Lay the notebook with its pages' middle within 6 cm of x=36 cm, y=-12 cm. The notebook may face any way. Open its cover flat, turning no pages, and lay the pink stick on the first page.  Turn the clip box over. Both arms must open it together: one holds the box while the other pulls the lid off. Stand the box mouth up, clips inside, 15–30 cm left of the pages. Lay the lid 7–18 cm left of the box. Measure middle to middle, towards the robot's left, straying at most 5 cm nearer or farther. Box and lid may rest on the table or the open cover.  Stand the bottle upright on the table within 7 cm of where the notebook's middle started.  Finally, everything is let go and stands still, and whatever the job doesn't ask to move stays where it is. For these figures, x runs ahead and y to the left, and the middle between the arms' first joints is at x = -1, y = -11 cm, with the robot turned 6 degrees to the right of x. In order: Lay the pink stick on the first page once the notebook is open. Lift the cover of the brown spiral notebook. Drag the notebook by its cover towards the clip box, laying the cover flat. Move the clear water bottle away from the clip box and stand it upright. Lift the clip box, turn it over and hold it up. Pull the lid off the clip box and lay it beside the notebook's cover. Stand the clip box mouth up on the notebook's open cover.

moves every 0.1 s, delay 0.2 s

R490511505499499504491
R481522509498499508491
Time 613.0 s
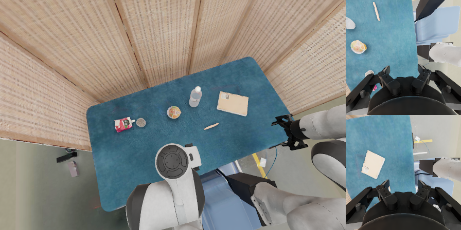C573 R619656273500600501522501402085e647573157 L499660244502600496522496402085e524572131

R472532514496498511494
R474533512496498510500
R473537513495497511491
R471539515495497512491
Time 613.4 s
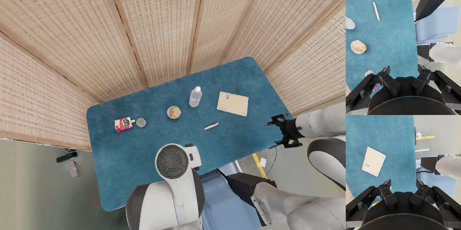C573 R614660275494600500522502403076e647572161 L499660244502600496522496402085e524572131

R468541516495497514490
R474535513496498511500
R474537514496498511491
R472537515496497511491
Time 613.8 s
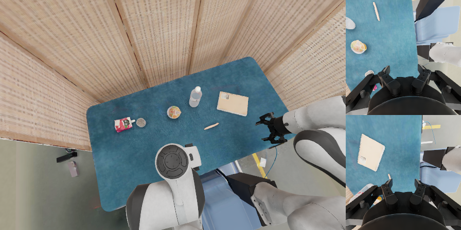C573 R607667279484599497524501403067e647569170 L499660244502600496522496402085e524572131

R468539517496497513491
R474533515496497510500
R474534517496497510491
R472535519496497511491
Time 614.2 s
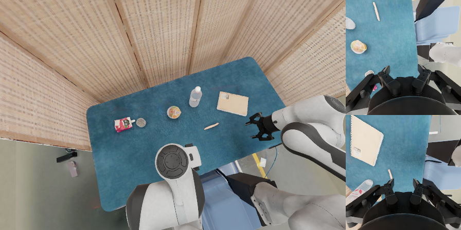C573 R599678282472596493526500403058e645566183 L499660244502600496522496402085e524572131

R469538522496498512492
R475533520497498510500
R475536521497498509491
R473537521497497510491
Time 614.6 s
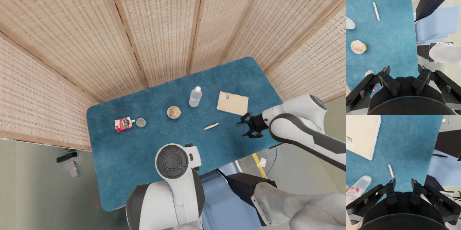C573 R592685284463592489528499404048e642565193 L499660244502600496522496402085e524572131

R469540523497497512493
R475535520497498509500
R475537521497497509494
R473538521497497510494
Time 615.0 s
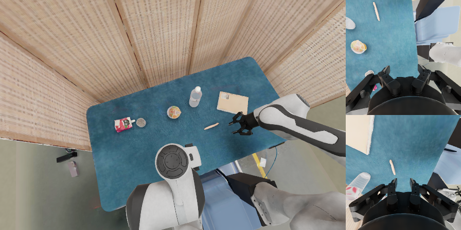C573 R584693288453587485529499404039e635566206 L499660244502600496522496402085e524572131

R469538521496497512500
R473534518497497510500
R475533517497497509500
R476529515497497508500
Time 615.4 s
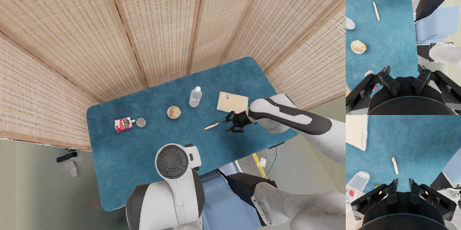C573 R576703293444581482530500405033e627570220 L499660244502600496522496402085e524572131

R478525513497498508500
R481521512498498508500
R485518511498498507500
R488515510499499506500
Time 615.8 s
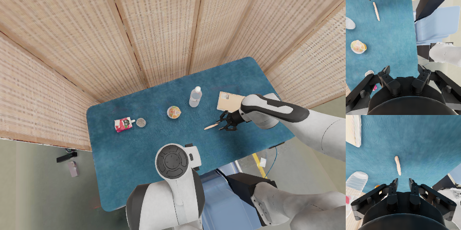C573 R571710296440578479532499405033e621575229 L499660244502600496522496402085e524572131

R489513509499499506500
R490512508499499506500
R490511507499499506500
R490511507499499506500
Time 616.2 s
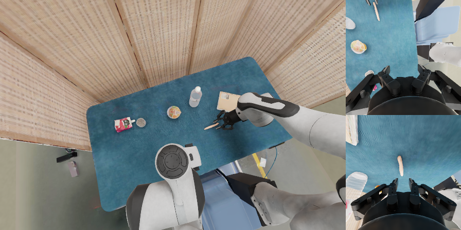C573 R567714298437575477533499406033e619579234 L499660244502600496522496402085e524572131

R492510506499500505500
R494508505499500504500
R495506504499500503500
R496503503499500503500
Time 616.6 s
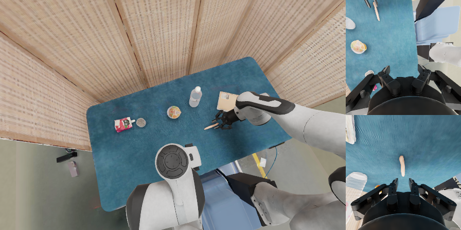C573 R566716299436573476534499406033e618580237 L499660244502600496522496402085e524572131

R496502503500500503500
R497502502500500503500
R498503502
R499503501
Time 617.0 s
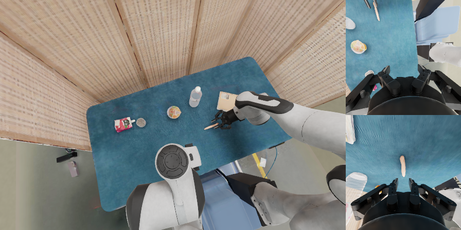C573 R565717299435572476534499406033e617581238 L499660244502600496522496402085e524572131

R499502501
hold
hold
hold
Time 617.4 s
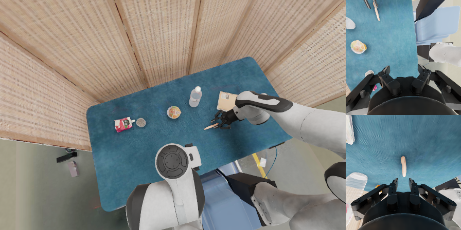C573 R565717300434571476534500406033e617582239 L499660244502600496522496402085e524572131

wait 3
R501510498500499500500
R501521497
R501525497500498500500
R501526498
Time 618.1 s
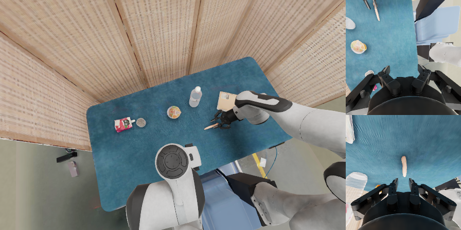C573 R564718300434571476534500406033e617583239 L499660244502600496522496402085e524572131

R501522501
R500516504
R500511505
R500508505
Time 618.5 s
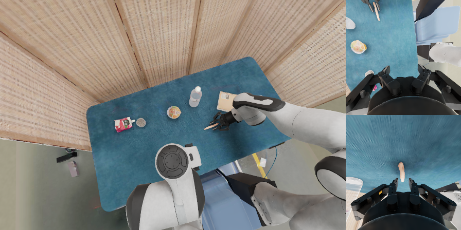C573 R565724298434570474536500407033e616585242 L499660244502600496522496402085e524572131

R500506504
R501505503
R501504503
R501504503
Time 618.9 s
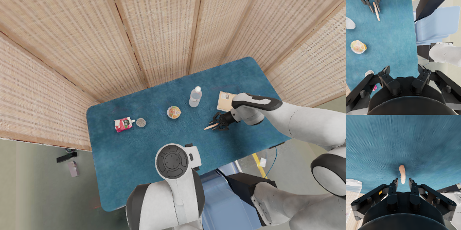C573 R564726298434570474536500407033e615587244 L499660244502600496522496402085e524572131

R501504503
R501504502
R501504502501499499475
R501503502500499499475
R501502501500499499478
R501501501500500499488
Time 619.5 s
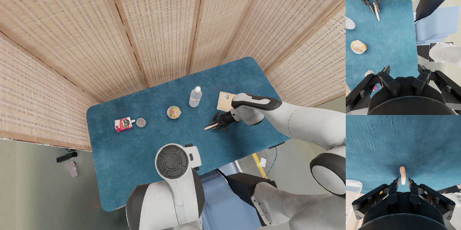C573 R565726299434570474536500407030e615587244 L499660244502600496522496402085e524572131

hold
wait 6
R503486503500503499490 L510505508500505500500
R506472507501506499490 L519511517500511500500
R508458510501509500490 L528516525501516500500
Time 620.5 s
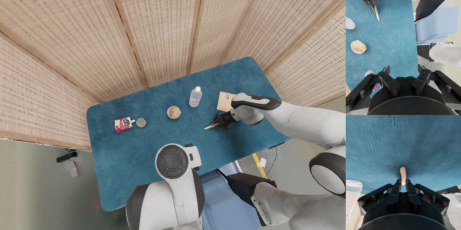C573 R564727299434570474536500407012e615587244 L500660244502600496522496402085e523572131

R515458517501510501490 L533520530500518500494
R523463521500510501490 L534523531500519499494
R531473525500511501490 L534523532499519499500
R526483516498508501490 L525517525499514499500
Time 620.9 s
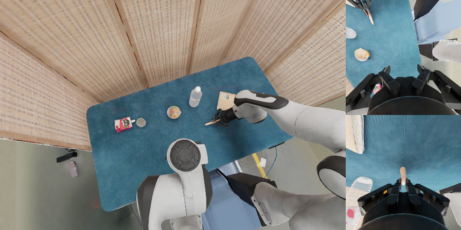C573 R566720306433572481529503404012e617585242 L506663249500600498509498400081e521571135

R525489519498508501490 L524516525499514499500
R522492522498508502490 L525516526500515499500
R523493529499508502490 L529517529500517499500
R518494524499507502490 L525515524500514498500
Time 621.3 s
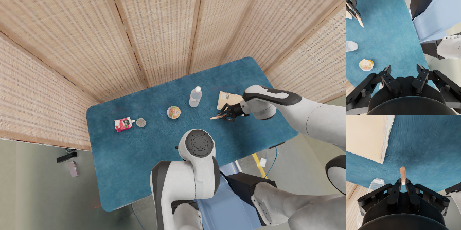C573 R574717313432572488521504402012e621583241 L513668255499600497495497400079e519568142

R519497527498507502490 L526517525499514498494
R519498529498508503490 L527518526499515498494
R522498534498509503490 L530519529500517499500
R516497528498507503490 L525516524500514499500
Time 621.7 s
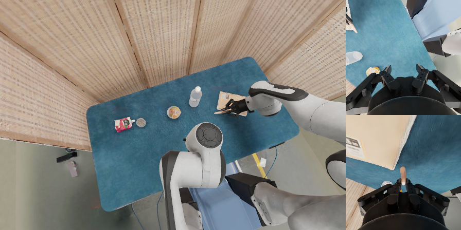C573 R582716322432573495513505401012e623584244 L521672262498600499480498402075e519566151

R517497530499508504490 L526517525499515499500
R517496531499508504490 L526518526499516499500
R520496536499509504490 L529519530500517499500
R515495529499508504490 L524517525500514500500
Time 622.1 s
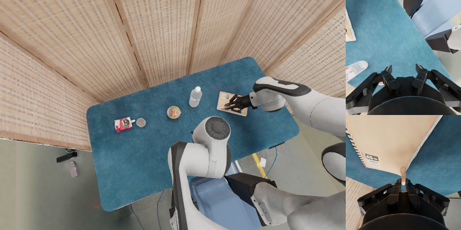C573 R590716331433574501506506400012e625587247 L529675269498600499466499406073e519565160

R516496531499508505490 L525519525500514500494
R517496533499509505490 L525519527500516500494
R520496537499510505490 L527520530500518501500
R515495530499508505490 L521517525500514501500
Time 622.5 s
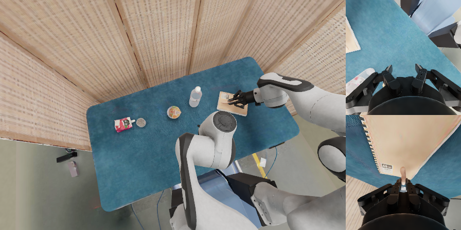C573 R597717341433574507498507400012e627590250 L536679275499600500454500411069e519565168

R516495532499508505490 L523519526500515501500
R517495534500508505490 L524520528500516501500
R519495538500509505490 L527521530500518501500
R514495531500507505490 L522518525500515501500
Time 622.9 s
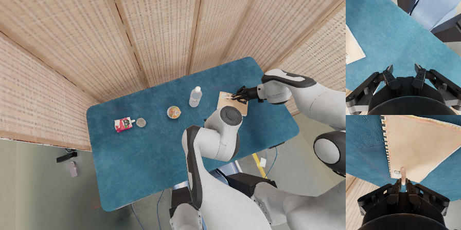C573 R604717350434574513490508401012e629593254 L543683281499600501442500419067e520566177

R515502531500508505490 L525520528500516501494
R514509531500509505490 L527521530500517501494
R514514532500509505490 L529521532501518501500
R509511525500507504490 L532524534501520501500
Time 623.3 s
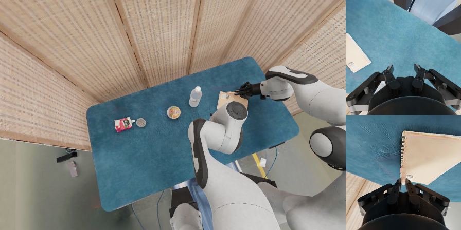C573 R611718359434573519482509402012e631597258 L550687287498600501430500428063e522568186

R503505517500505503490 L534525536501521501500
R498499511500503503490 L533525535500520501500
R495493508500502503490 L534526536500520501494
R494491506500502503490 L535526537500521501494
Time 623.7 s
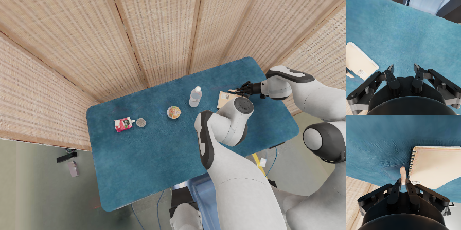C573 R615723364435572523476509403012e632602261 L559692295498600503419500442061e524572196

R494491505500501503490 L533525536501520501500
R495493503 L534526537501520501500
R495495500 L535526537501520500500
R497497498 L533525536501520500500
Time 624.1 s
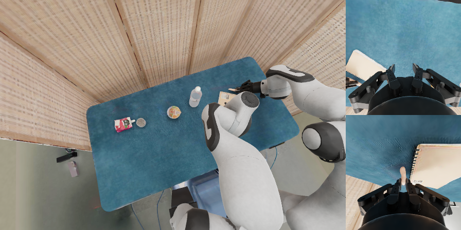C573 R615722366434571524475509404012e632603262 L568697302498600503410500456055e526576205

R498499498 L534526536500520500500
R500500498 L535527537500521501500
L533527535500520501500
L534529534500520502500
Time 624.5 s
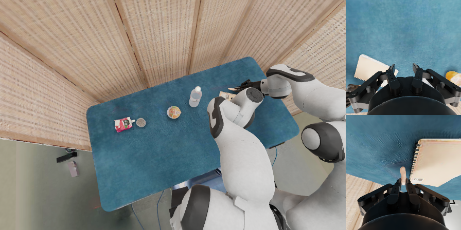C573 R613721366433570524475508404012e632603262 L578703312499600505403500476055e530584216

L533530532500520502500
L530529529500519502500
L523524523499514502500
L518522519499512502500
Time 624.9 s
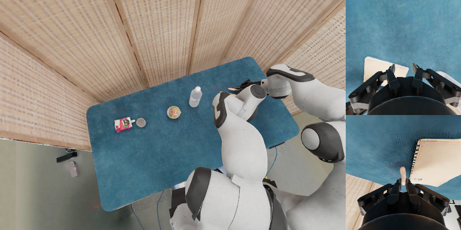C573 R614721366433570524475508404012e632603262 L588709320500600507400500494055e533593224

L515520517499511502500
L513518515499511502500
L512517513499510501500
L510516511499508501500
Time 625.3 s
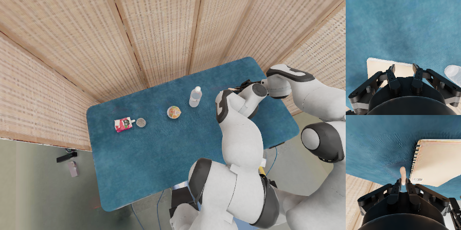C573 R614721366433570524475508404012e632603262 L593714324500600507400500506055e536601229

L509514509500507501500
L508513508500506502500
L508512507500506502500
L508512507499506502500
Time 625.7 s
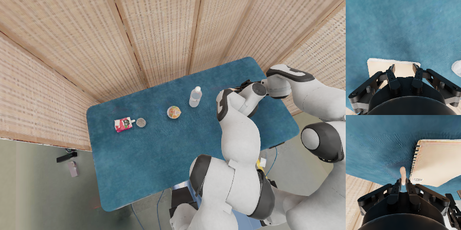C573 R614721366433570523475508404012e632603262 L596718327501600507401500512055e537605231

L506511506499506502500
L504509505499505502500
L502508504499503501500
L501506503
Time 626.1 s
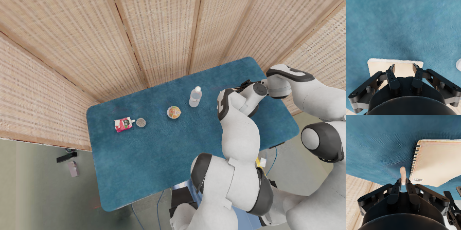C573 R614721366433570523475508404012e632603262 L598719328501600507401500516055e538607232

L500505502
L500505501
L500505501
L500504501
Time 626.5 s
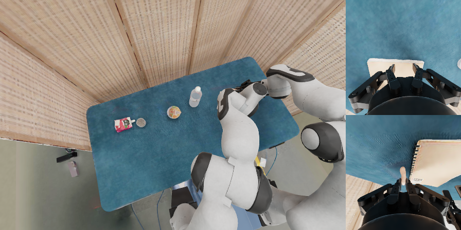C573 R614721366433570523475508404012e632603262 L598720329501600507401500517055e539609233

L500502501
hold
hold
hold
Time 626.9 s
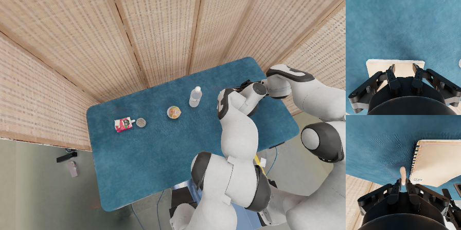C573 R614721366433570523475508404012e632603262 L599721329500600506402499518055e539610234

hold
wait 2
R500503499 L498503495497499502500
R500507499 L498506491493498504500
R500507500 L499506492494498504500
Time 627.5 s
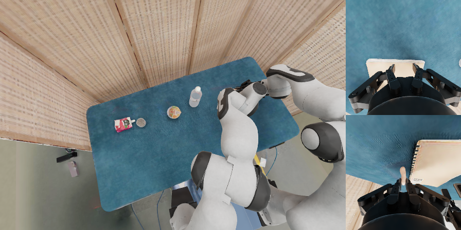C573 R614721366433570523475508404012e632603262 L599721329500600506402499518055e539610234

R500507501 L502508495496498502500
R499507502 L503509496
R499507502 L503510495
R499508503 L502510494
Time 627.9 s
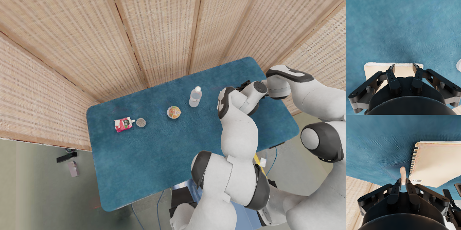C573 R614722365433571523475507403012e632603262 L597722326496600501402496518055e539611234

R499508503501499500490 L502510494
R499508504 L502509493
R500506504 L502507494
R500505505 L503505495
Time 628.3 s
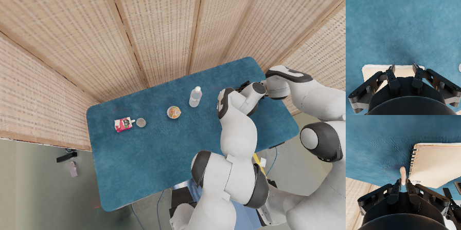C573 R614723365433571522475507403012e632604262 L597725326496600499402496518055e539612235

R499503505 L503503497
R499503506 L503502498
R499503506 L503502498
R500503506 L503502498
R500502506 L503502498
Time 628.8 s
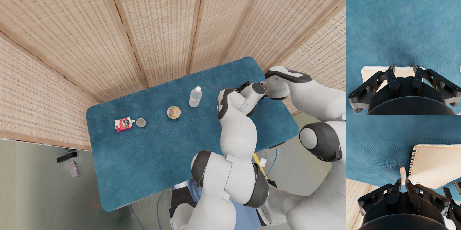C573 R614724364433571522476507403012e631604262 L597726325496600499402496518055e540613235

R501501505 L501501498
R501500504
R502500502 L498499499
R502499501 L498498500
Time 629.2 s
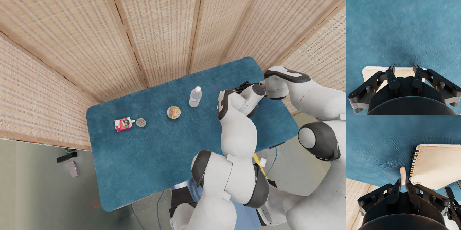C573 R613725365433571522476508403012e631605263 L598727324497600500402497517055e540613235

L498497499
L499496499
L499497499
L500498498
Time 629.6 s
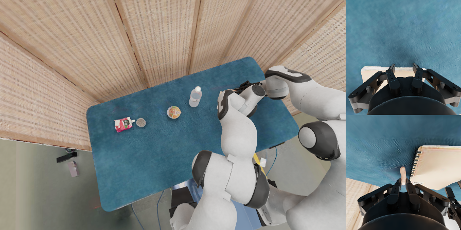C573 R614725366433570523476508403012e632606263 L598727325496600500401496516055e540612235

L500499498
hold
hold
hold
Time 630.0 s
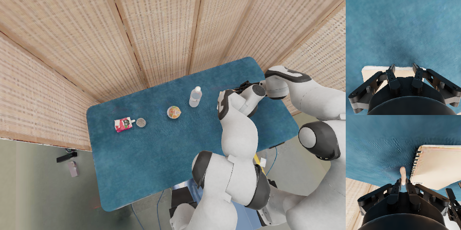C573 R614725366433570523476508403012e632606263 L597726324496600500401496516055e540612234

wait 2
R500501499 L500502501
R500502498 L501503501
R500503497 L501505501
R500504497 L501507501
R500504497 L501506501
R500504497 L501506502
R500504497 L502505502
R500504497 L502505503
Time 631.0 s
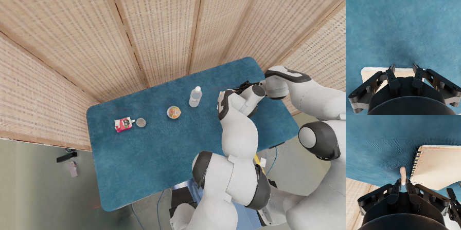C573 R614725366433570523476508403012e632606263 L597727324496600500401496516055e540612234

R500503497 L502505503
R500502498 L502505503
L502504503
L503504503
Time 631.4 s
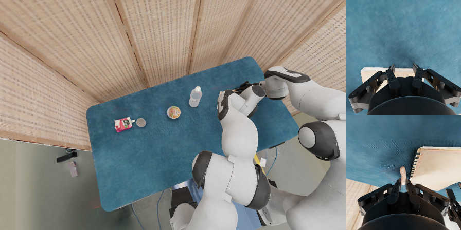C573 R614726366433571523476508403012e632606263 L597727324496600500401496516055e540612234

L502503503
L502502503
L502502503
L502502503
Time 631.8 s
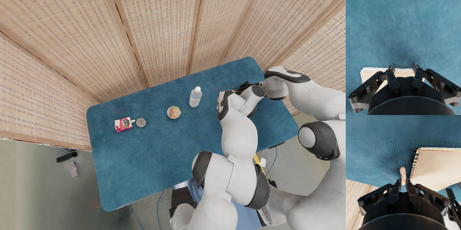C573 R614726365433570523476508403012e632606263 L597727324496600500401496516055e540612234

L502502503
L502502502
L501502501
L500502500
hold
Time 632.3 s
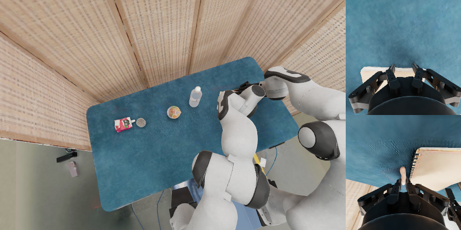C573 R614726365433570523476508403012e632606263 L597727324496600500401496516055e540612234

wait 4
R500499498
R499499496 L499500500
R499499494 L499500501
R498500492 L499500502
R499499492 L500500503
R499499493 L500499503
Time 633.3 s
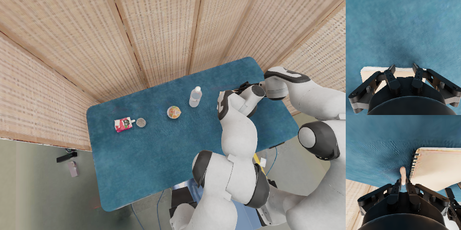C573 R614726365433570523476508403012e632606263 L598728324497600500401497516055e540613235

R499499493 L499498503
R499499493 L499496503
R498499493 L499494503
R498499493 L499492503
R498499493 L499489503502499499500
R499499495 L499486503503498497500
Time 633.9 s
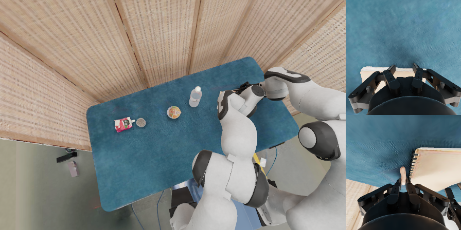C573 R614726365433570523475509403012e632605263 L598728325497600500401497516055e540613235

R499499496 L499483502507497495500
R498500496 L499481502511496493500
R498500496 L499477502514494492500
R497501495 L499474501515493492500
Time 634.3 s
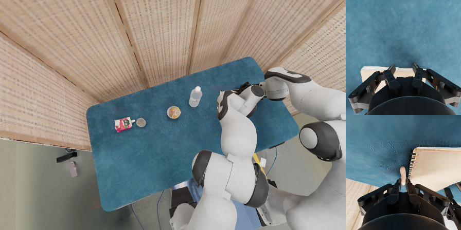C573 R614726365433571524475509404012e632605263 L598728325498600502401498516055e540613235

R497502494 L497471502517494492500
R497503494 L496468504518496493500
R497503493 L495466505519497493500
R496504493 L494465506519498493500
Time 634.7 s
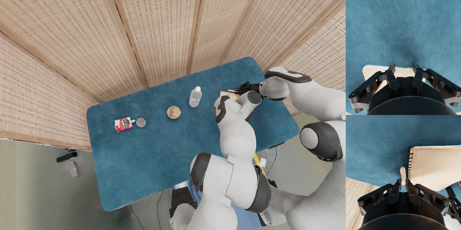C573 R614725365434571525475510404012e632604263 L600728325506599513401505512055e538608233

R496504493 L494464507519498494500
R496504493 L494465508518497494500
R496504493 L495465509517497494500
R496504493 L495465510515498494500
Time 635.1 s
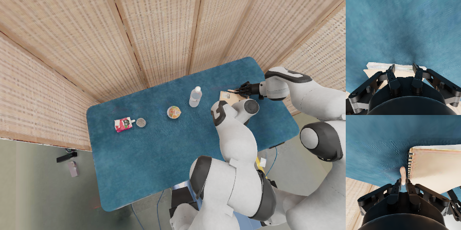C573 R614725365434571525474510404012e632604263 L600725325513596527401509514055e537603230

R496504493 L495467511512499492500
R496504493 L495469512510500491500
R496504493 L494472512506502488500
R496503493 L493475511504505487500
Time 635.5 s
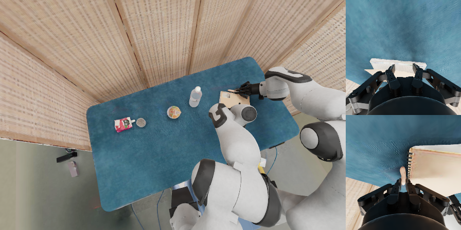C573 R614725365434571525474510404012e632604263 L601722326519591537402513517055e537601228

R496503494 L492479510502508486500
R496503494 L492485508501509486500
R497503495 L493491506500510486500
R498503497 L496495505499510485500
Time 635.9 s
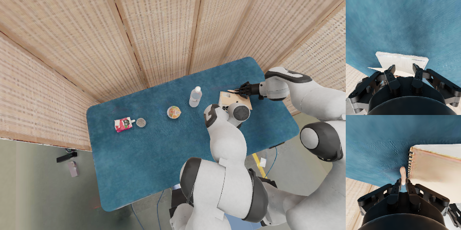C573 R614725365433570525474509404012e632604263 L601716329531587538406525522055e528601231

R500502499 L500497502499511485500
L502498502499511486500
R501501502 L507494501499511488507
R502501504 L511490500499510490507
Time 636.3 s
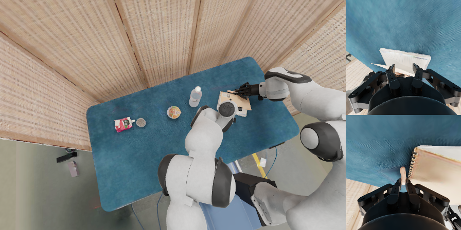C573 R613726364432570523475508404012e632604263 L598715330546582533412538529055e512607235

R503500506 L513488500499509493505
R504498508 L512488498499507495512
R504496510 L511489496499506497512
R505494512 L509490494500506498509
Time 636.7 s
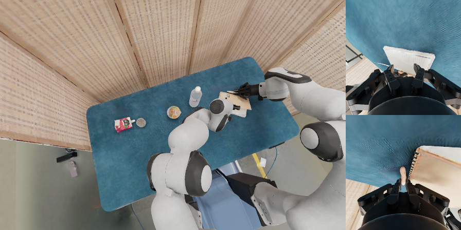C573 R613726363432570522476508403012e632604262 L599714331557577529419547534064e501614238

R506491515 L507491493500505499500
R506490516 L506491493499505499500
R506490517 L504493493499505500500
R506490517501503499490 L504494493499504500500
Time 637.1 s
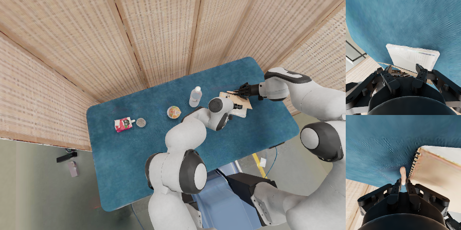C573 R613726363432570521478508403012e632604262 L601712332560575529421550536074e499617238

R507491517501504499490 L503496492499504501500
R507491517501504499490 L504496492499504501500
R507491517501504499490 L504496492500504501500
R507491516501504499490 L504496492500504501500
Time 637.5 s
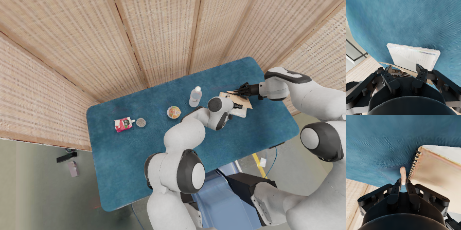C573 R612725363432570521478508403012e632604262 L601712332561574528422551536074e498618239

R507492515501503499490 L503496493500503501500
R506495512 L501498494
R504499507 L499499495
R502502503 L498500496
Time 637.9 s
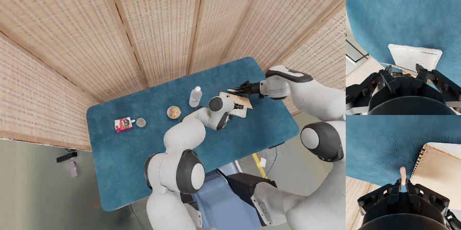C573 R614723366433570523476508403012e632604262 L602711331561574526422551538074e497617238

R500504500 L498500496
R500505499 L498500497
R499505499 L499499498
R499504499
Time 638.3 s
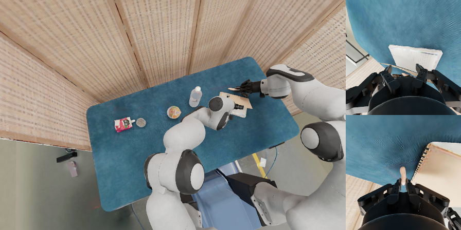C573 R614722367433570524475509404012e632604262 L602711330562575526423551538074e497617238

R499504500 L499498500
R499502500 L499498500
hold
hold
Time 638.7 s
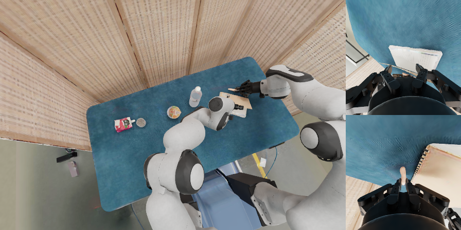C573 R614723367433571524475508404012e632604263 L602711330562575526423551538074e497617238

R499499502
hold
hold
hold
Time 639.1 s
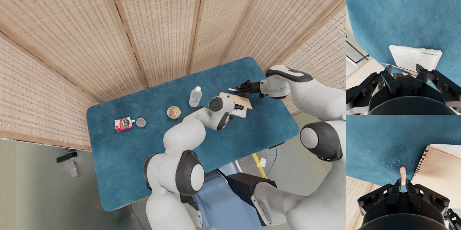C573 R614723367433571523475509404012e632604263 L602710330561575526423550539074e497617238

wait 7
R510490496499501501490 L501500499500502500506
R521479493 L501500497500505500506
R524475491 L501500496500506500500
R532468486497502502490 L502497500497499499500
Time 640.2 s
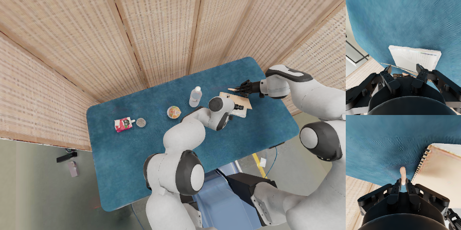C573 R614723367433571523475509403012e632605263 L601711330561575526422550538076e497617238

R534464480496502503490 L503493504495491498500
R530467477496501503490 L504492506494489498500
R532469473496501503490 L505490509494485499500
R533471469496501503490 L506490511493482500500
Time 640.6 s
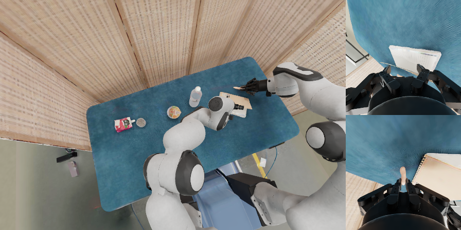C573 R624717367435572524474508404012e635602261 L601710330561575526422552535080e498616238

R528476470496501503490 L505491511494483500500
R530478467496501504490 L505491513494482500500
R532479466496502504490 L504491515494480500500
R528481468497501504490 L503493514494482500500
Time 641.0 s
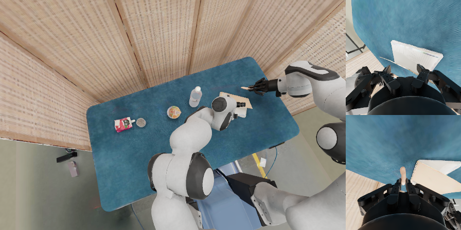C573 R633712364435572523473507404012e639598258 L602708332559576529419555521080e502612237

R531481467497501504490 L503493515494482500500
R533480466497501504490 L504492515493481499500
R528481468498501504490 L504494514494483499500
R530481467498501504490 L503495514494482499494
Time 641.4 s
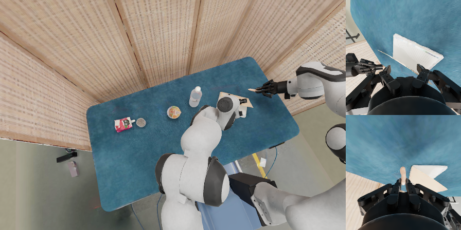C573 R645709357435572522472504404012e643594256 L603706336552577536417556501080e511607235

R532480466498501504490 L503496514493481499494
R527482469498500503490 L502497513494483499500
R529481468499500503490 L502497513493482499495
R528481469500499503490 L502498512493482499495
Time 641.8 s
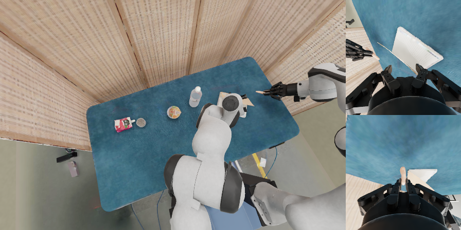C573 R656706352435573522470501405012e647592253 L602704340546579540419556482074e519603234

R526482470500499504490 L502500510493483499500
R516485475501499504490 L502501510491481499495
R506488480501499503490 L502502510490479499495
R497491484501498503490 L501503511488476499491
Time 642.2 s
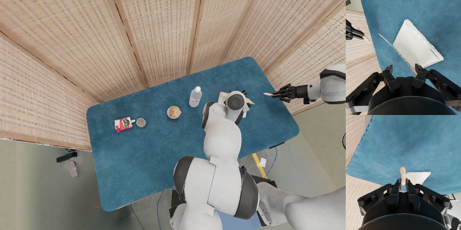C573 R666703347435573521469500405012e650591251 L601701344540580545426557465068e526601231

R492492486501498503490 L502503511488475499494
R492492487501498503490 L502503510488475499490
R492492488501498503490 L502504510488475500494
R494492489 L503507506490482500500
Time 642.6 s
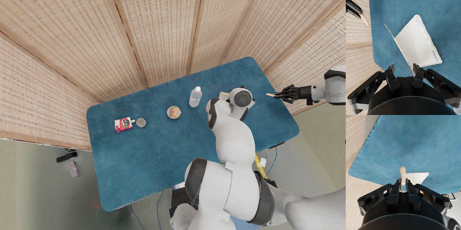C573 R668702345434572521469499405012e651590250 L600700348531583547438555443057e534600229

R496493492 L503508505490482500494
R499496496 L502509504490481500494
R500498498 L502511503491485500494
L503511504491483500493
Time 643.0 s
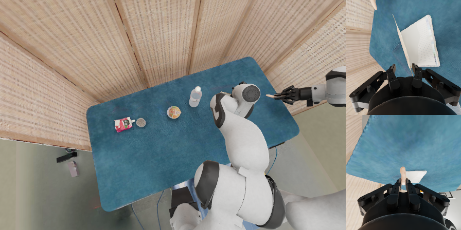C573 R666701343432571520470499404012e651589249 L599697350524586546451551429052e540600227

R501502502 L503513505490480500494
R500503502 L504514504492485501484
R500502502 L507514503494491501488
R501502502 L508516501496496501479
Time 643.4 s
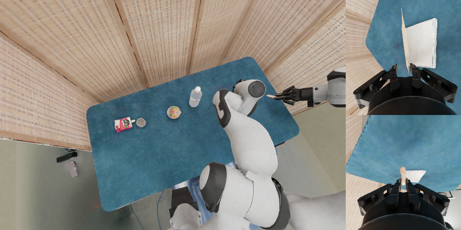C573 R666700342432571521470499405012e651588248 L597696351516589543469546417038e544600226

R501502502 L506518500496498501488
R502503502 L505519500496500502489
R501503502 L505519500497500502500
R501503502 L506518500497500502484
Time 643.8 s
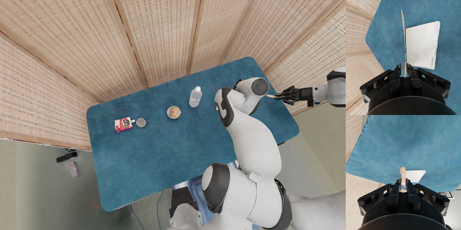C573 R666700342432571521470499404012e651588248 L598695352514589543474545415018e545600225

R501502502 L506518500497500502484
R501502503 L506516500497501502488
R501501503 L505512501
R501500503 L503509501
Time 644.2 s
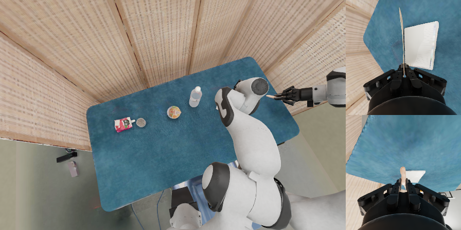C573 R666700341432571520470499404012e651588248 L598697352513590541474543414003e545602226

R501499503 L502509500
R501499503 L502509499
R501499503 L502509499
L502510499
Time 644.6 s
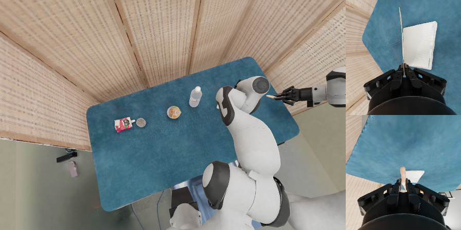C573 R666701342432571520471499404012e651588248 L599697352513591540474542413003e546603226

L502510499
L502510498
L501510498
L501510498
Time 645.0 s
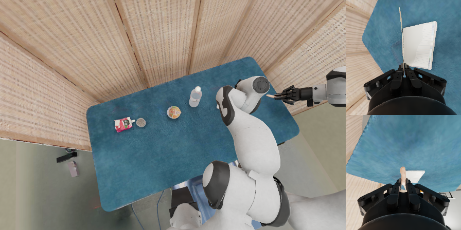C573 R666700342433571520471500404012e651588249 L599697352513591540473542413003e546603227

L501510498
L501510498
L501510498
L501510498
L501510498
L501510498
L501509498
L501510498
L501510498
L501510498
L493499491497493501497
L484489485495486502497
L483488484495486502497
L474487476494482502497
L467487468493479501497
L461487461493475501497
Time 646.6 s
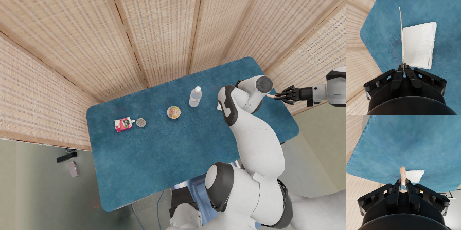C573 R666700342432571521470500404012e651588249 L598697351508592538482539410003e548602225

L457487454493474501497
L455487449493473500497
L455487447493473500497
L455487445493473499497
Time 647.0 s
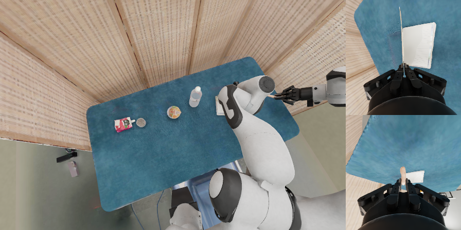C573 R666700342432571521470499405012e651588249 L590696345499594534504534406003e549598221

L456487444493473499497
L456488443493473498497
L458488442493473497497
L458488441494473497497
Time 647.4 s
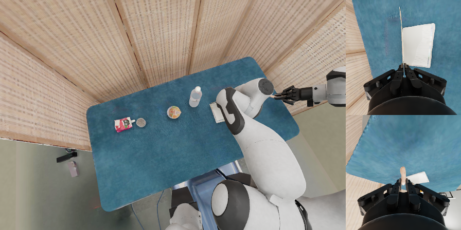C573 R666700342432571521470499405012e651588249 L580695335491596526530527409003e548591215

L459488441494473496497
L460488440495474495497
L461489439495474495497
L471490449496482496497
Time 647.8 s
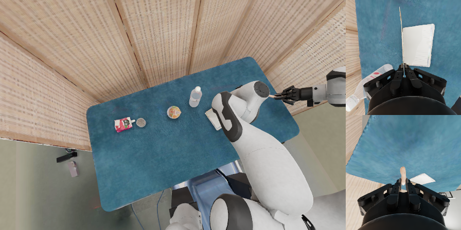C573 R666700342432571521470499405012e651588249 L570694324487598518555522419003e545585210

L473490448496482495497
L473491446496480494497
L478492453497484495497
R487502492 L479492454497485495497
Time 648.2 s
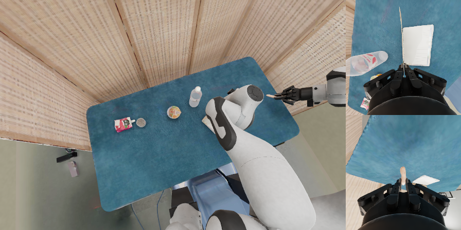C573 R666700342432571521470499405012e651588249 L561693314486598512571518432003e540579204

R474503484 L481492455497485494497
R462505477501499500490 L481493453497484494497
R464504477 L485493459498488495497
R461504474502499498490 L485493457498488494497
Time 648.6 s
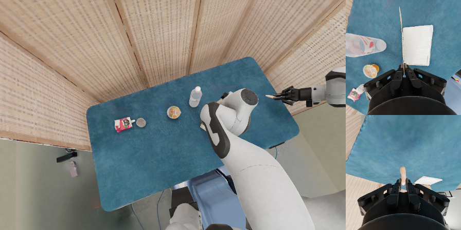C573 R664701341431570520471498404012e650588248 L556693306487599507582515445003e536576200

R460503472502499497490 L485493456498487494497
R457504469503499497490 L483494453498485494497
R464503473503499497490 L486494458498488494497
R463503471503499497490 L486494457499488494497
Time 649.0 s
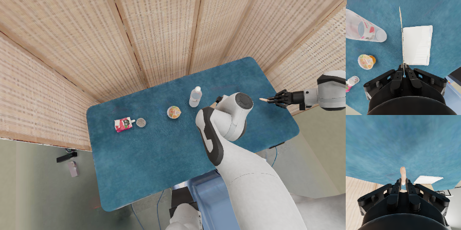C573 R655702337431570518471497404012e647585245 L552693300489599505588512455003e533573196

R462503469503499497490 L487494456499487494497
R459504467503499497490 L486495453499485493497
R466504471503498497490 L488495459499488494497
R464504470503498497490 L488495458500488494497
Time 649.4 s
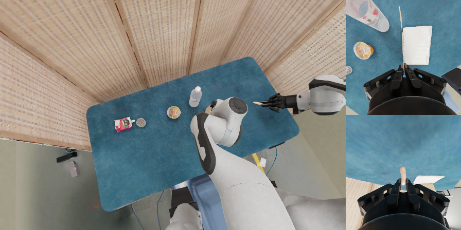C573 R643703330431570518472497404012e644580240 L547692292492600501595508469003e528570191

R464504470503498497490 L487495457501487494497
R460505467503498497490 L486495454501485493497
R467504471503499497490 L488496460501489494497
R466505470503498497490 L487496460502489494497
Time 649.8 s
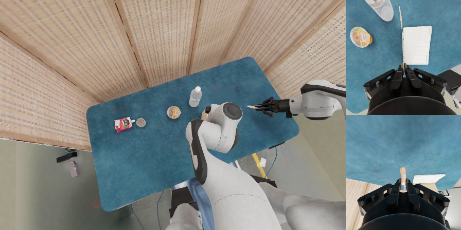C573 R632705324430570517473497404012e641577236 L544692285495600499598505483003e523568187

R465505469503498497490 L487496459503488494497
R461506467503498497490 L487497456503486494497
R469505471503498497490 L489497461503489495497
R467505470502498497490 L487497462503490493497
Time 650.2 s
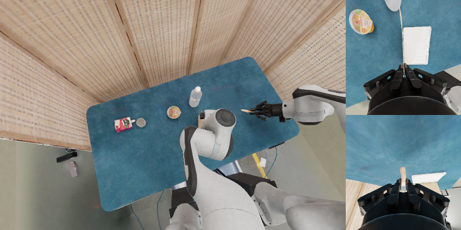C573 R622706318430569517474497404012e639575232 L541692277499600497600501497003e518567181

R467505469503498496490 L486498463504491490497
R463505467503498496490 L483500463504490488497
R470505470503498496490 L487500466504492488497
R468505469502498496490 L488501465504492487497
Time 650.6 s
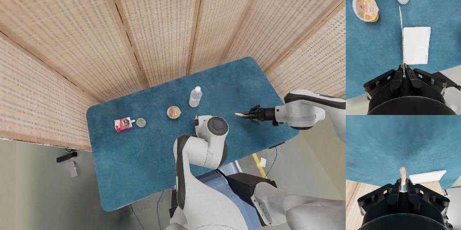C573 R613707313429569517474497403012e637573229 L537692271502600498600498507003e513566176

R468505468502498496490 L490501464505492485497
R465506466503498497490 L489502462506492484497
R472506470503497496490 L492501466505495486497
R471506469503497496490 L492502465506495486497
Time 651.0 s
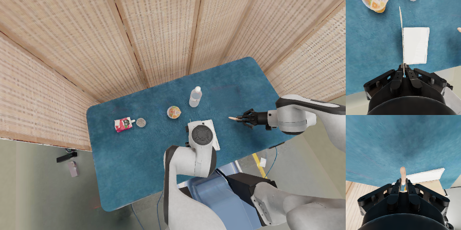C573 R600708306429569516475497403012e634572225 L531693265512599500597488520003e506566169

R470506469502497496490 L494502464507495485497
R466507467502498496490 L493504462508494484497
R474506470502497496490 L496503465507496486497
R473507469503497496490 L496504469508498485497
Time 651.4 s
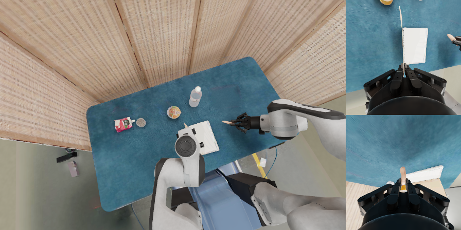C573 R591709300429569516476497403012e632571223 L526694260521598503594479527003e500566163

R472507469503497496490 L497505473509499483497
R468507467503497496490 L496507476510500482497
R475507470502497495490 L500506479509501485497
R474507469502497495490 L502507481509502484497
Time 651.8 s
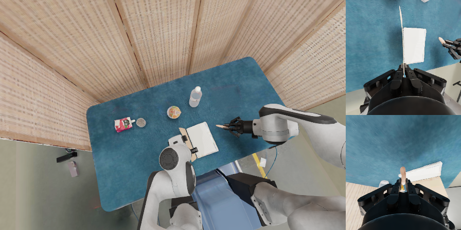C573 R579710293429568515476497403012e628570221 L521697254533594509588466533003e493569155

R473507469503497496490 L504507483509503483497
R471507468503497496490 L504508485509503482497
R477507471502497496490 L507507486509503485497
R481508473502497495490 L509507487508503486497
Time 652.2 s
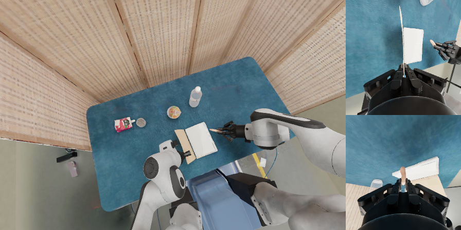C573 R569711287428568515477497403012e625570220 L515699251545588515582453532003e487571151

R485508477502497495490 L512506488507503487497
R488508479503498495490 L513505489507503488497
R490509481502497495490 L515504489506503489497
R492509483502497495490 L516503490506504490497e485510492
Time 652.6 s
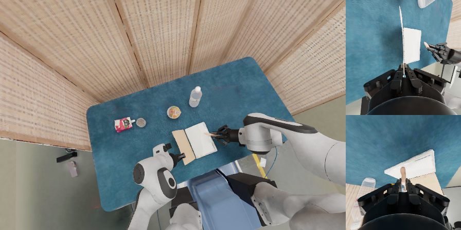C573 R560712281428568514478497402012e623570219 L512702250554582519576443530003e480574150

R495509485502497495490 L517502491505504491497e488508494
R497509487502498495490 L517501492505504492497
R497510488502498495490 L517501492504505493497
R497510489502498495490 L517501492504505493497
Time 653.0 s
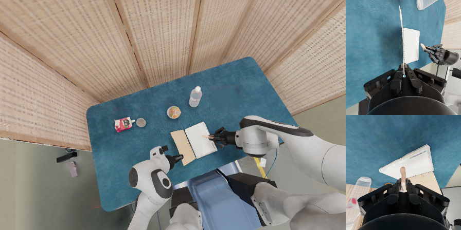C573 R556712278428568514479497402012e621570218 L510703249559578522572437529003e477576149

R497510489502497495490 L517501492504505493497
R498510491502497495490 L518500492504505494497
R501510492502497495490 L519499492504504495497
R503510494502498495490 L520499492504504495497
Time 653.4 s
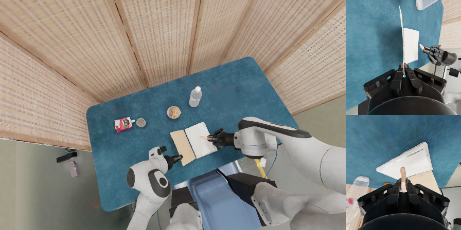C573 R554712276428568514479497402012e621570217 L509704249562575522570434528003e476577150

R504510495502498495490 L520498493503504496497
R504510495502498495490 L520498493503504496497
R504510495502498495490 L520498493503504496497
R502509495502498496490 L517498494503503496497
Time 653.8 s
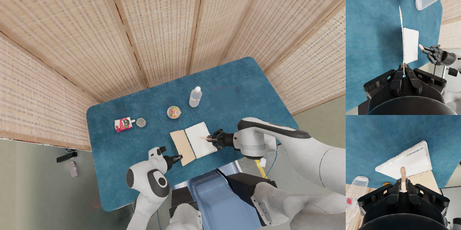C573 R553712275428568514479497402012e620570217 L509704249562575523570434528003e475577150

R501506497 L511498497502501497497
R500503499 L504497500
L499498502
R500499502 L496499502
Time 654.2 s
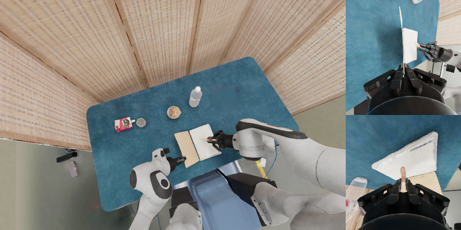C573 R554714274431571514481500402012e619571218 L515704246566572521568431523003e474578149

L495500502
L495501501
L495501501
L495501501
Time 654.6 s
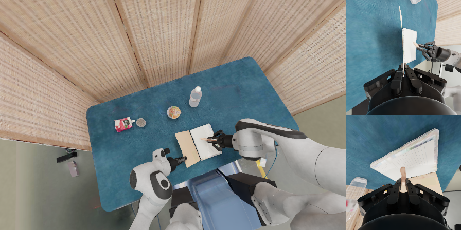C573 R554715274431571514481500402012e619571218 L515703246567571522567430523003e473579148

L496501501
L497501501
hold
hold
hold
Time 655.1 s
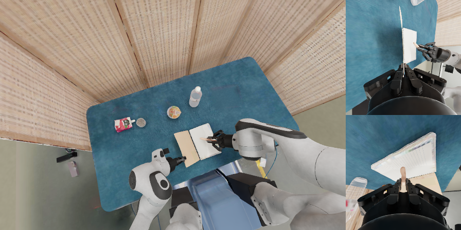C573 R554715274431571514481500402012e619571218 L514703247566571523567430524003e473579147

hold
R493512502 L496511499500501500514
R486525503 L493522497500501499507
R486531503 L488531496500501499520
R488533501 L486535494500501499512
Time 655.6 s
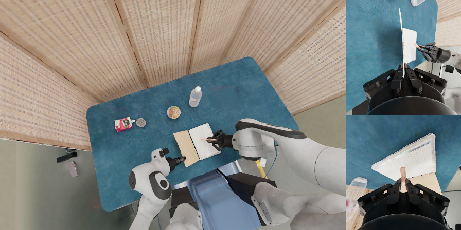C573 R554715275431571515480501402012e618572219 L514704247566571523567430524009e472579148

R491526500 L486536494500501500517
R493518501 L486536495500501500508
R494509501 L487533495499502500505
R494504502 L488531496e483512525
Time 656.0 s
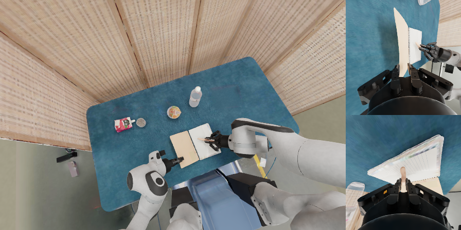C573 R552722275432572515480501402012e615575225 L510713245567570524566429523026e467582153

R495501502 L485520496
R496501501 L481511495
R496501500500499502522 L479502494
R496501500500499502522 L479498491
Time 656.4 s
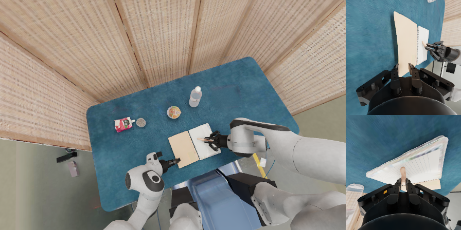C573 R551724275432572514480500402012e613576227 L504722243566571523567430524030e463585160

R497486502500499502522 L483491489
R499471504500500501512 L486486488
R500458504 L489482488499503500500
R501448509 L487482499503507502505
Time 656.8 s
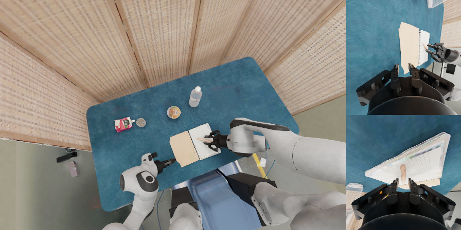C573 R550724275431571514480500402031e613576227 L498722243566571525567429524030e463584159

R503444513 L483485508506511504505
R505445513 L481488516508514505500
R506449517499501498506 L479488522509516505506
R507453521498502497506 L479488525510516505506
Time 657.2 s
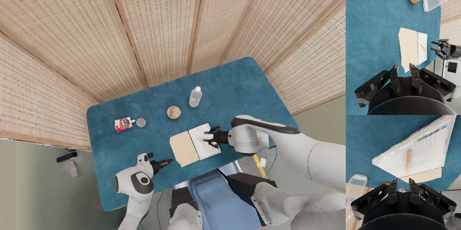C573 R548712280430570514481501402034e617572220 L492717244565571526569430518035e467582156

R508457525498502496500 L480489526511516505500
R507459531498504495505 L481490527511516504506
R506460534497506493505 L481491526511516504506
R505461535497507492500 L481491526511516503500
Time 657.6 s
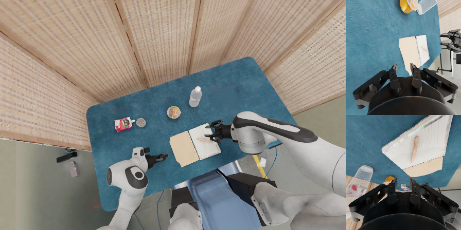C573 R548701285430570513482500402040e622569214 L485714251563574525576435504041e467582158

R504461536497507492505 L481491527512516503505
R504460536498508492505 L480492528512517503505
R505461536498508492500 L481492527512516502500
R505461537498508492500 L480494528511516502506
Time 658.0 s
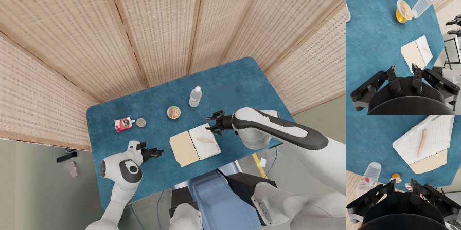C573 R547690295435575514478499402046e624568211 L477711259560576525580441486049e464584160

R504461537498508492500 L480495528511516503506
R503462537498509493500 L480497528511516503500
R501465539497508493509 L480499529511516503506
R498468540496508493509 L479500529512517503506
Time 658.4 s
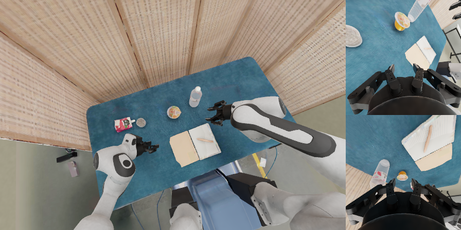C573 R547679307443580516472500404049e625568211 L469708268559577526580450467058e459588162

R497472542496508493507 L479502529511516503500
R494478547496508492500 L478504529511516503505
R491484550497508492500 L478506530511516503505
R489488551497508492500 L478507530511516503500
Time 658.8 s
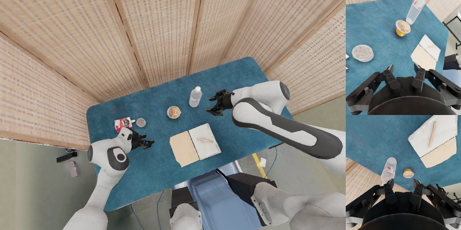C573 R546669318449584518466499406058e625568213 L461706277557577528577461450065e455592165

R486491553497508492500 L478508530511517503506
R485493554497508492500 L478509530511517503506
R484493555497508492500 L478510530511516503500
R487494541498506495500 L476511532512517504500
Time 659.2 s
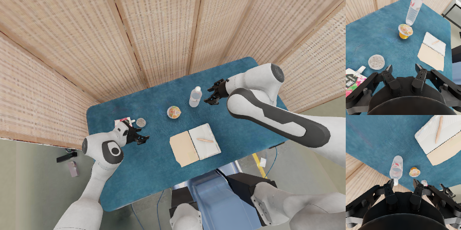C573 R544666330456588518461500408059e621571221 L454706286556578529572472436073e450599169

R491495528499505496500 L476511532511516504500
R495496515500503498500 L477511530510515504500
R498494508500503498500 L485510522507511502500
R499493504500503498500 L488510518506510501500
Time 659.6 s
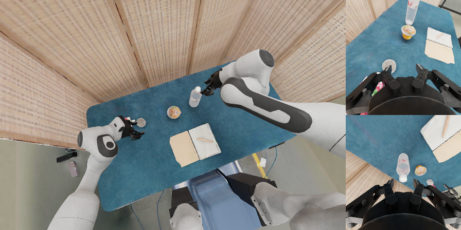C573 R541666341460590517458499409059e617576229 L446707294555577531563485424075e446606173

R500492503501503498500 L490509514505510501500
R500493502 L490509513504509502500
R500495501 L491509512503508502500
R501498499 L493508511502507501500
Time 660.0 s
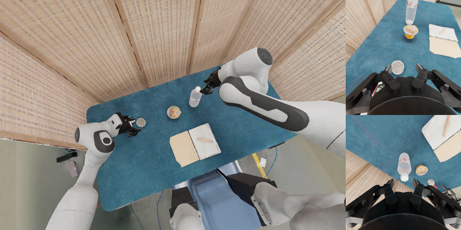C573 R540666342461591518457500410059e617577230 L442708300556577532557493418075e443611177

R502499499 L494508509502507501500
R502499499 L494508508502507501500
R502499499 L494509507502507501500
R501499498 L495509507501506501500
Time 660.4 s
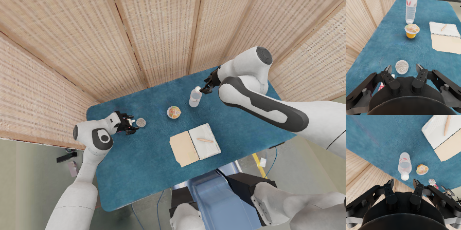C573 R540665342462591519456500410059e616577230 L439708303556576533554497416075e442614178

R501499498 L497508505500505501500
R501499498 L499508503499504500500
R501499498 L501507501499503500500
R501500498 L501507499498503500500
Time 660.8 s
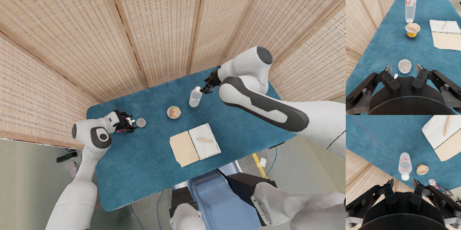C573 R540665343462591519456500410059e616577230 L437709305556576533551501414075e442616180

R501500498 L502507499498503500500
R501501498 L502507499498503500500
R501501498 L501506500
R501501498 L501505501
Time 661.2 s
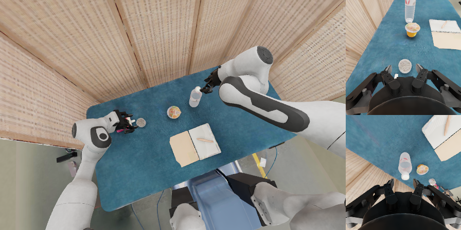C573 R540664343462591519456500410059e617577230 L437709305556576532550500413075e441617181

R500501498 L500503501
hold
hold
L500498499
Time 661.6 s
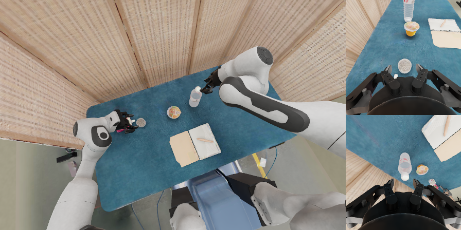C573 R540665342462591519456500410059e617577230 L437711305557577531548500412075e441618182

L500498499
L501498499
L501498499
L501498499
L501498499
L501498499
R494512501500500500495 L508511501
R489523501500500500495 L516524503
R487527502 L518529504
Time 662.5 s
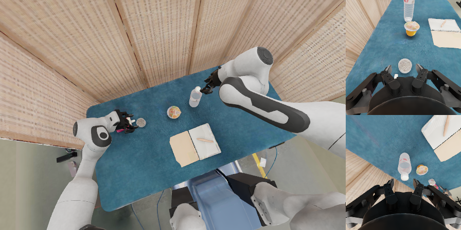C573 R540665342462591519456500410058e617577230 L437711305557576531548500412075e441619182

R485529506 L517532505
R486528509 L512530506
R488524510 L507527505
R488521511 L503525505502497500500
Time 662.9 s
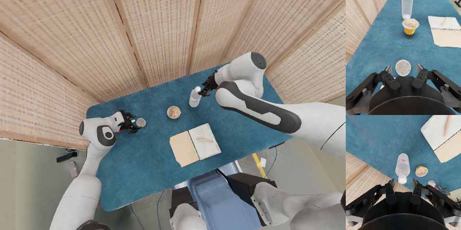C573 R538671340463591518456500410054e615578231 L442717306557577528546498411075e441620184

R490515511 L501519504502498500500
R490511511 L501514504
R491507511 L500510505
R492504511 L499507505
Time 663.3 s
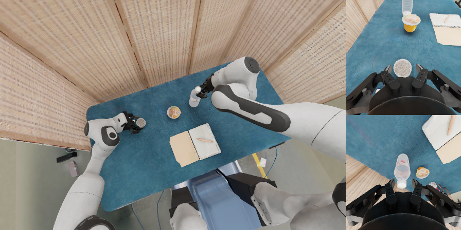C573 R537676341464591518456500410054e614579233 L443722306557577529547498412075e440623185

R492503511 L499506505502498501500
R492503511 L498506505502498501500
R493503509 L499507505
R494503507 L500506503
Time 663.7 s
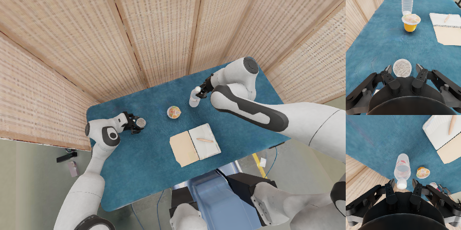C573 R536677341464591518456501410054e613580234 L443723306558577529547498412075e440624185

R496502504500500501460 L501505502501499500460
R498500502499500501460 L501503501501500500460
R499499500499500501460 L500501500501500500460
R501498499500500501460 L500499499500500500460
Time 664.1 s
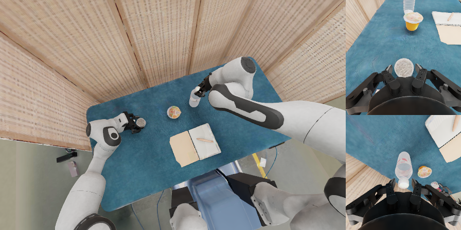C573 R534678344463591519456501410045e612582236 L443725307557576531548499413067e440625185

R502499498500500500469 L500499499500500500460
R502499498500500500470 L500499499500500500460
R502499498500500500470 L500499499500500500460
R502499498
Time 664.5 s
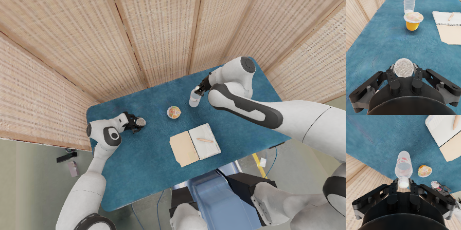C573 R534678344462591519455500410030e612582236 L443725307557576531549499413053e440625185

R502499498
R502499498
R502499498
R512484498 L500474499
R523469498 L500450499
R537469497 L500440496502501496490
R548471496 L502439490502502491490
R552476494 L503449485501502487490
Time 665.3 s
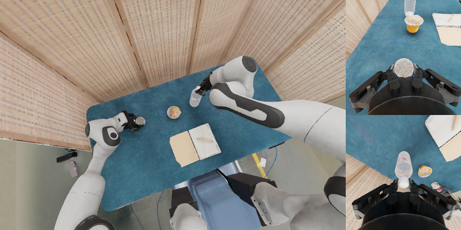C573 R536677344463591519455500411030e613581235 L443720309557576533549502413053e440624184

R554483492 L505461480503503484490e493505474
R553486491 L506468477505503481490e491514471
R550488491 L507471477507503479490
R549487492 L508474476508503477490
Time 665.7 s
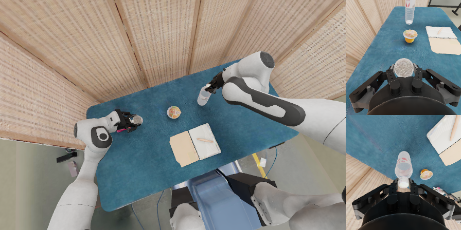C573 R550673345463591519454500411030e618577232 L442706305563570533548499412053e440620178

R550486492 L509476474509503477490
R548485492 L509478475509503477490
R549485492 L509478474510503477490
R549485492 L509477473510503477490
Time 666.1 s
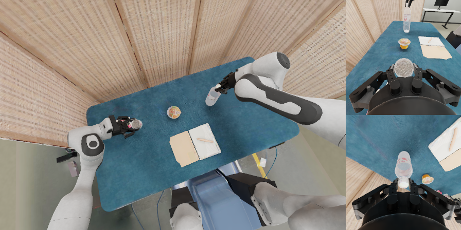C573 R565674345463591519454500411030e623575229 L443701297575557535545495411053e438624170

R547485493 L509476474510503477490
R548485493 L508475473511503477490
R548485493 L507474473511503477490
R547485493 L507475473511503478490
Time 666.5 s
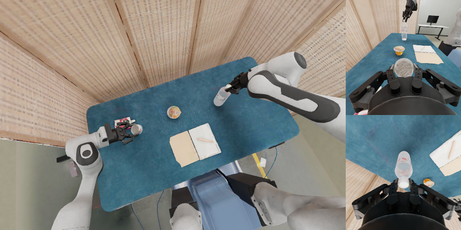C573 R577674345463591519454500411030e627573227 L444698290583542536543493410053e436629163

R547489493 L506474472511503477490
R547492494 L506474471511503476490
R542495494 L505474472511503477490
R529497495 L504474471511503477490
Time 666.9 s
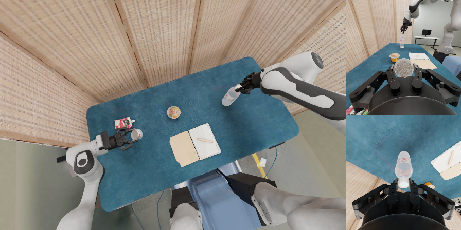C573 R594674344463591519454500411030e631571224 L445694280591521537539492408053e435637155

R516498495 L503475471511503477490e501521484
R505497495 L502476472510503478490e502516488
R500494497 L500482480508502484490
R499494499 L499484483507502487490
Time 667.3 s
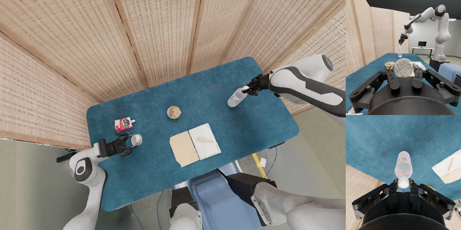C573 R603677343463591518454500411030e633571224 L447689272594501535535492407053e436643149

R499494500 L499484485506502488490
R499494501 L499484485506502488490e500501499
R499495501 L499485485506502489490e500498500
R499496502 L498487486506501490490
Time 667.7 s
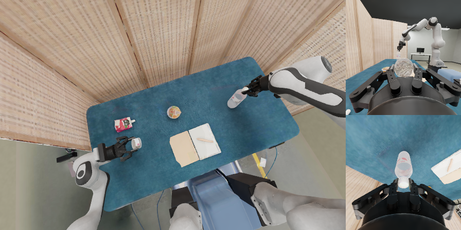C573 R603678342463591518455499411030e633571224 L447687267593490534534492406053e436645147

R499497502 L498488486505502491490
R500498502 L497487486504502492490
R500499502 L497487486504502492490e500494502
R500499502 L497488489504501493490e500493502
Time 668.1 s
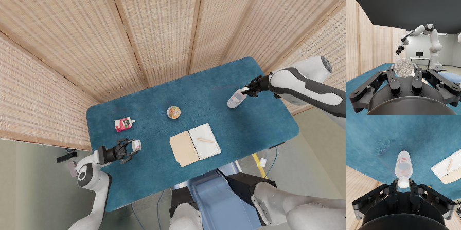C573 R603678342463591518455499411030e633571224 L448685264592481533532492406053e436646146

R500499502 L497490492503501495490
R500499502 L497491494503501497490
R500499502 L497491495502501498490
R500499501 L497490495
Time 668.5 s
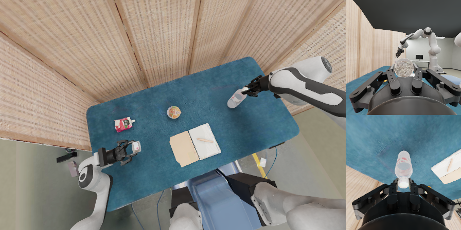C573 R603678342462591518455499411030e633571224 L448685262591476533532492406053e436646146

L497491495
L498493496
L498496498
hold
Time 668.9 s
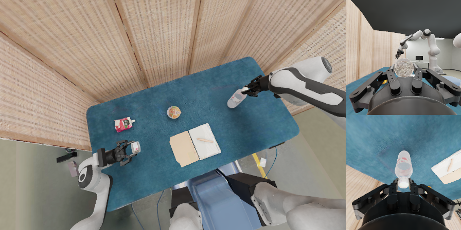C573 R603678343462591518455499410030e633571224 L447683261591474532532493405053e436645146

hold
L500502502
L500502502
hold
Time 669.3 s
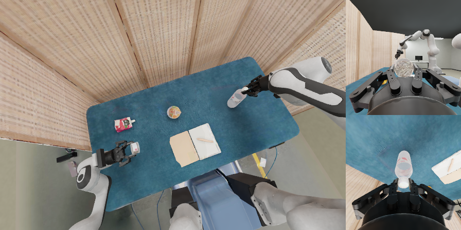C573 R603678343462591519456500410030e633571224 L447682260591474532531493405053e436643146

hold
hold
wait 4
R500499500500500500521
R500499500500500500521
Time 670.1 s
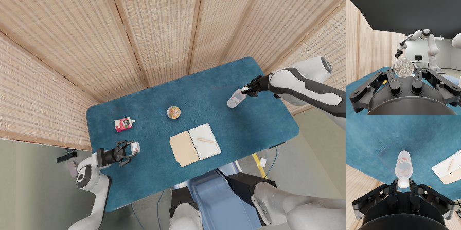C573 R603678343462591519455500410030e632571224 L447682261591474531531493405053e436643147

R500499500500500500521
R500500499499499500514
R500503498
R500505498
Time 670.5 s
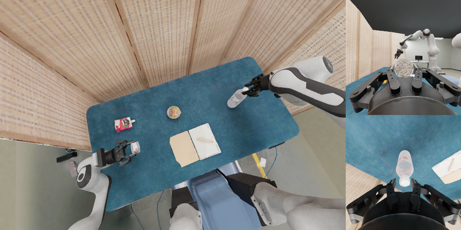C573 R603676343462590520455501411049e633571224 L447682261591474531531493405053e436643147

R500506498
R500506498
R500505499
R501504500
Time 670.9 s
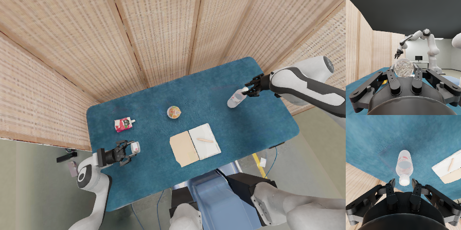C573 R603676343462590520456501410051e633571223 L447683261591473531531493405053e436644147

R501503501
hold
R505486498 L501499500491503497490
R509471495 L501500500482506494490
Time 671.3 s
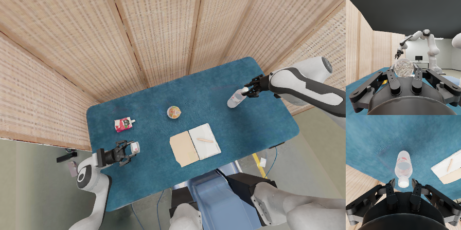C573 R603678342462591518456500410051e633571224 L447682261591473532531493405053e436644147

R513457491 L500500500473508491490
R512458491 L500501500476507493490
R496465484 L501503500473508493490
R480476478499502500500 L501503500470509493490
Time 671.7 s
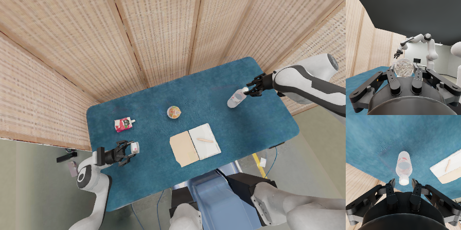C573 R605673342462591518457500409051e633570222 L447681261591471531526479406053e436644147

R466485472498502500500 L501503500466511493490
R470492474498502500500 L500503500473509496490
R467496473497502500506 L500502501473509496490
R466498473497502500506 L500502501471509495490
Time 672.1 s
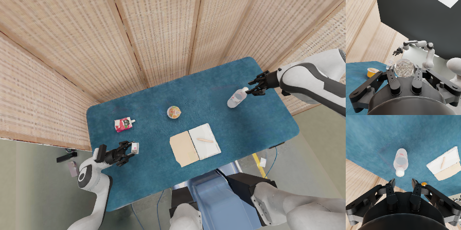C573 R600665338460590517458499409051e634568216 L447682261590470531515454413053e436642149

R463499472497503500500 L500502500468510493490
R468498476498503500500 L500503499473508495490e501478513
R467498476498503500500 L500502499472508495490e501479512
R466498476499503500500 L500502499470509495490
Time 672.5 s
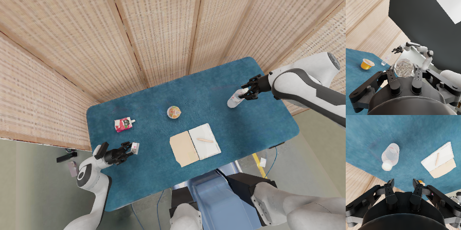C573 R591665333459590514459496409057e633568214 L447682261590470531505436424053e436638152

R462498475499503500500 L500502499468510493490
R468498478 L500502500473508495490
R466498478499503500500 L500502501472508495490
R465498477499503501500 L500501501470509494490
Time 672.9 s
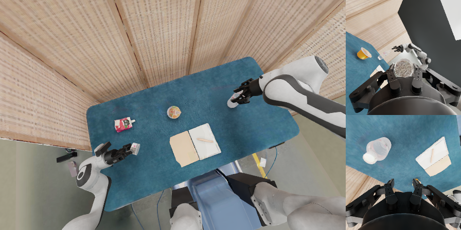C573 R580666327458590510460492409057e632567212 L447682261590470531493419442053e436636153

R462498476498503501500 L500501500467510493490
R468498479499503501500 L499501499473508495490
R466498479499504501506 L499501499473508496490
R464498479499504502506 L499500499471509495490
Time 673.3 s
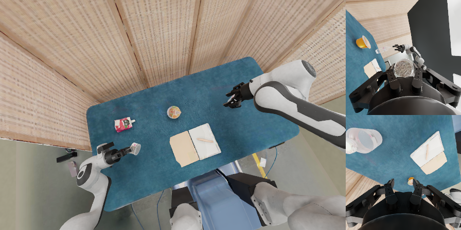C573 R568666321458590507461489408057e630567211 L447682261590470531480407469053e436633156

R460498477498504502500 L499500499468510494490e503481513
R466498480499504502500 L499500500473508495490e503483511
R464499480499504502500 L498500500472508495490
R462500480499504502500 L498500500470509494490
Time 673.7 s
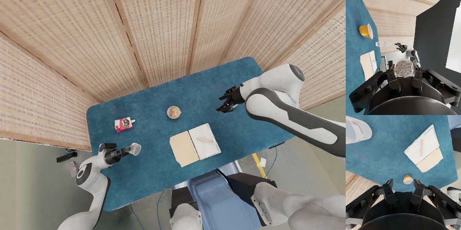C573 R557666315457590504462486409063e628567210 L447682261590471531471404494053e436630159

R458501479498503502500 L498500500468510493490
R465501483498503502500 L499500500473508495490
R463502483498504502500 L499499501473508495490
R460501485498504503500 L499499500471508495490
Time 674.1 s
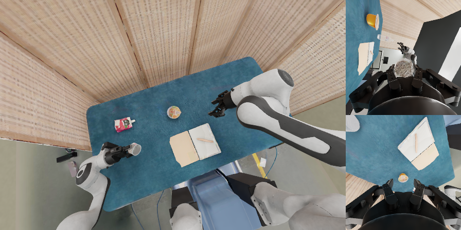C573 R547666308456590502463484409063e627567210 L447683260590470531463410521053e436629161

R455501484498504503500 L498499500468509494490
R460500487498503503500 L498499499473508496490e504483511
R458500487498503503506 L498499500472508495490e504484510
R456500487497503503506 L498498500471509494490
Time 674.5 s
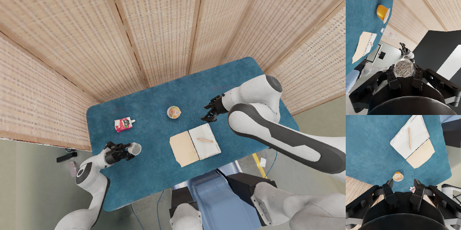C573 R537667302455590500463482409063e625568210 L448683261590470531458421546053e437627163

R452499486497504503500 L498499499468509493490
R458499489497504503500 L498499500473508495490
R456499488498504503500 L498499500473508495490
R455500487497503503500 L498498500471509495490
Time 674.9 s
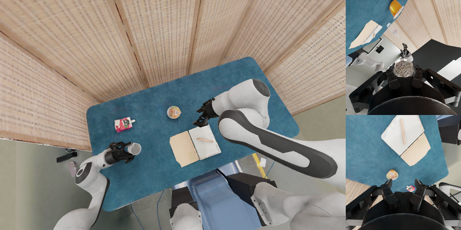C573 R526667297454589497464479409069e622568211 L448683260590470531457440567053e437626165

R451500485497503503500 L498498500468509494490
R458500488498503503500 L498498500473508496490
R456500487498503503500 L498497500473508496490e505484510
R455500487497503503500 L498497500471508495490e505485509
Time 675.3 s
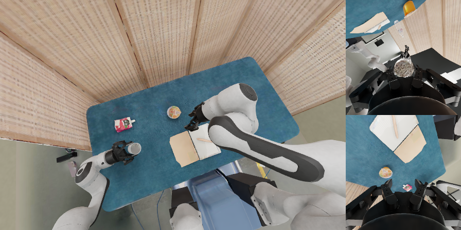C573 R517667292453588495465476410069e619570213 L448683260590470531459460582053e437625167

R451499485497503503500 L497497500468509493490
R457499488497503503500 L497497500474507495490
R456499488498503503506 L498498500482505498490
R455499487498503502506 L498498500489503501490
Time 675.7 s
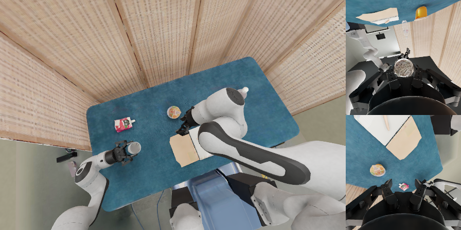C573 R506668287452587492466473410069e615571216 L448683260591471531464485592053e438624168

R451499485497503502500 L498497500493501502490
R457499488498503502500 L497497500495501502490
R455500488498503502500 L497497500496500502490
R454500487498503502500 L498497500497501503490
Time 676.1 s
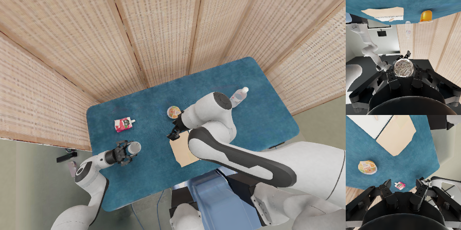C573 R494668280450586488467469411075e611574218 L448683260591471531467498595053e438623169

R451500485498503502500 L499498500498500502490
R457499488498503502500
R455499488498502502500
R454499487498502502500
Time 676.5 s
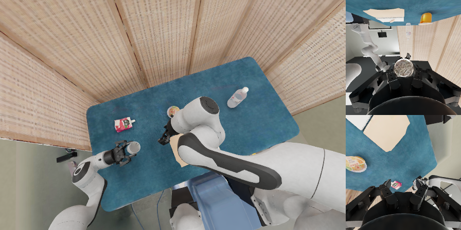C573 R483669275450585486467466412075e606577221 L447682260591474531468500595053e439620170

R451498486498503503500 L502502499
R456498488498503503500 L502501499
R459498489498503502500
R463498492498503502500
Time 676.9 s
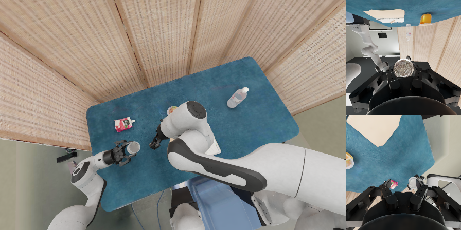C573 R472669270449584484468464412075e600580222 L447682260592475531468501595053e439619171

R467497494499503502500
R470496495499502502500
R474496495499502502500
R477495496499503502500
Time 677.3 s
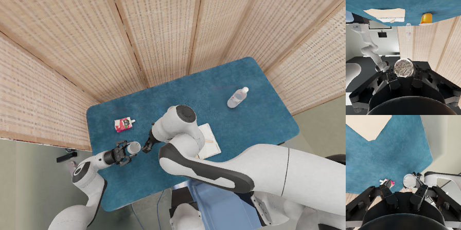C573 R464670266448583482469462413075e596584224 L447682260591474531468501595053e439619171

R480495497499503501500
R481495497499503501500
R482495497
R482496496
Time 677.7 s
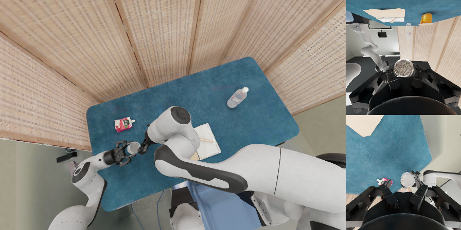C573 R459670265447583481469461413075e593586224 L447682260591474532468501595053e439619171

R485496497
R488495499
R490495500
R492495501
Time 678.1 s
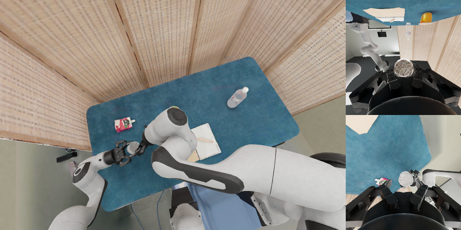C573 R457670263447583481469460413075e591587225 L447682260591473532468501595053e439620170

R493495501
R493495501
R493495500
R495497499
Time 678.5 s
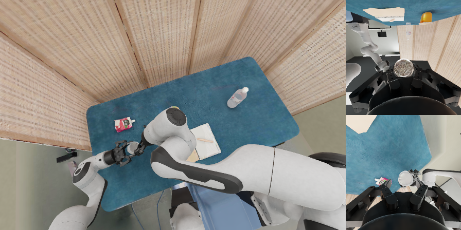C573 R456670263447583481469460414075e591588225 L447682260591473531467501595053e439620170

R497499499
R498500500
hold
hold
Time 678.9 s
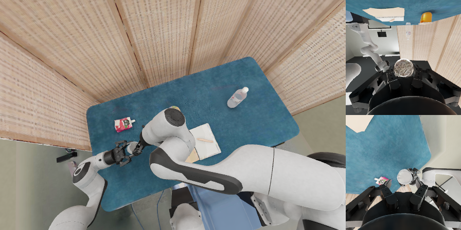C573 R455669263446582482468460414075e591588225 L447682260591473532467500595053e439620170

hold
hold
hold
hold
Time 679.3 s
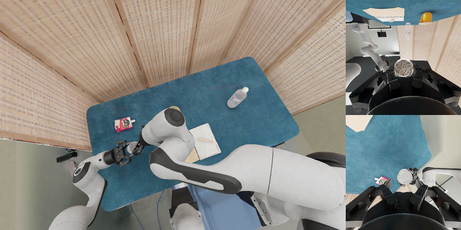C573 R454669263446582482467460414075e590588225 L447682260591473532467500594053e439620170

R494509496
R487519492
R484522491
R484523492
R486518495
R488513498
R491507500
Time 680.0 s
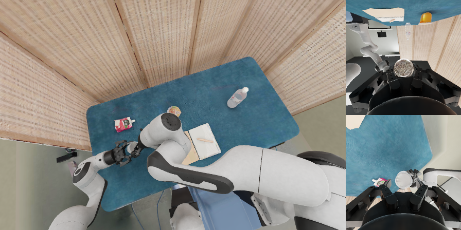C573 R451674261446582482468460414075e588591226 L447682260591473532467500594053e439620170

R493504500
R495502500
R497501500
R498501500
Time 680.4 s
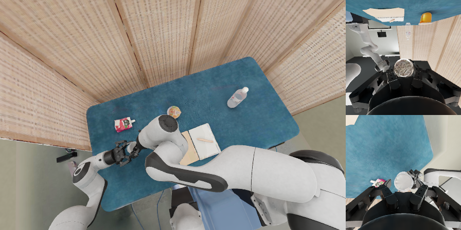C573 R449678260446582482468460414075e585593227 L447682260591474532467500594053e439620170

hold
hold
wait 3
R499501501500500500460
R500500502500500500460
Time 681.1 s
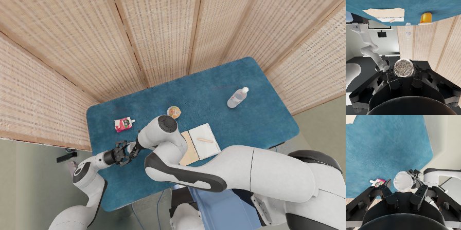C573 R448678260446582482468459414075e585594227 L447682260591474532467500595053e439620170

R500500501500500500460
R501500501500500500460
R500499499500500500460
R500499499500500500460
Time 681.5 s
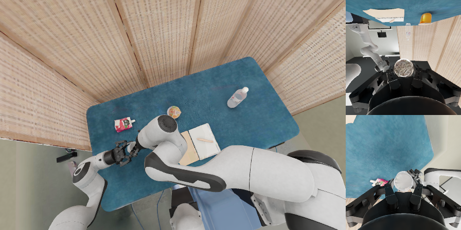C573 R448678261446582482468460414056e585594227 L447682260591474532467500594053e439620170

R500499499499500500460
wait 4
R502496500
R504493500
R508488502
R512482503
R527481500500499498490
R541481498501499497490
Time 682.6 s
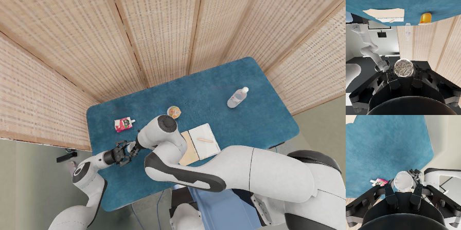C573 R448678261446582482467460414056e585594226 L447682260591474532467500594053e439620170

R546483496501499496490 L499502499
R553498489503498492490 L498502499
R556513483504497488490 L499502499
R557526479505497485490
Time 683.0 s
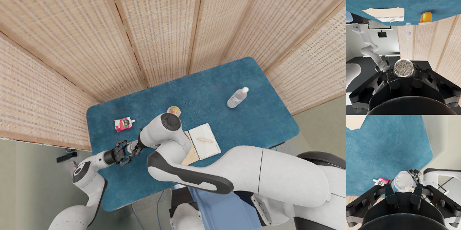C573 R453674261447583483467461414056e588590225 L447682260591474531468500595053e439620170

R547523483505498487490
R544526484506498487490
R543528484506498486490
R545533484507498485490
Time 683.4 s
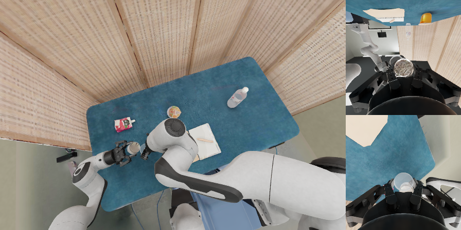C573 R463679257456589484465467412056e592585222 L447682260591474532467500595053e439620170

R538525487505498488490
R534529489505498487490
R532532492506498486490
R532539493507498485490
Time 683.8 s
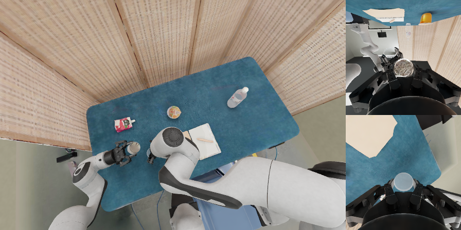C573 R471688253467594487463475410056e591585219 L447682260591474532467500595053e439620170

R524532494505498489490
R518537496505498488490
R514542499505498487490
R512548501506498485490
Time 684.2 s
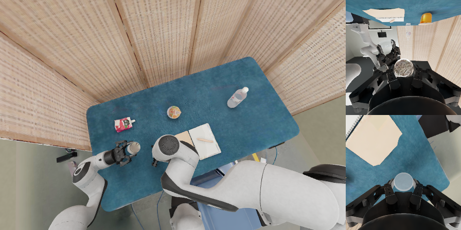C573 R476697251479597492463484409056e589586218 L447682260591474531468500595053e439620170

R507538502505498489490
R503540503505498490490
R502538504504499491490
R503537505504499491490
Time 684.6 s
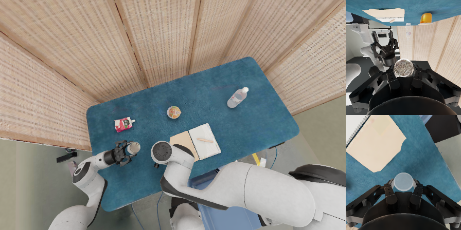C573 R479709250490599496463492407056e584590217 L447682260591474531468500595053e439620170

R502535505503499492490
R502525505503499494490
R501521505502499496490
R502517505502499497490
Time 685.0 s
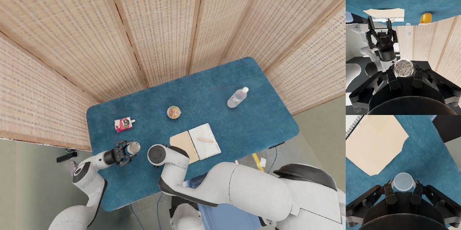C573 R480718250497600498463497407056e579596218 L447682260591474531468500595053e439620170

R503515505
R503511504
R502510504
R502510504
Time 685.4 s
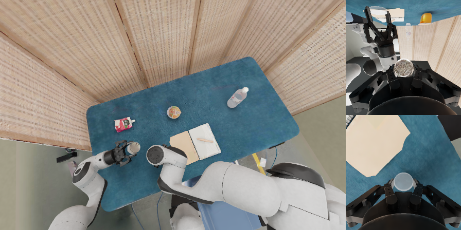C573 R479724250499600499464499407056e576599218 L447682260591474531468500595053e439620170

R502511504
R502513504
R502513504
R501511504
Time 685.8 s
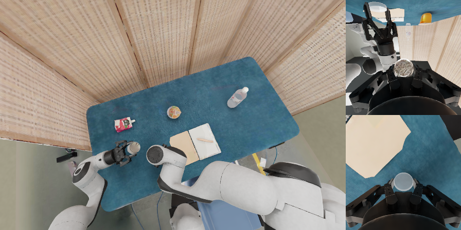C573 R480726250500600499464499407056e575601218 L447682260591474531468500595053e439620170

R501508504
R500505504
R500503504
R501502504
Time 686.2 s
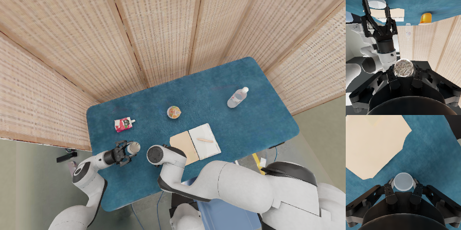C573 R480729250501600499464499407056e574602219 L447682260591474531468500595053e439620170

R501502504
R501503503
R501502502
R501502500
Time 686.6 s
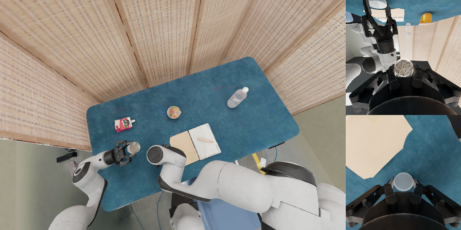C573 R480729251500600500464500407056e574602219 L447682260591474531468500595053e439620170

hold
hold
hold
hold
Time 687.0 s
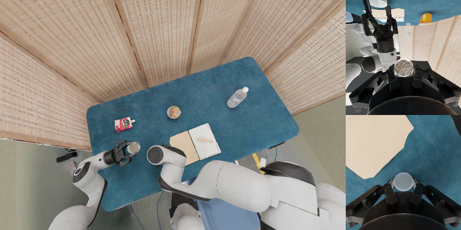C573 R480730251500600500464500407056e574603219 L447682260591474531468500595053e439620170

R501499500500500500519
R501499500500500500519
R501499500500500500519
R501499500500500500512
hold
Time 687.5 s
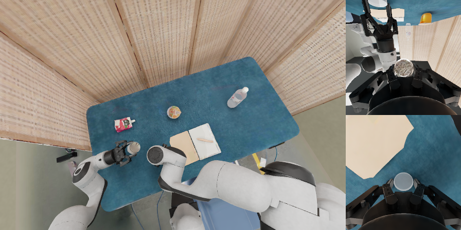C573 R480730251500600500464500407067e574603219 L447682260591474531468500595053e439620170

hold
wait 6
R501477499499501501500
R501454499498501503500
R501433499496502509500
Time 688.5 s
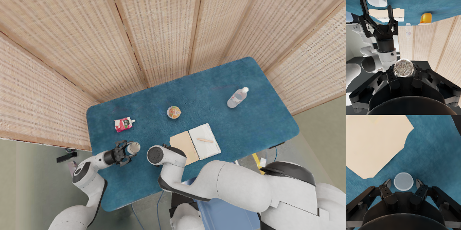C573 R480730251500600500464500407075e574603219 L447682260591474531468500595053e439620170

R504420497493503514500
R508416495489503518500
R511417494488501521500
R510421495489501522500
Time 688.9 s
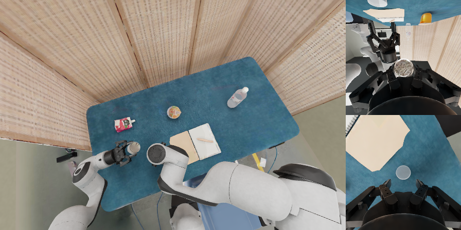C573 R477713252491600500461496408075e580594218 L447682260591474531468500595053e439620170

R507424496489500522500
R493432501490500522500
R479438506490500523500
R468453511492500520500
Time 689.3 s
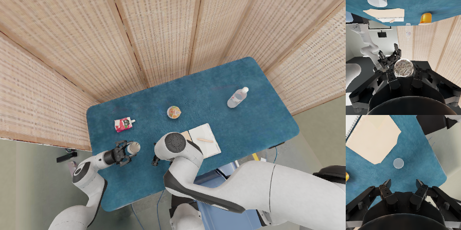C573 R476689253469595490461478411075e593582217 L447682260591474531468500595053e439620170

R461467514493500517500
R455476516493499515500
R447486515494498511500
R444495515496498508500
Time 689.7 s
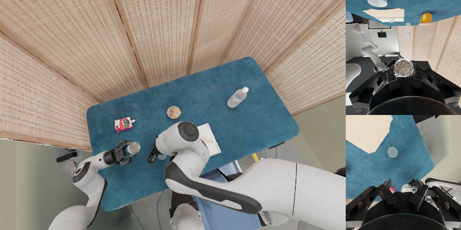C573 R471675256454588486463467413075e599579217 L447682260591474531468500595053e439620170

R451501512496497505500
R457508507497497503500
R463512503497497502500
R469514500497498501500
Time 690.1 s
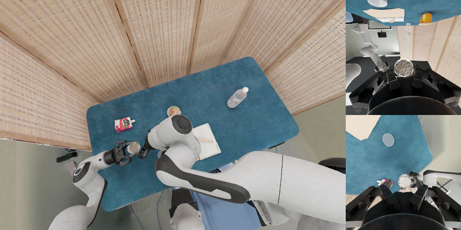C573 R460671260447583485465462414075e594584222 L447682260591474531468500595053e439620170

R474514498497498501500
R478512499
R482508500
R484506501
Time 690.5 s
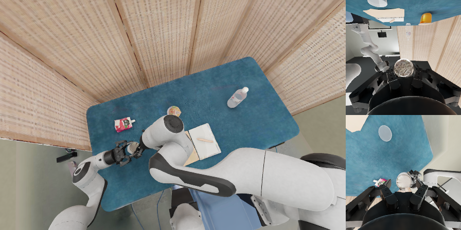C573 R453675260446582483467461414075e588589225 L447682260591474531468500595053e439620170

R485505501
R485506500
R485507500
R486507500
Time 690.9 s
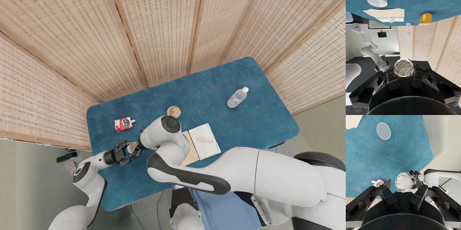C573 R451677260446582482467460414075e586592225 L447682260591474531468500595053e439620170

R487506501
R488504502
R489502503
R490501503
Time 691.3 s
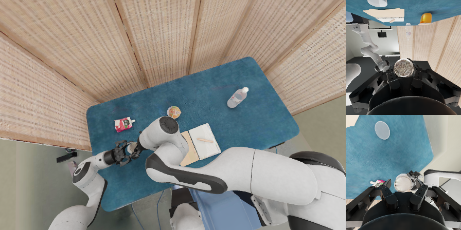C573 R450679259446582482468460414075e585593226 L447682260591474531468500595053e439620170

R490500503
R490500503
R491501502
R494502501500500500460
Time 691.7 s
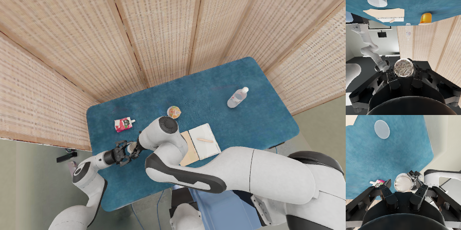C573 R449679259446582482468460414075e585594226 L447682260591474531468500595053e439620170

R497502500500500500460
R499500500500500499460
R501499500500500499460
R502498499500500500460
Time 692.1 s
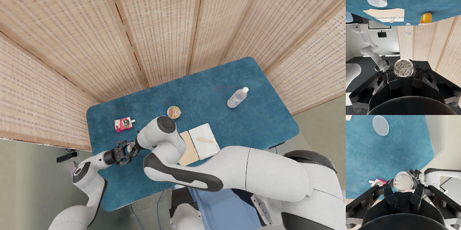C573 R447680260446582482468460414062e583595227 L447682260591474531467500595053e439620170

R502499499500500500460
R502499499499500500460
R502499499
R502499499
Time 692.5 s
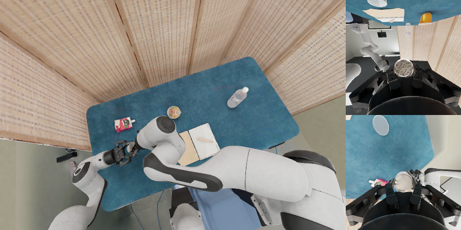C573 R446680260446582482468460414052e583596227 L447682260591474531468501595053e439620170

R502499499
R502499499
R502499499
R502499499
R502499499
R502499499
R502499499
R502499499
R502499499
R502499499
R501499499
R501499499
R501499499
R501499498
R501499498
R501499499 L499500499500500501523
R501499499 L499500499500500501523
R501499499 L499500499500500501523
L499500499500500501516
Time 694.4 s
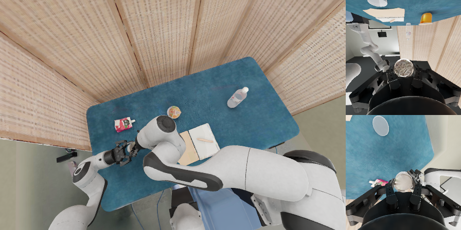C573 R447680260446582481467459415052e583596227 L447682260591474531468501595057e439620171

L499500499500500501508
hold
R500502501
R499502501
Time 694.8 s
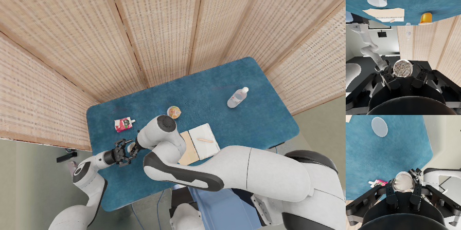C573 R447679260446582480467458415052e584595227 L447682260591474531468500595076e439620171

R499501502
R499500502
R499500502
R499500502
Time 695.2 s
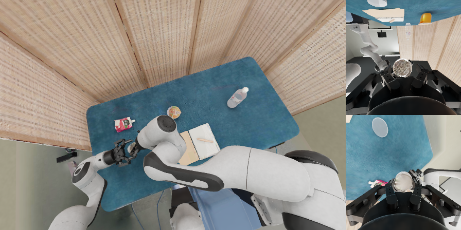C573 R447680259446582480468458415052e584595227 L447682260591474532467500595077e439620170

R513498503502500498490 L493500497
R529495504502500497490 L486500495
R540493505503500496490 L480500492
R548500504504499492490 L476500490
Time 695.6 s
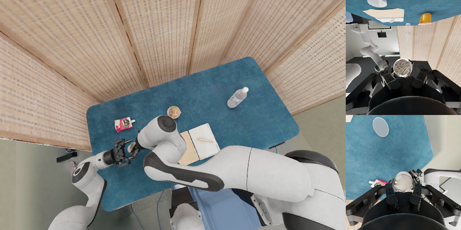C573 R448680260446582481468459415052e585594226 L446682260591474532467500594077e439620170

R551508501505499489490 L474502490
R553518498505498486490 L474503490499502497500e492525494
R543518496504499488490 L479504493499502496500e492525495
R542519497503500487490 L479504494499502496500
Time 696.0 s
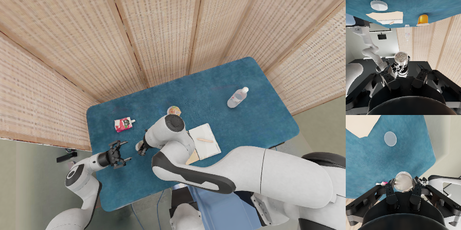C573 R459680262451586484467465412052e590589225 L440681258592477532467498594077e439621170

R543520498504501486490 L479504495499501495500
R546521498504501484490 L477503495499501496500
R538516498504501487490 L480502496499501496500
R538516497504501487490 L486502497499502496500
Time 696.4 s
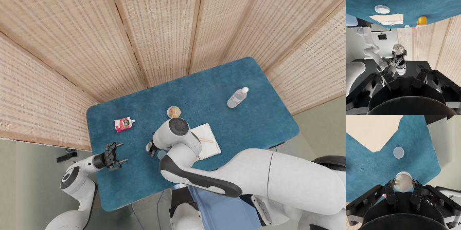C573 R469686261460591486467471410052e593585223 L435682256592477532467498594077e438624169

R540517498504501486490 L491502498499502496500
R545520498505501485490 L495502500499502496500
R537516499504502488490 L497502500499502496500
R538517499505502487490 L498502501499502496500
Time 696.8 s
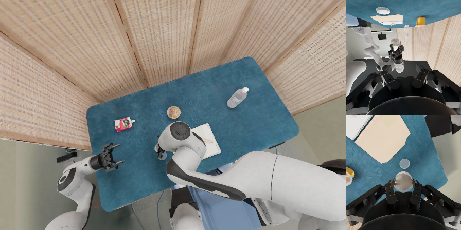C573 R482693261473596490466481408052e594583221 L431681255592477532466498594077e437627168

R539518499505502486490 L499502501499502497500
R543520500506502485490 L499502501499502497500
R535515500505502488490 L499502501
R532520500504503490490
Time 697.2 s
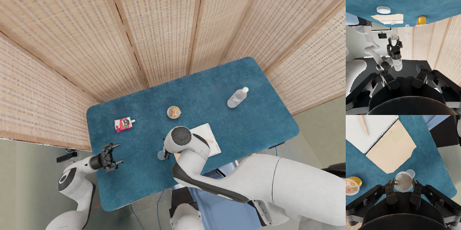C573 R491699261483598493466488407052e595582219 L431682254592476532467499594077e436628168

R529525501504503491490
R529530501504503491490
R523527502504503492490
R513528503503503495490
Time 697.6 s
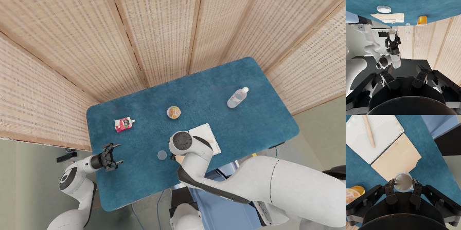C573 R503707260495600497466495406052e595581218 L430682255591473531468500595077e436631169

R504527505503503498490
R499527506502503499490
R498525506502503499490
R497522507502503499490
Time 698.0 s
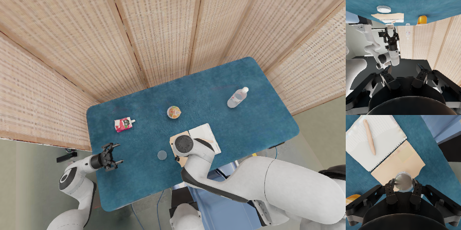C573 R508713259500600498466498406052e595582218 L430682255591473531468500595077e436631169

R496517507502503500490
R495514507503503500490
R495513507503503500490
R496513507503503499490
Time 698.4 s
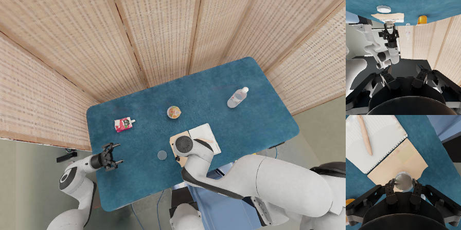C573 R509719259500600498466498406052e592584220 L430682255591473531468500595077e436631169

R496514506502503499490
R496514506502503499490
R495511507502504500490
R495508507502504500490
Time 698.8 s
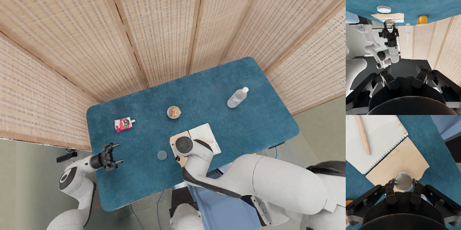C573 R509721259500600498467498406052e591585220 L430682255591474531468500595077e436631169

R495506507502504500490
R495505507502503499490
R495505507502503499490
R495504506502503499490
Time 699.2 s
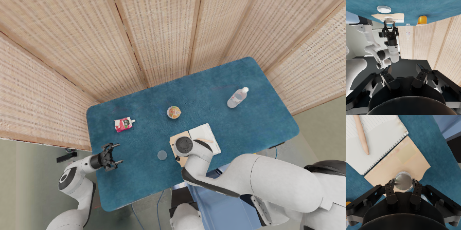C573 R509723259500600498466498406052e590586220 L430682255592474531468500595077e436630169

R494503505
R494502503
R496501502
R498500501
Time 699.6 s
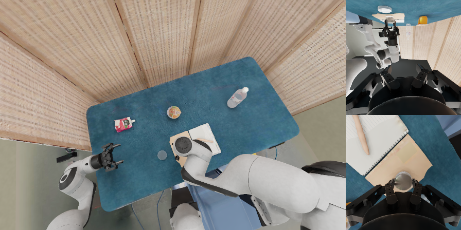C573 R509724260500600500464500407052e589586220 L431682254592474530469501595077e436630169

hold
hold
R502499500
R502499499
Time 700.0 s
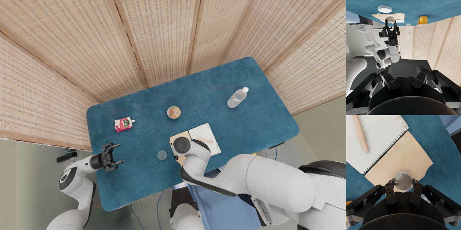C573 R507724260500600500463500407052e588587220 L431682254592474530469501595077e436630169

R502499499
R502499499
R502499499
R502499499
R502499499
R502499499500500500524
R502499499500500500524
R502499499500500500524
R502499499500500500517
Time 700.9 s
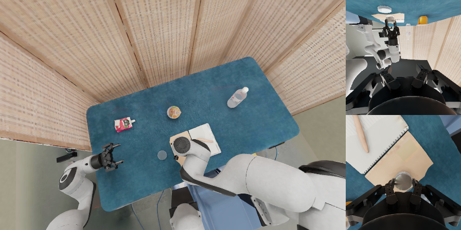C573 R508724260500600500463500407052e588587220 L431682254592474530469500595077e436630169

R502499499500500500508
hold
hold
hold
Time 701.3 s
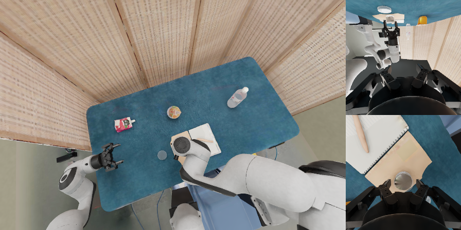C573 R508724260501600500464500407076e588587220 L431682255592474531468500595077e436630169

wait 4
R501480500
R501461501
R505443502
R509433503
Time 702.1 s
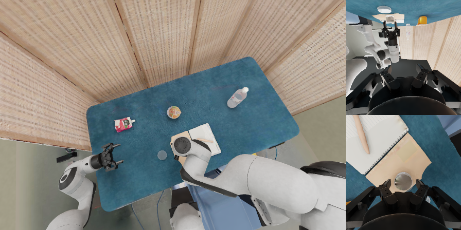C573 R508723260501600500464500407076e590586219 L431682255592474531468500595077e436630169

R516431505
R521434505
R526438506
R527441506
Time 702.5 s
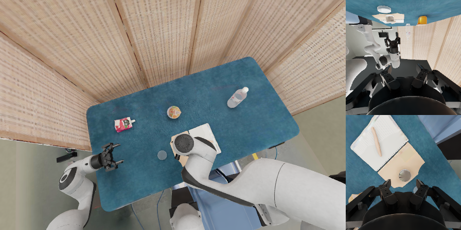C573 R510704262501600501463502407076e598578215 L431682255592474531468500595077e436630169

R520460503498498501500
R512478500498498502500
R505494497497497502500
R500504496497497501500
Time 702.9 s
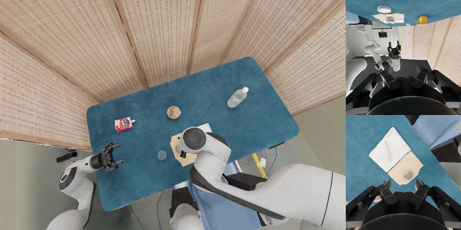C573 R516688264502600502462503408076e608572210 L431682255592474531468500595077e436630169

R498506497497498501500
R496505498497498501500
R495503499498499502500
R495502501
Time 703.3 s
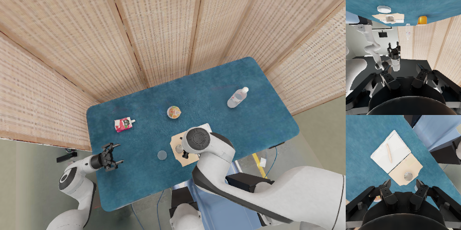C573 R519686264501600502463502407076e611571209 L431682255592474531468500595077e436630169

R496502502
R496502503
R496501502
R496501502
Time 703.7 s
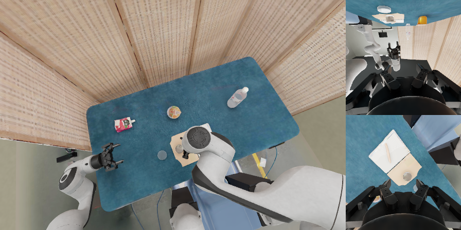C573 R518686263501600500464500407076e611571209 L431682255592474531468500595077e436630169

R497500501
R498499501
R498499500
R498499500
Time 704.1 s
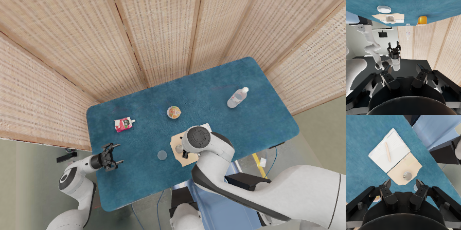C573 R518687264500600500464500407076e610571209 L431682255592474531468500595077e436630169

hold
hold
hold
hold
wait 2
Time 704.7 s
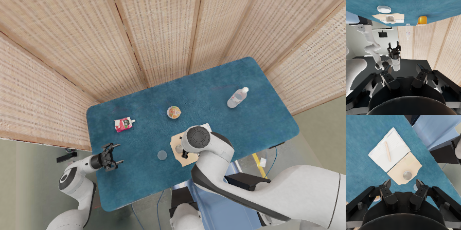C573 R517687264500600500464500407076e610571209 L431682255592474531468500595077e436630169

hold
hold
hold
hold
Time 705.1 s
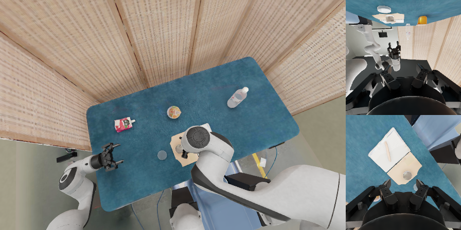C573 R517687264500600500464500407076e610571209 L431682255592474531468500595077e436630169

hold
hold
hold
hold
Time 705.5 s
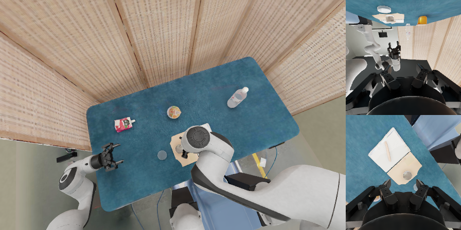C573 R517687264500600500464500407076e610571210 L431682255592474531468500595077e436630169

hold
hold
hold
hold
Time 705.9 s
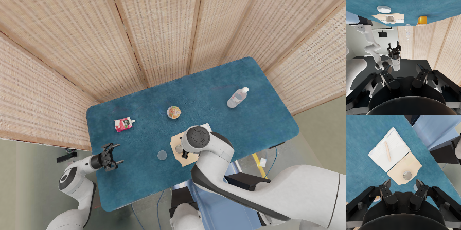C573 R517687264500600500464500407076e610571210 L431682255592474531468500595077e436630169

done
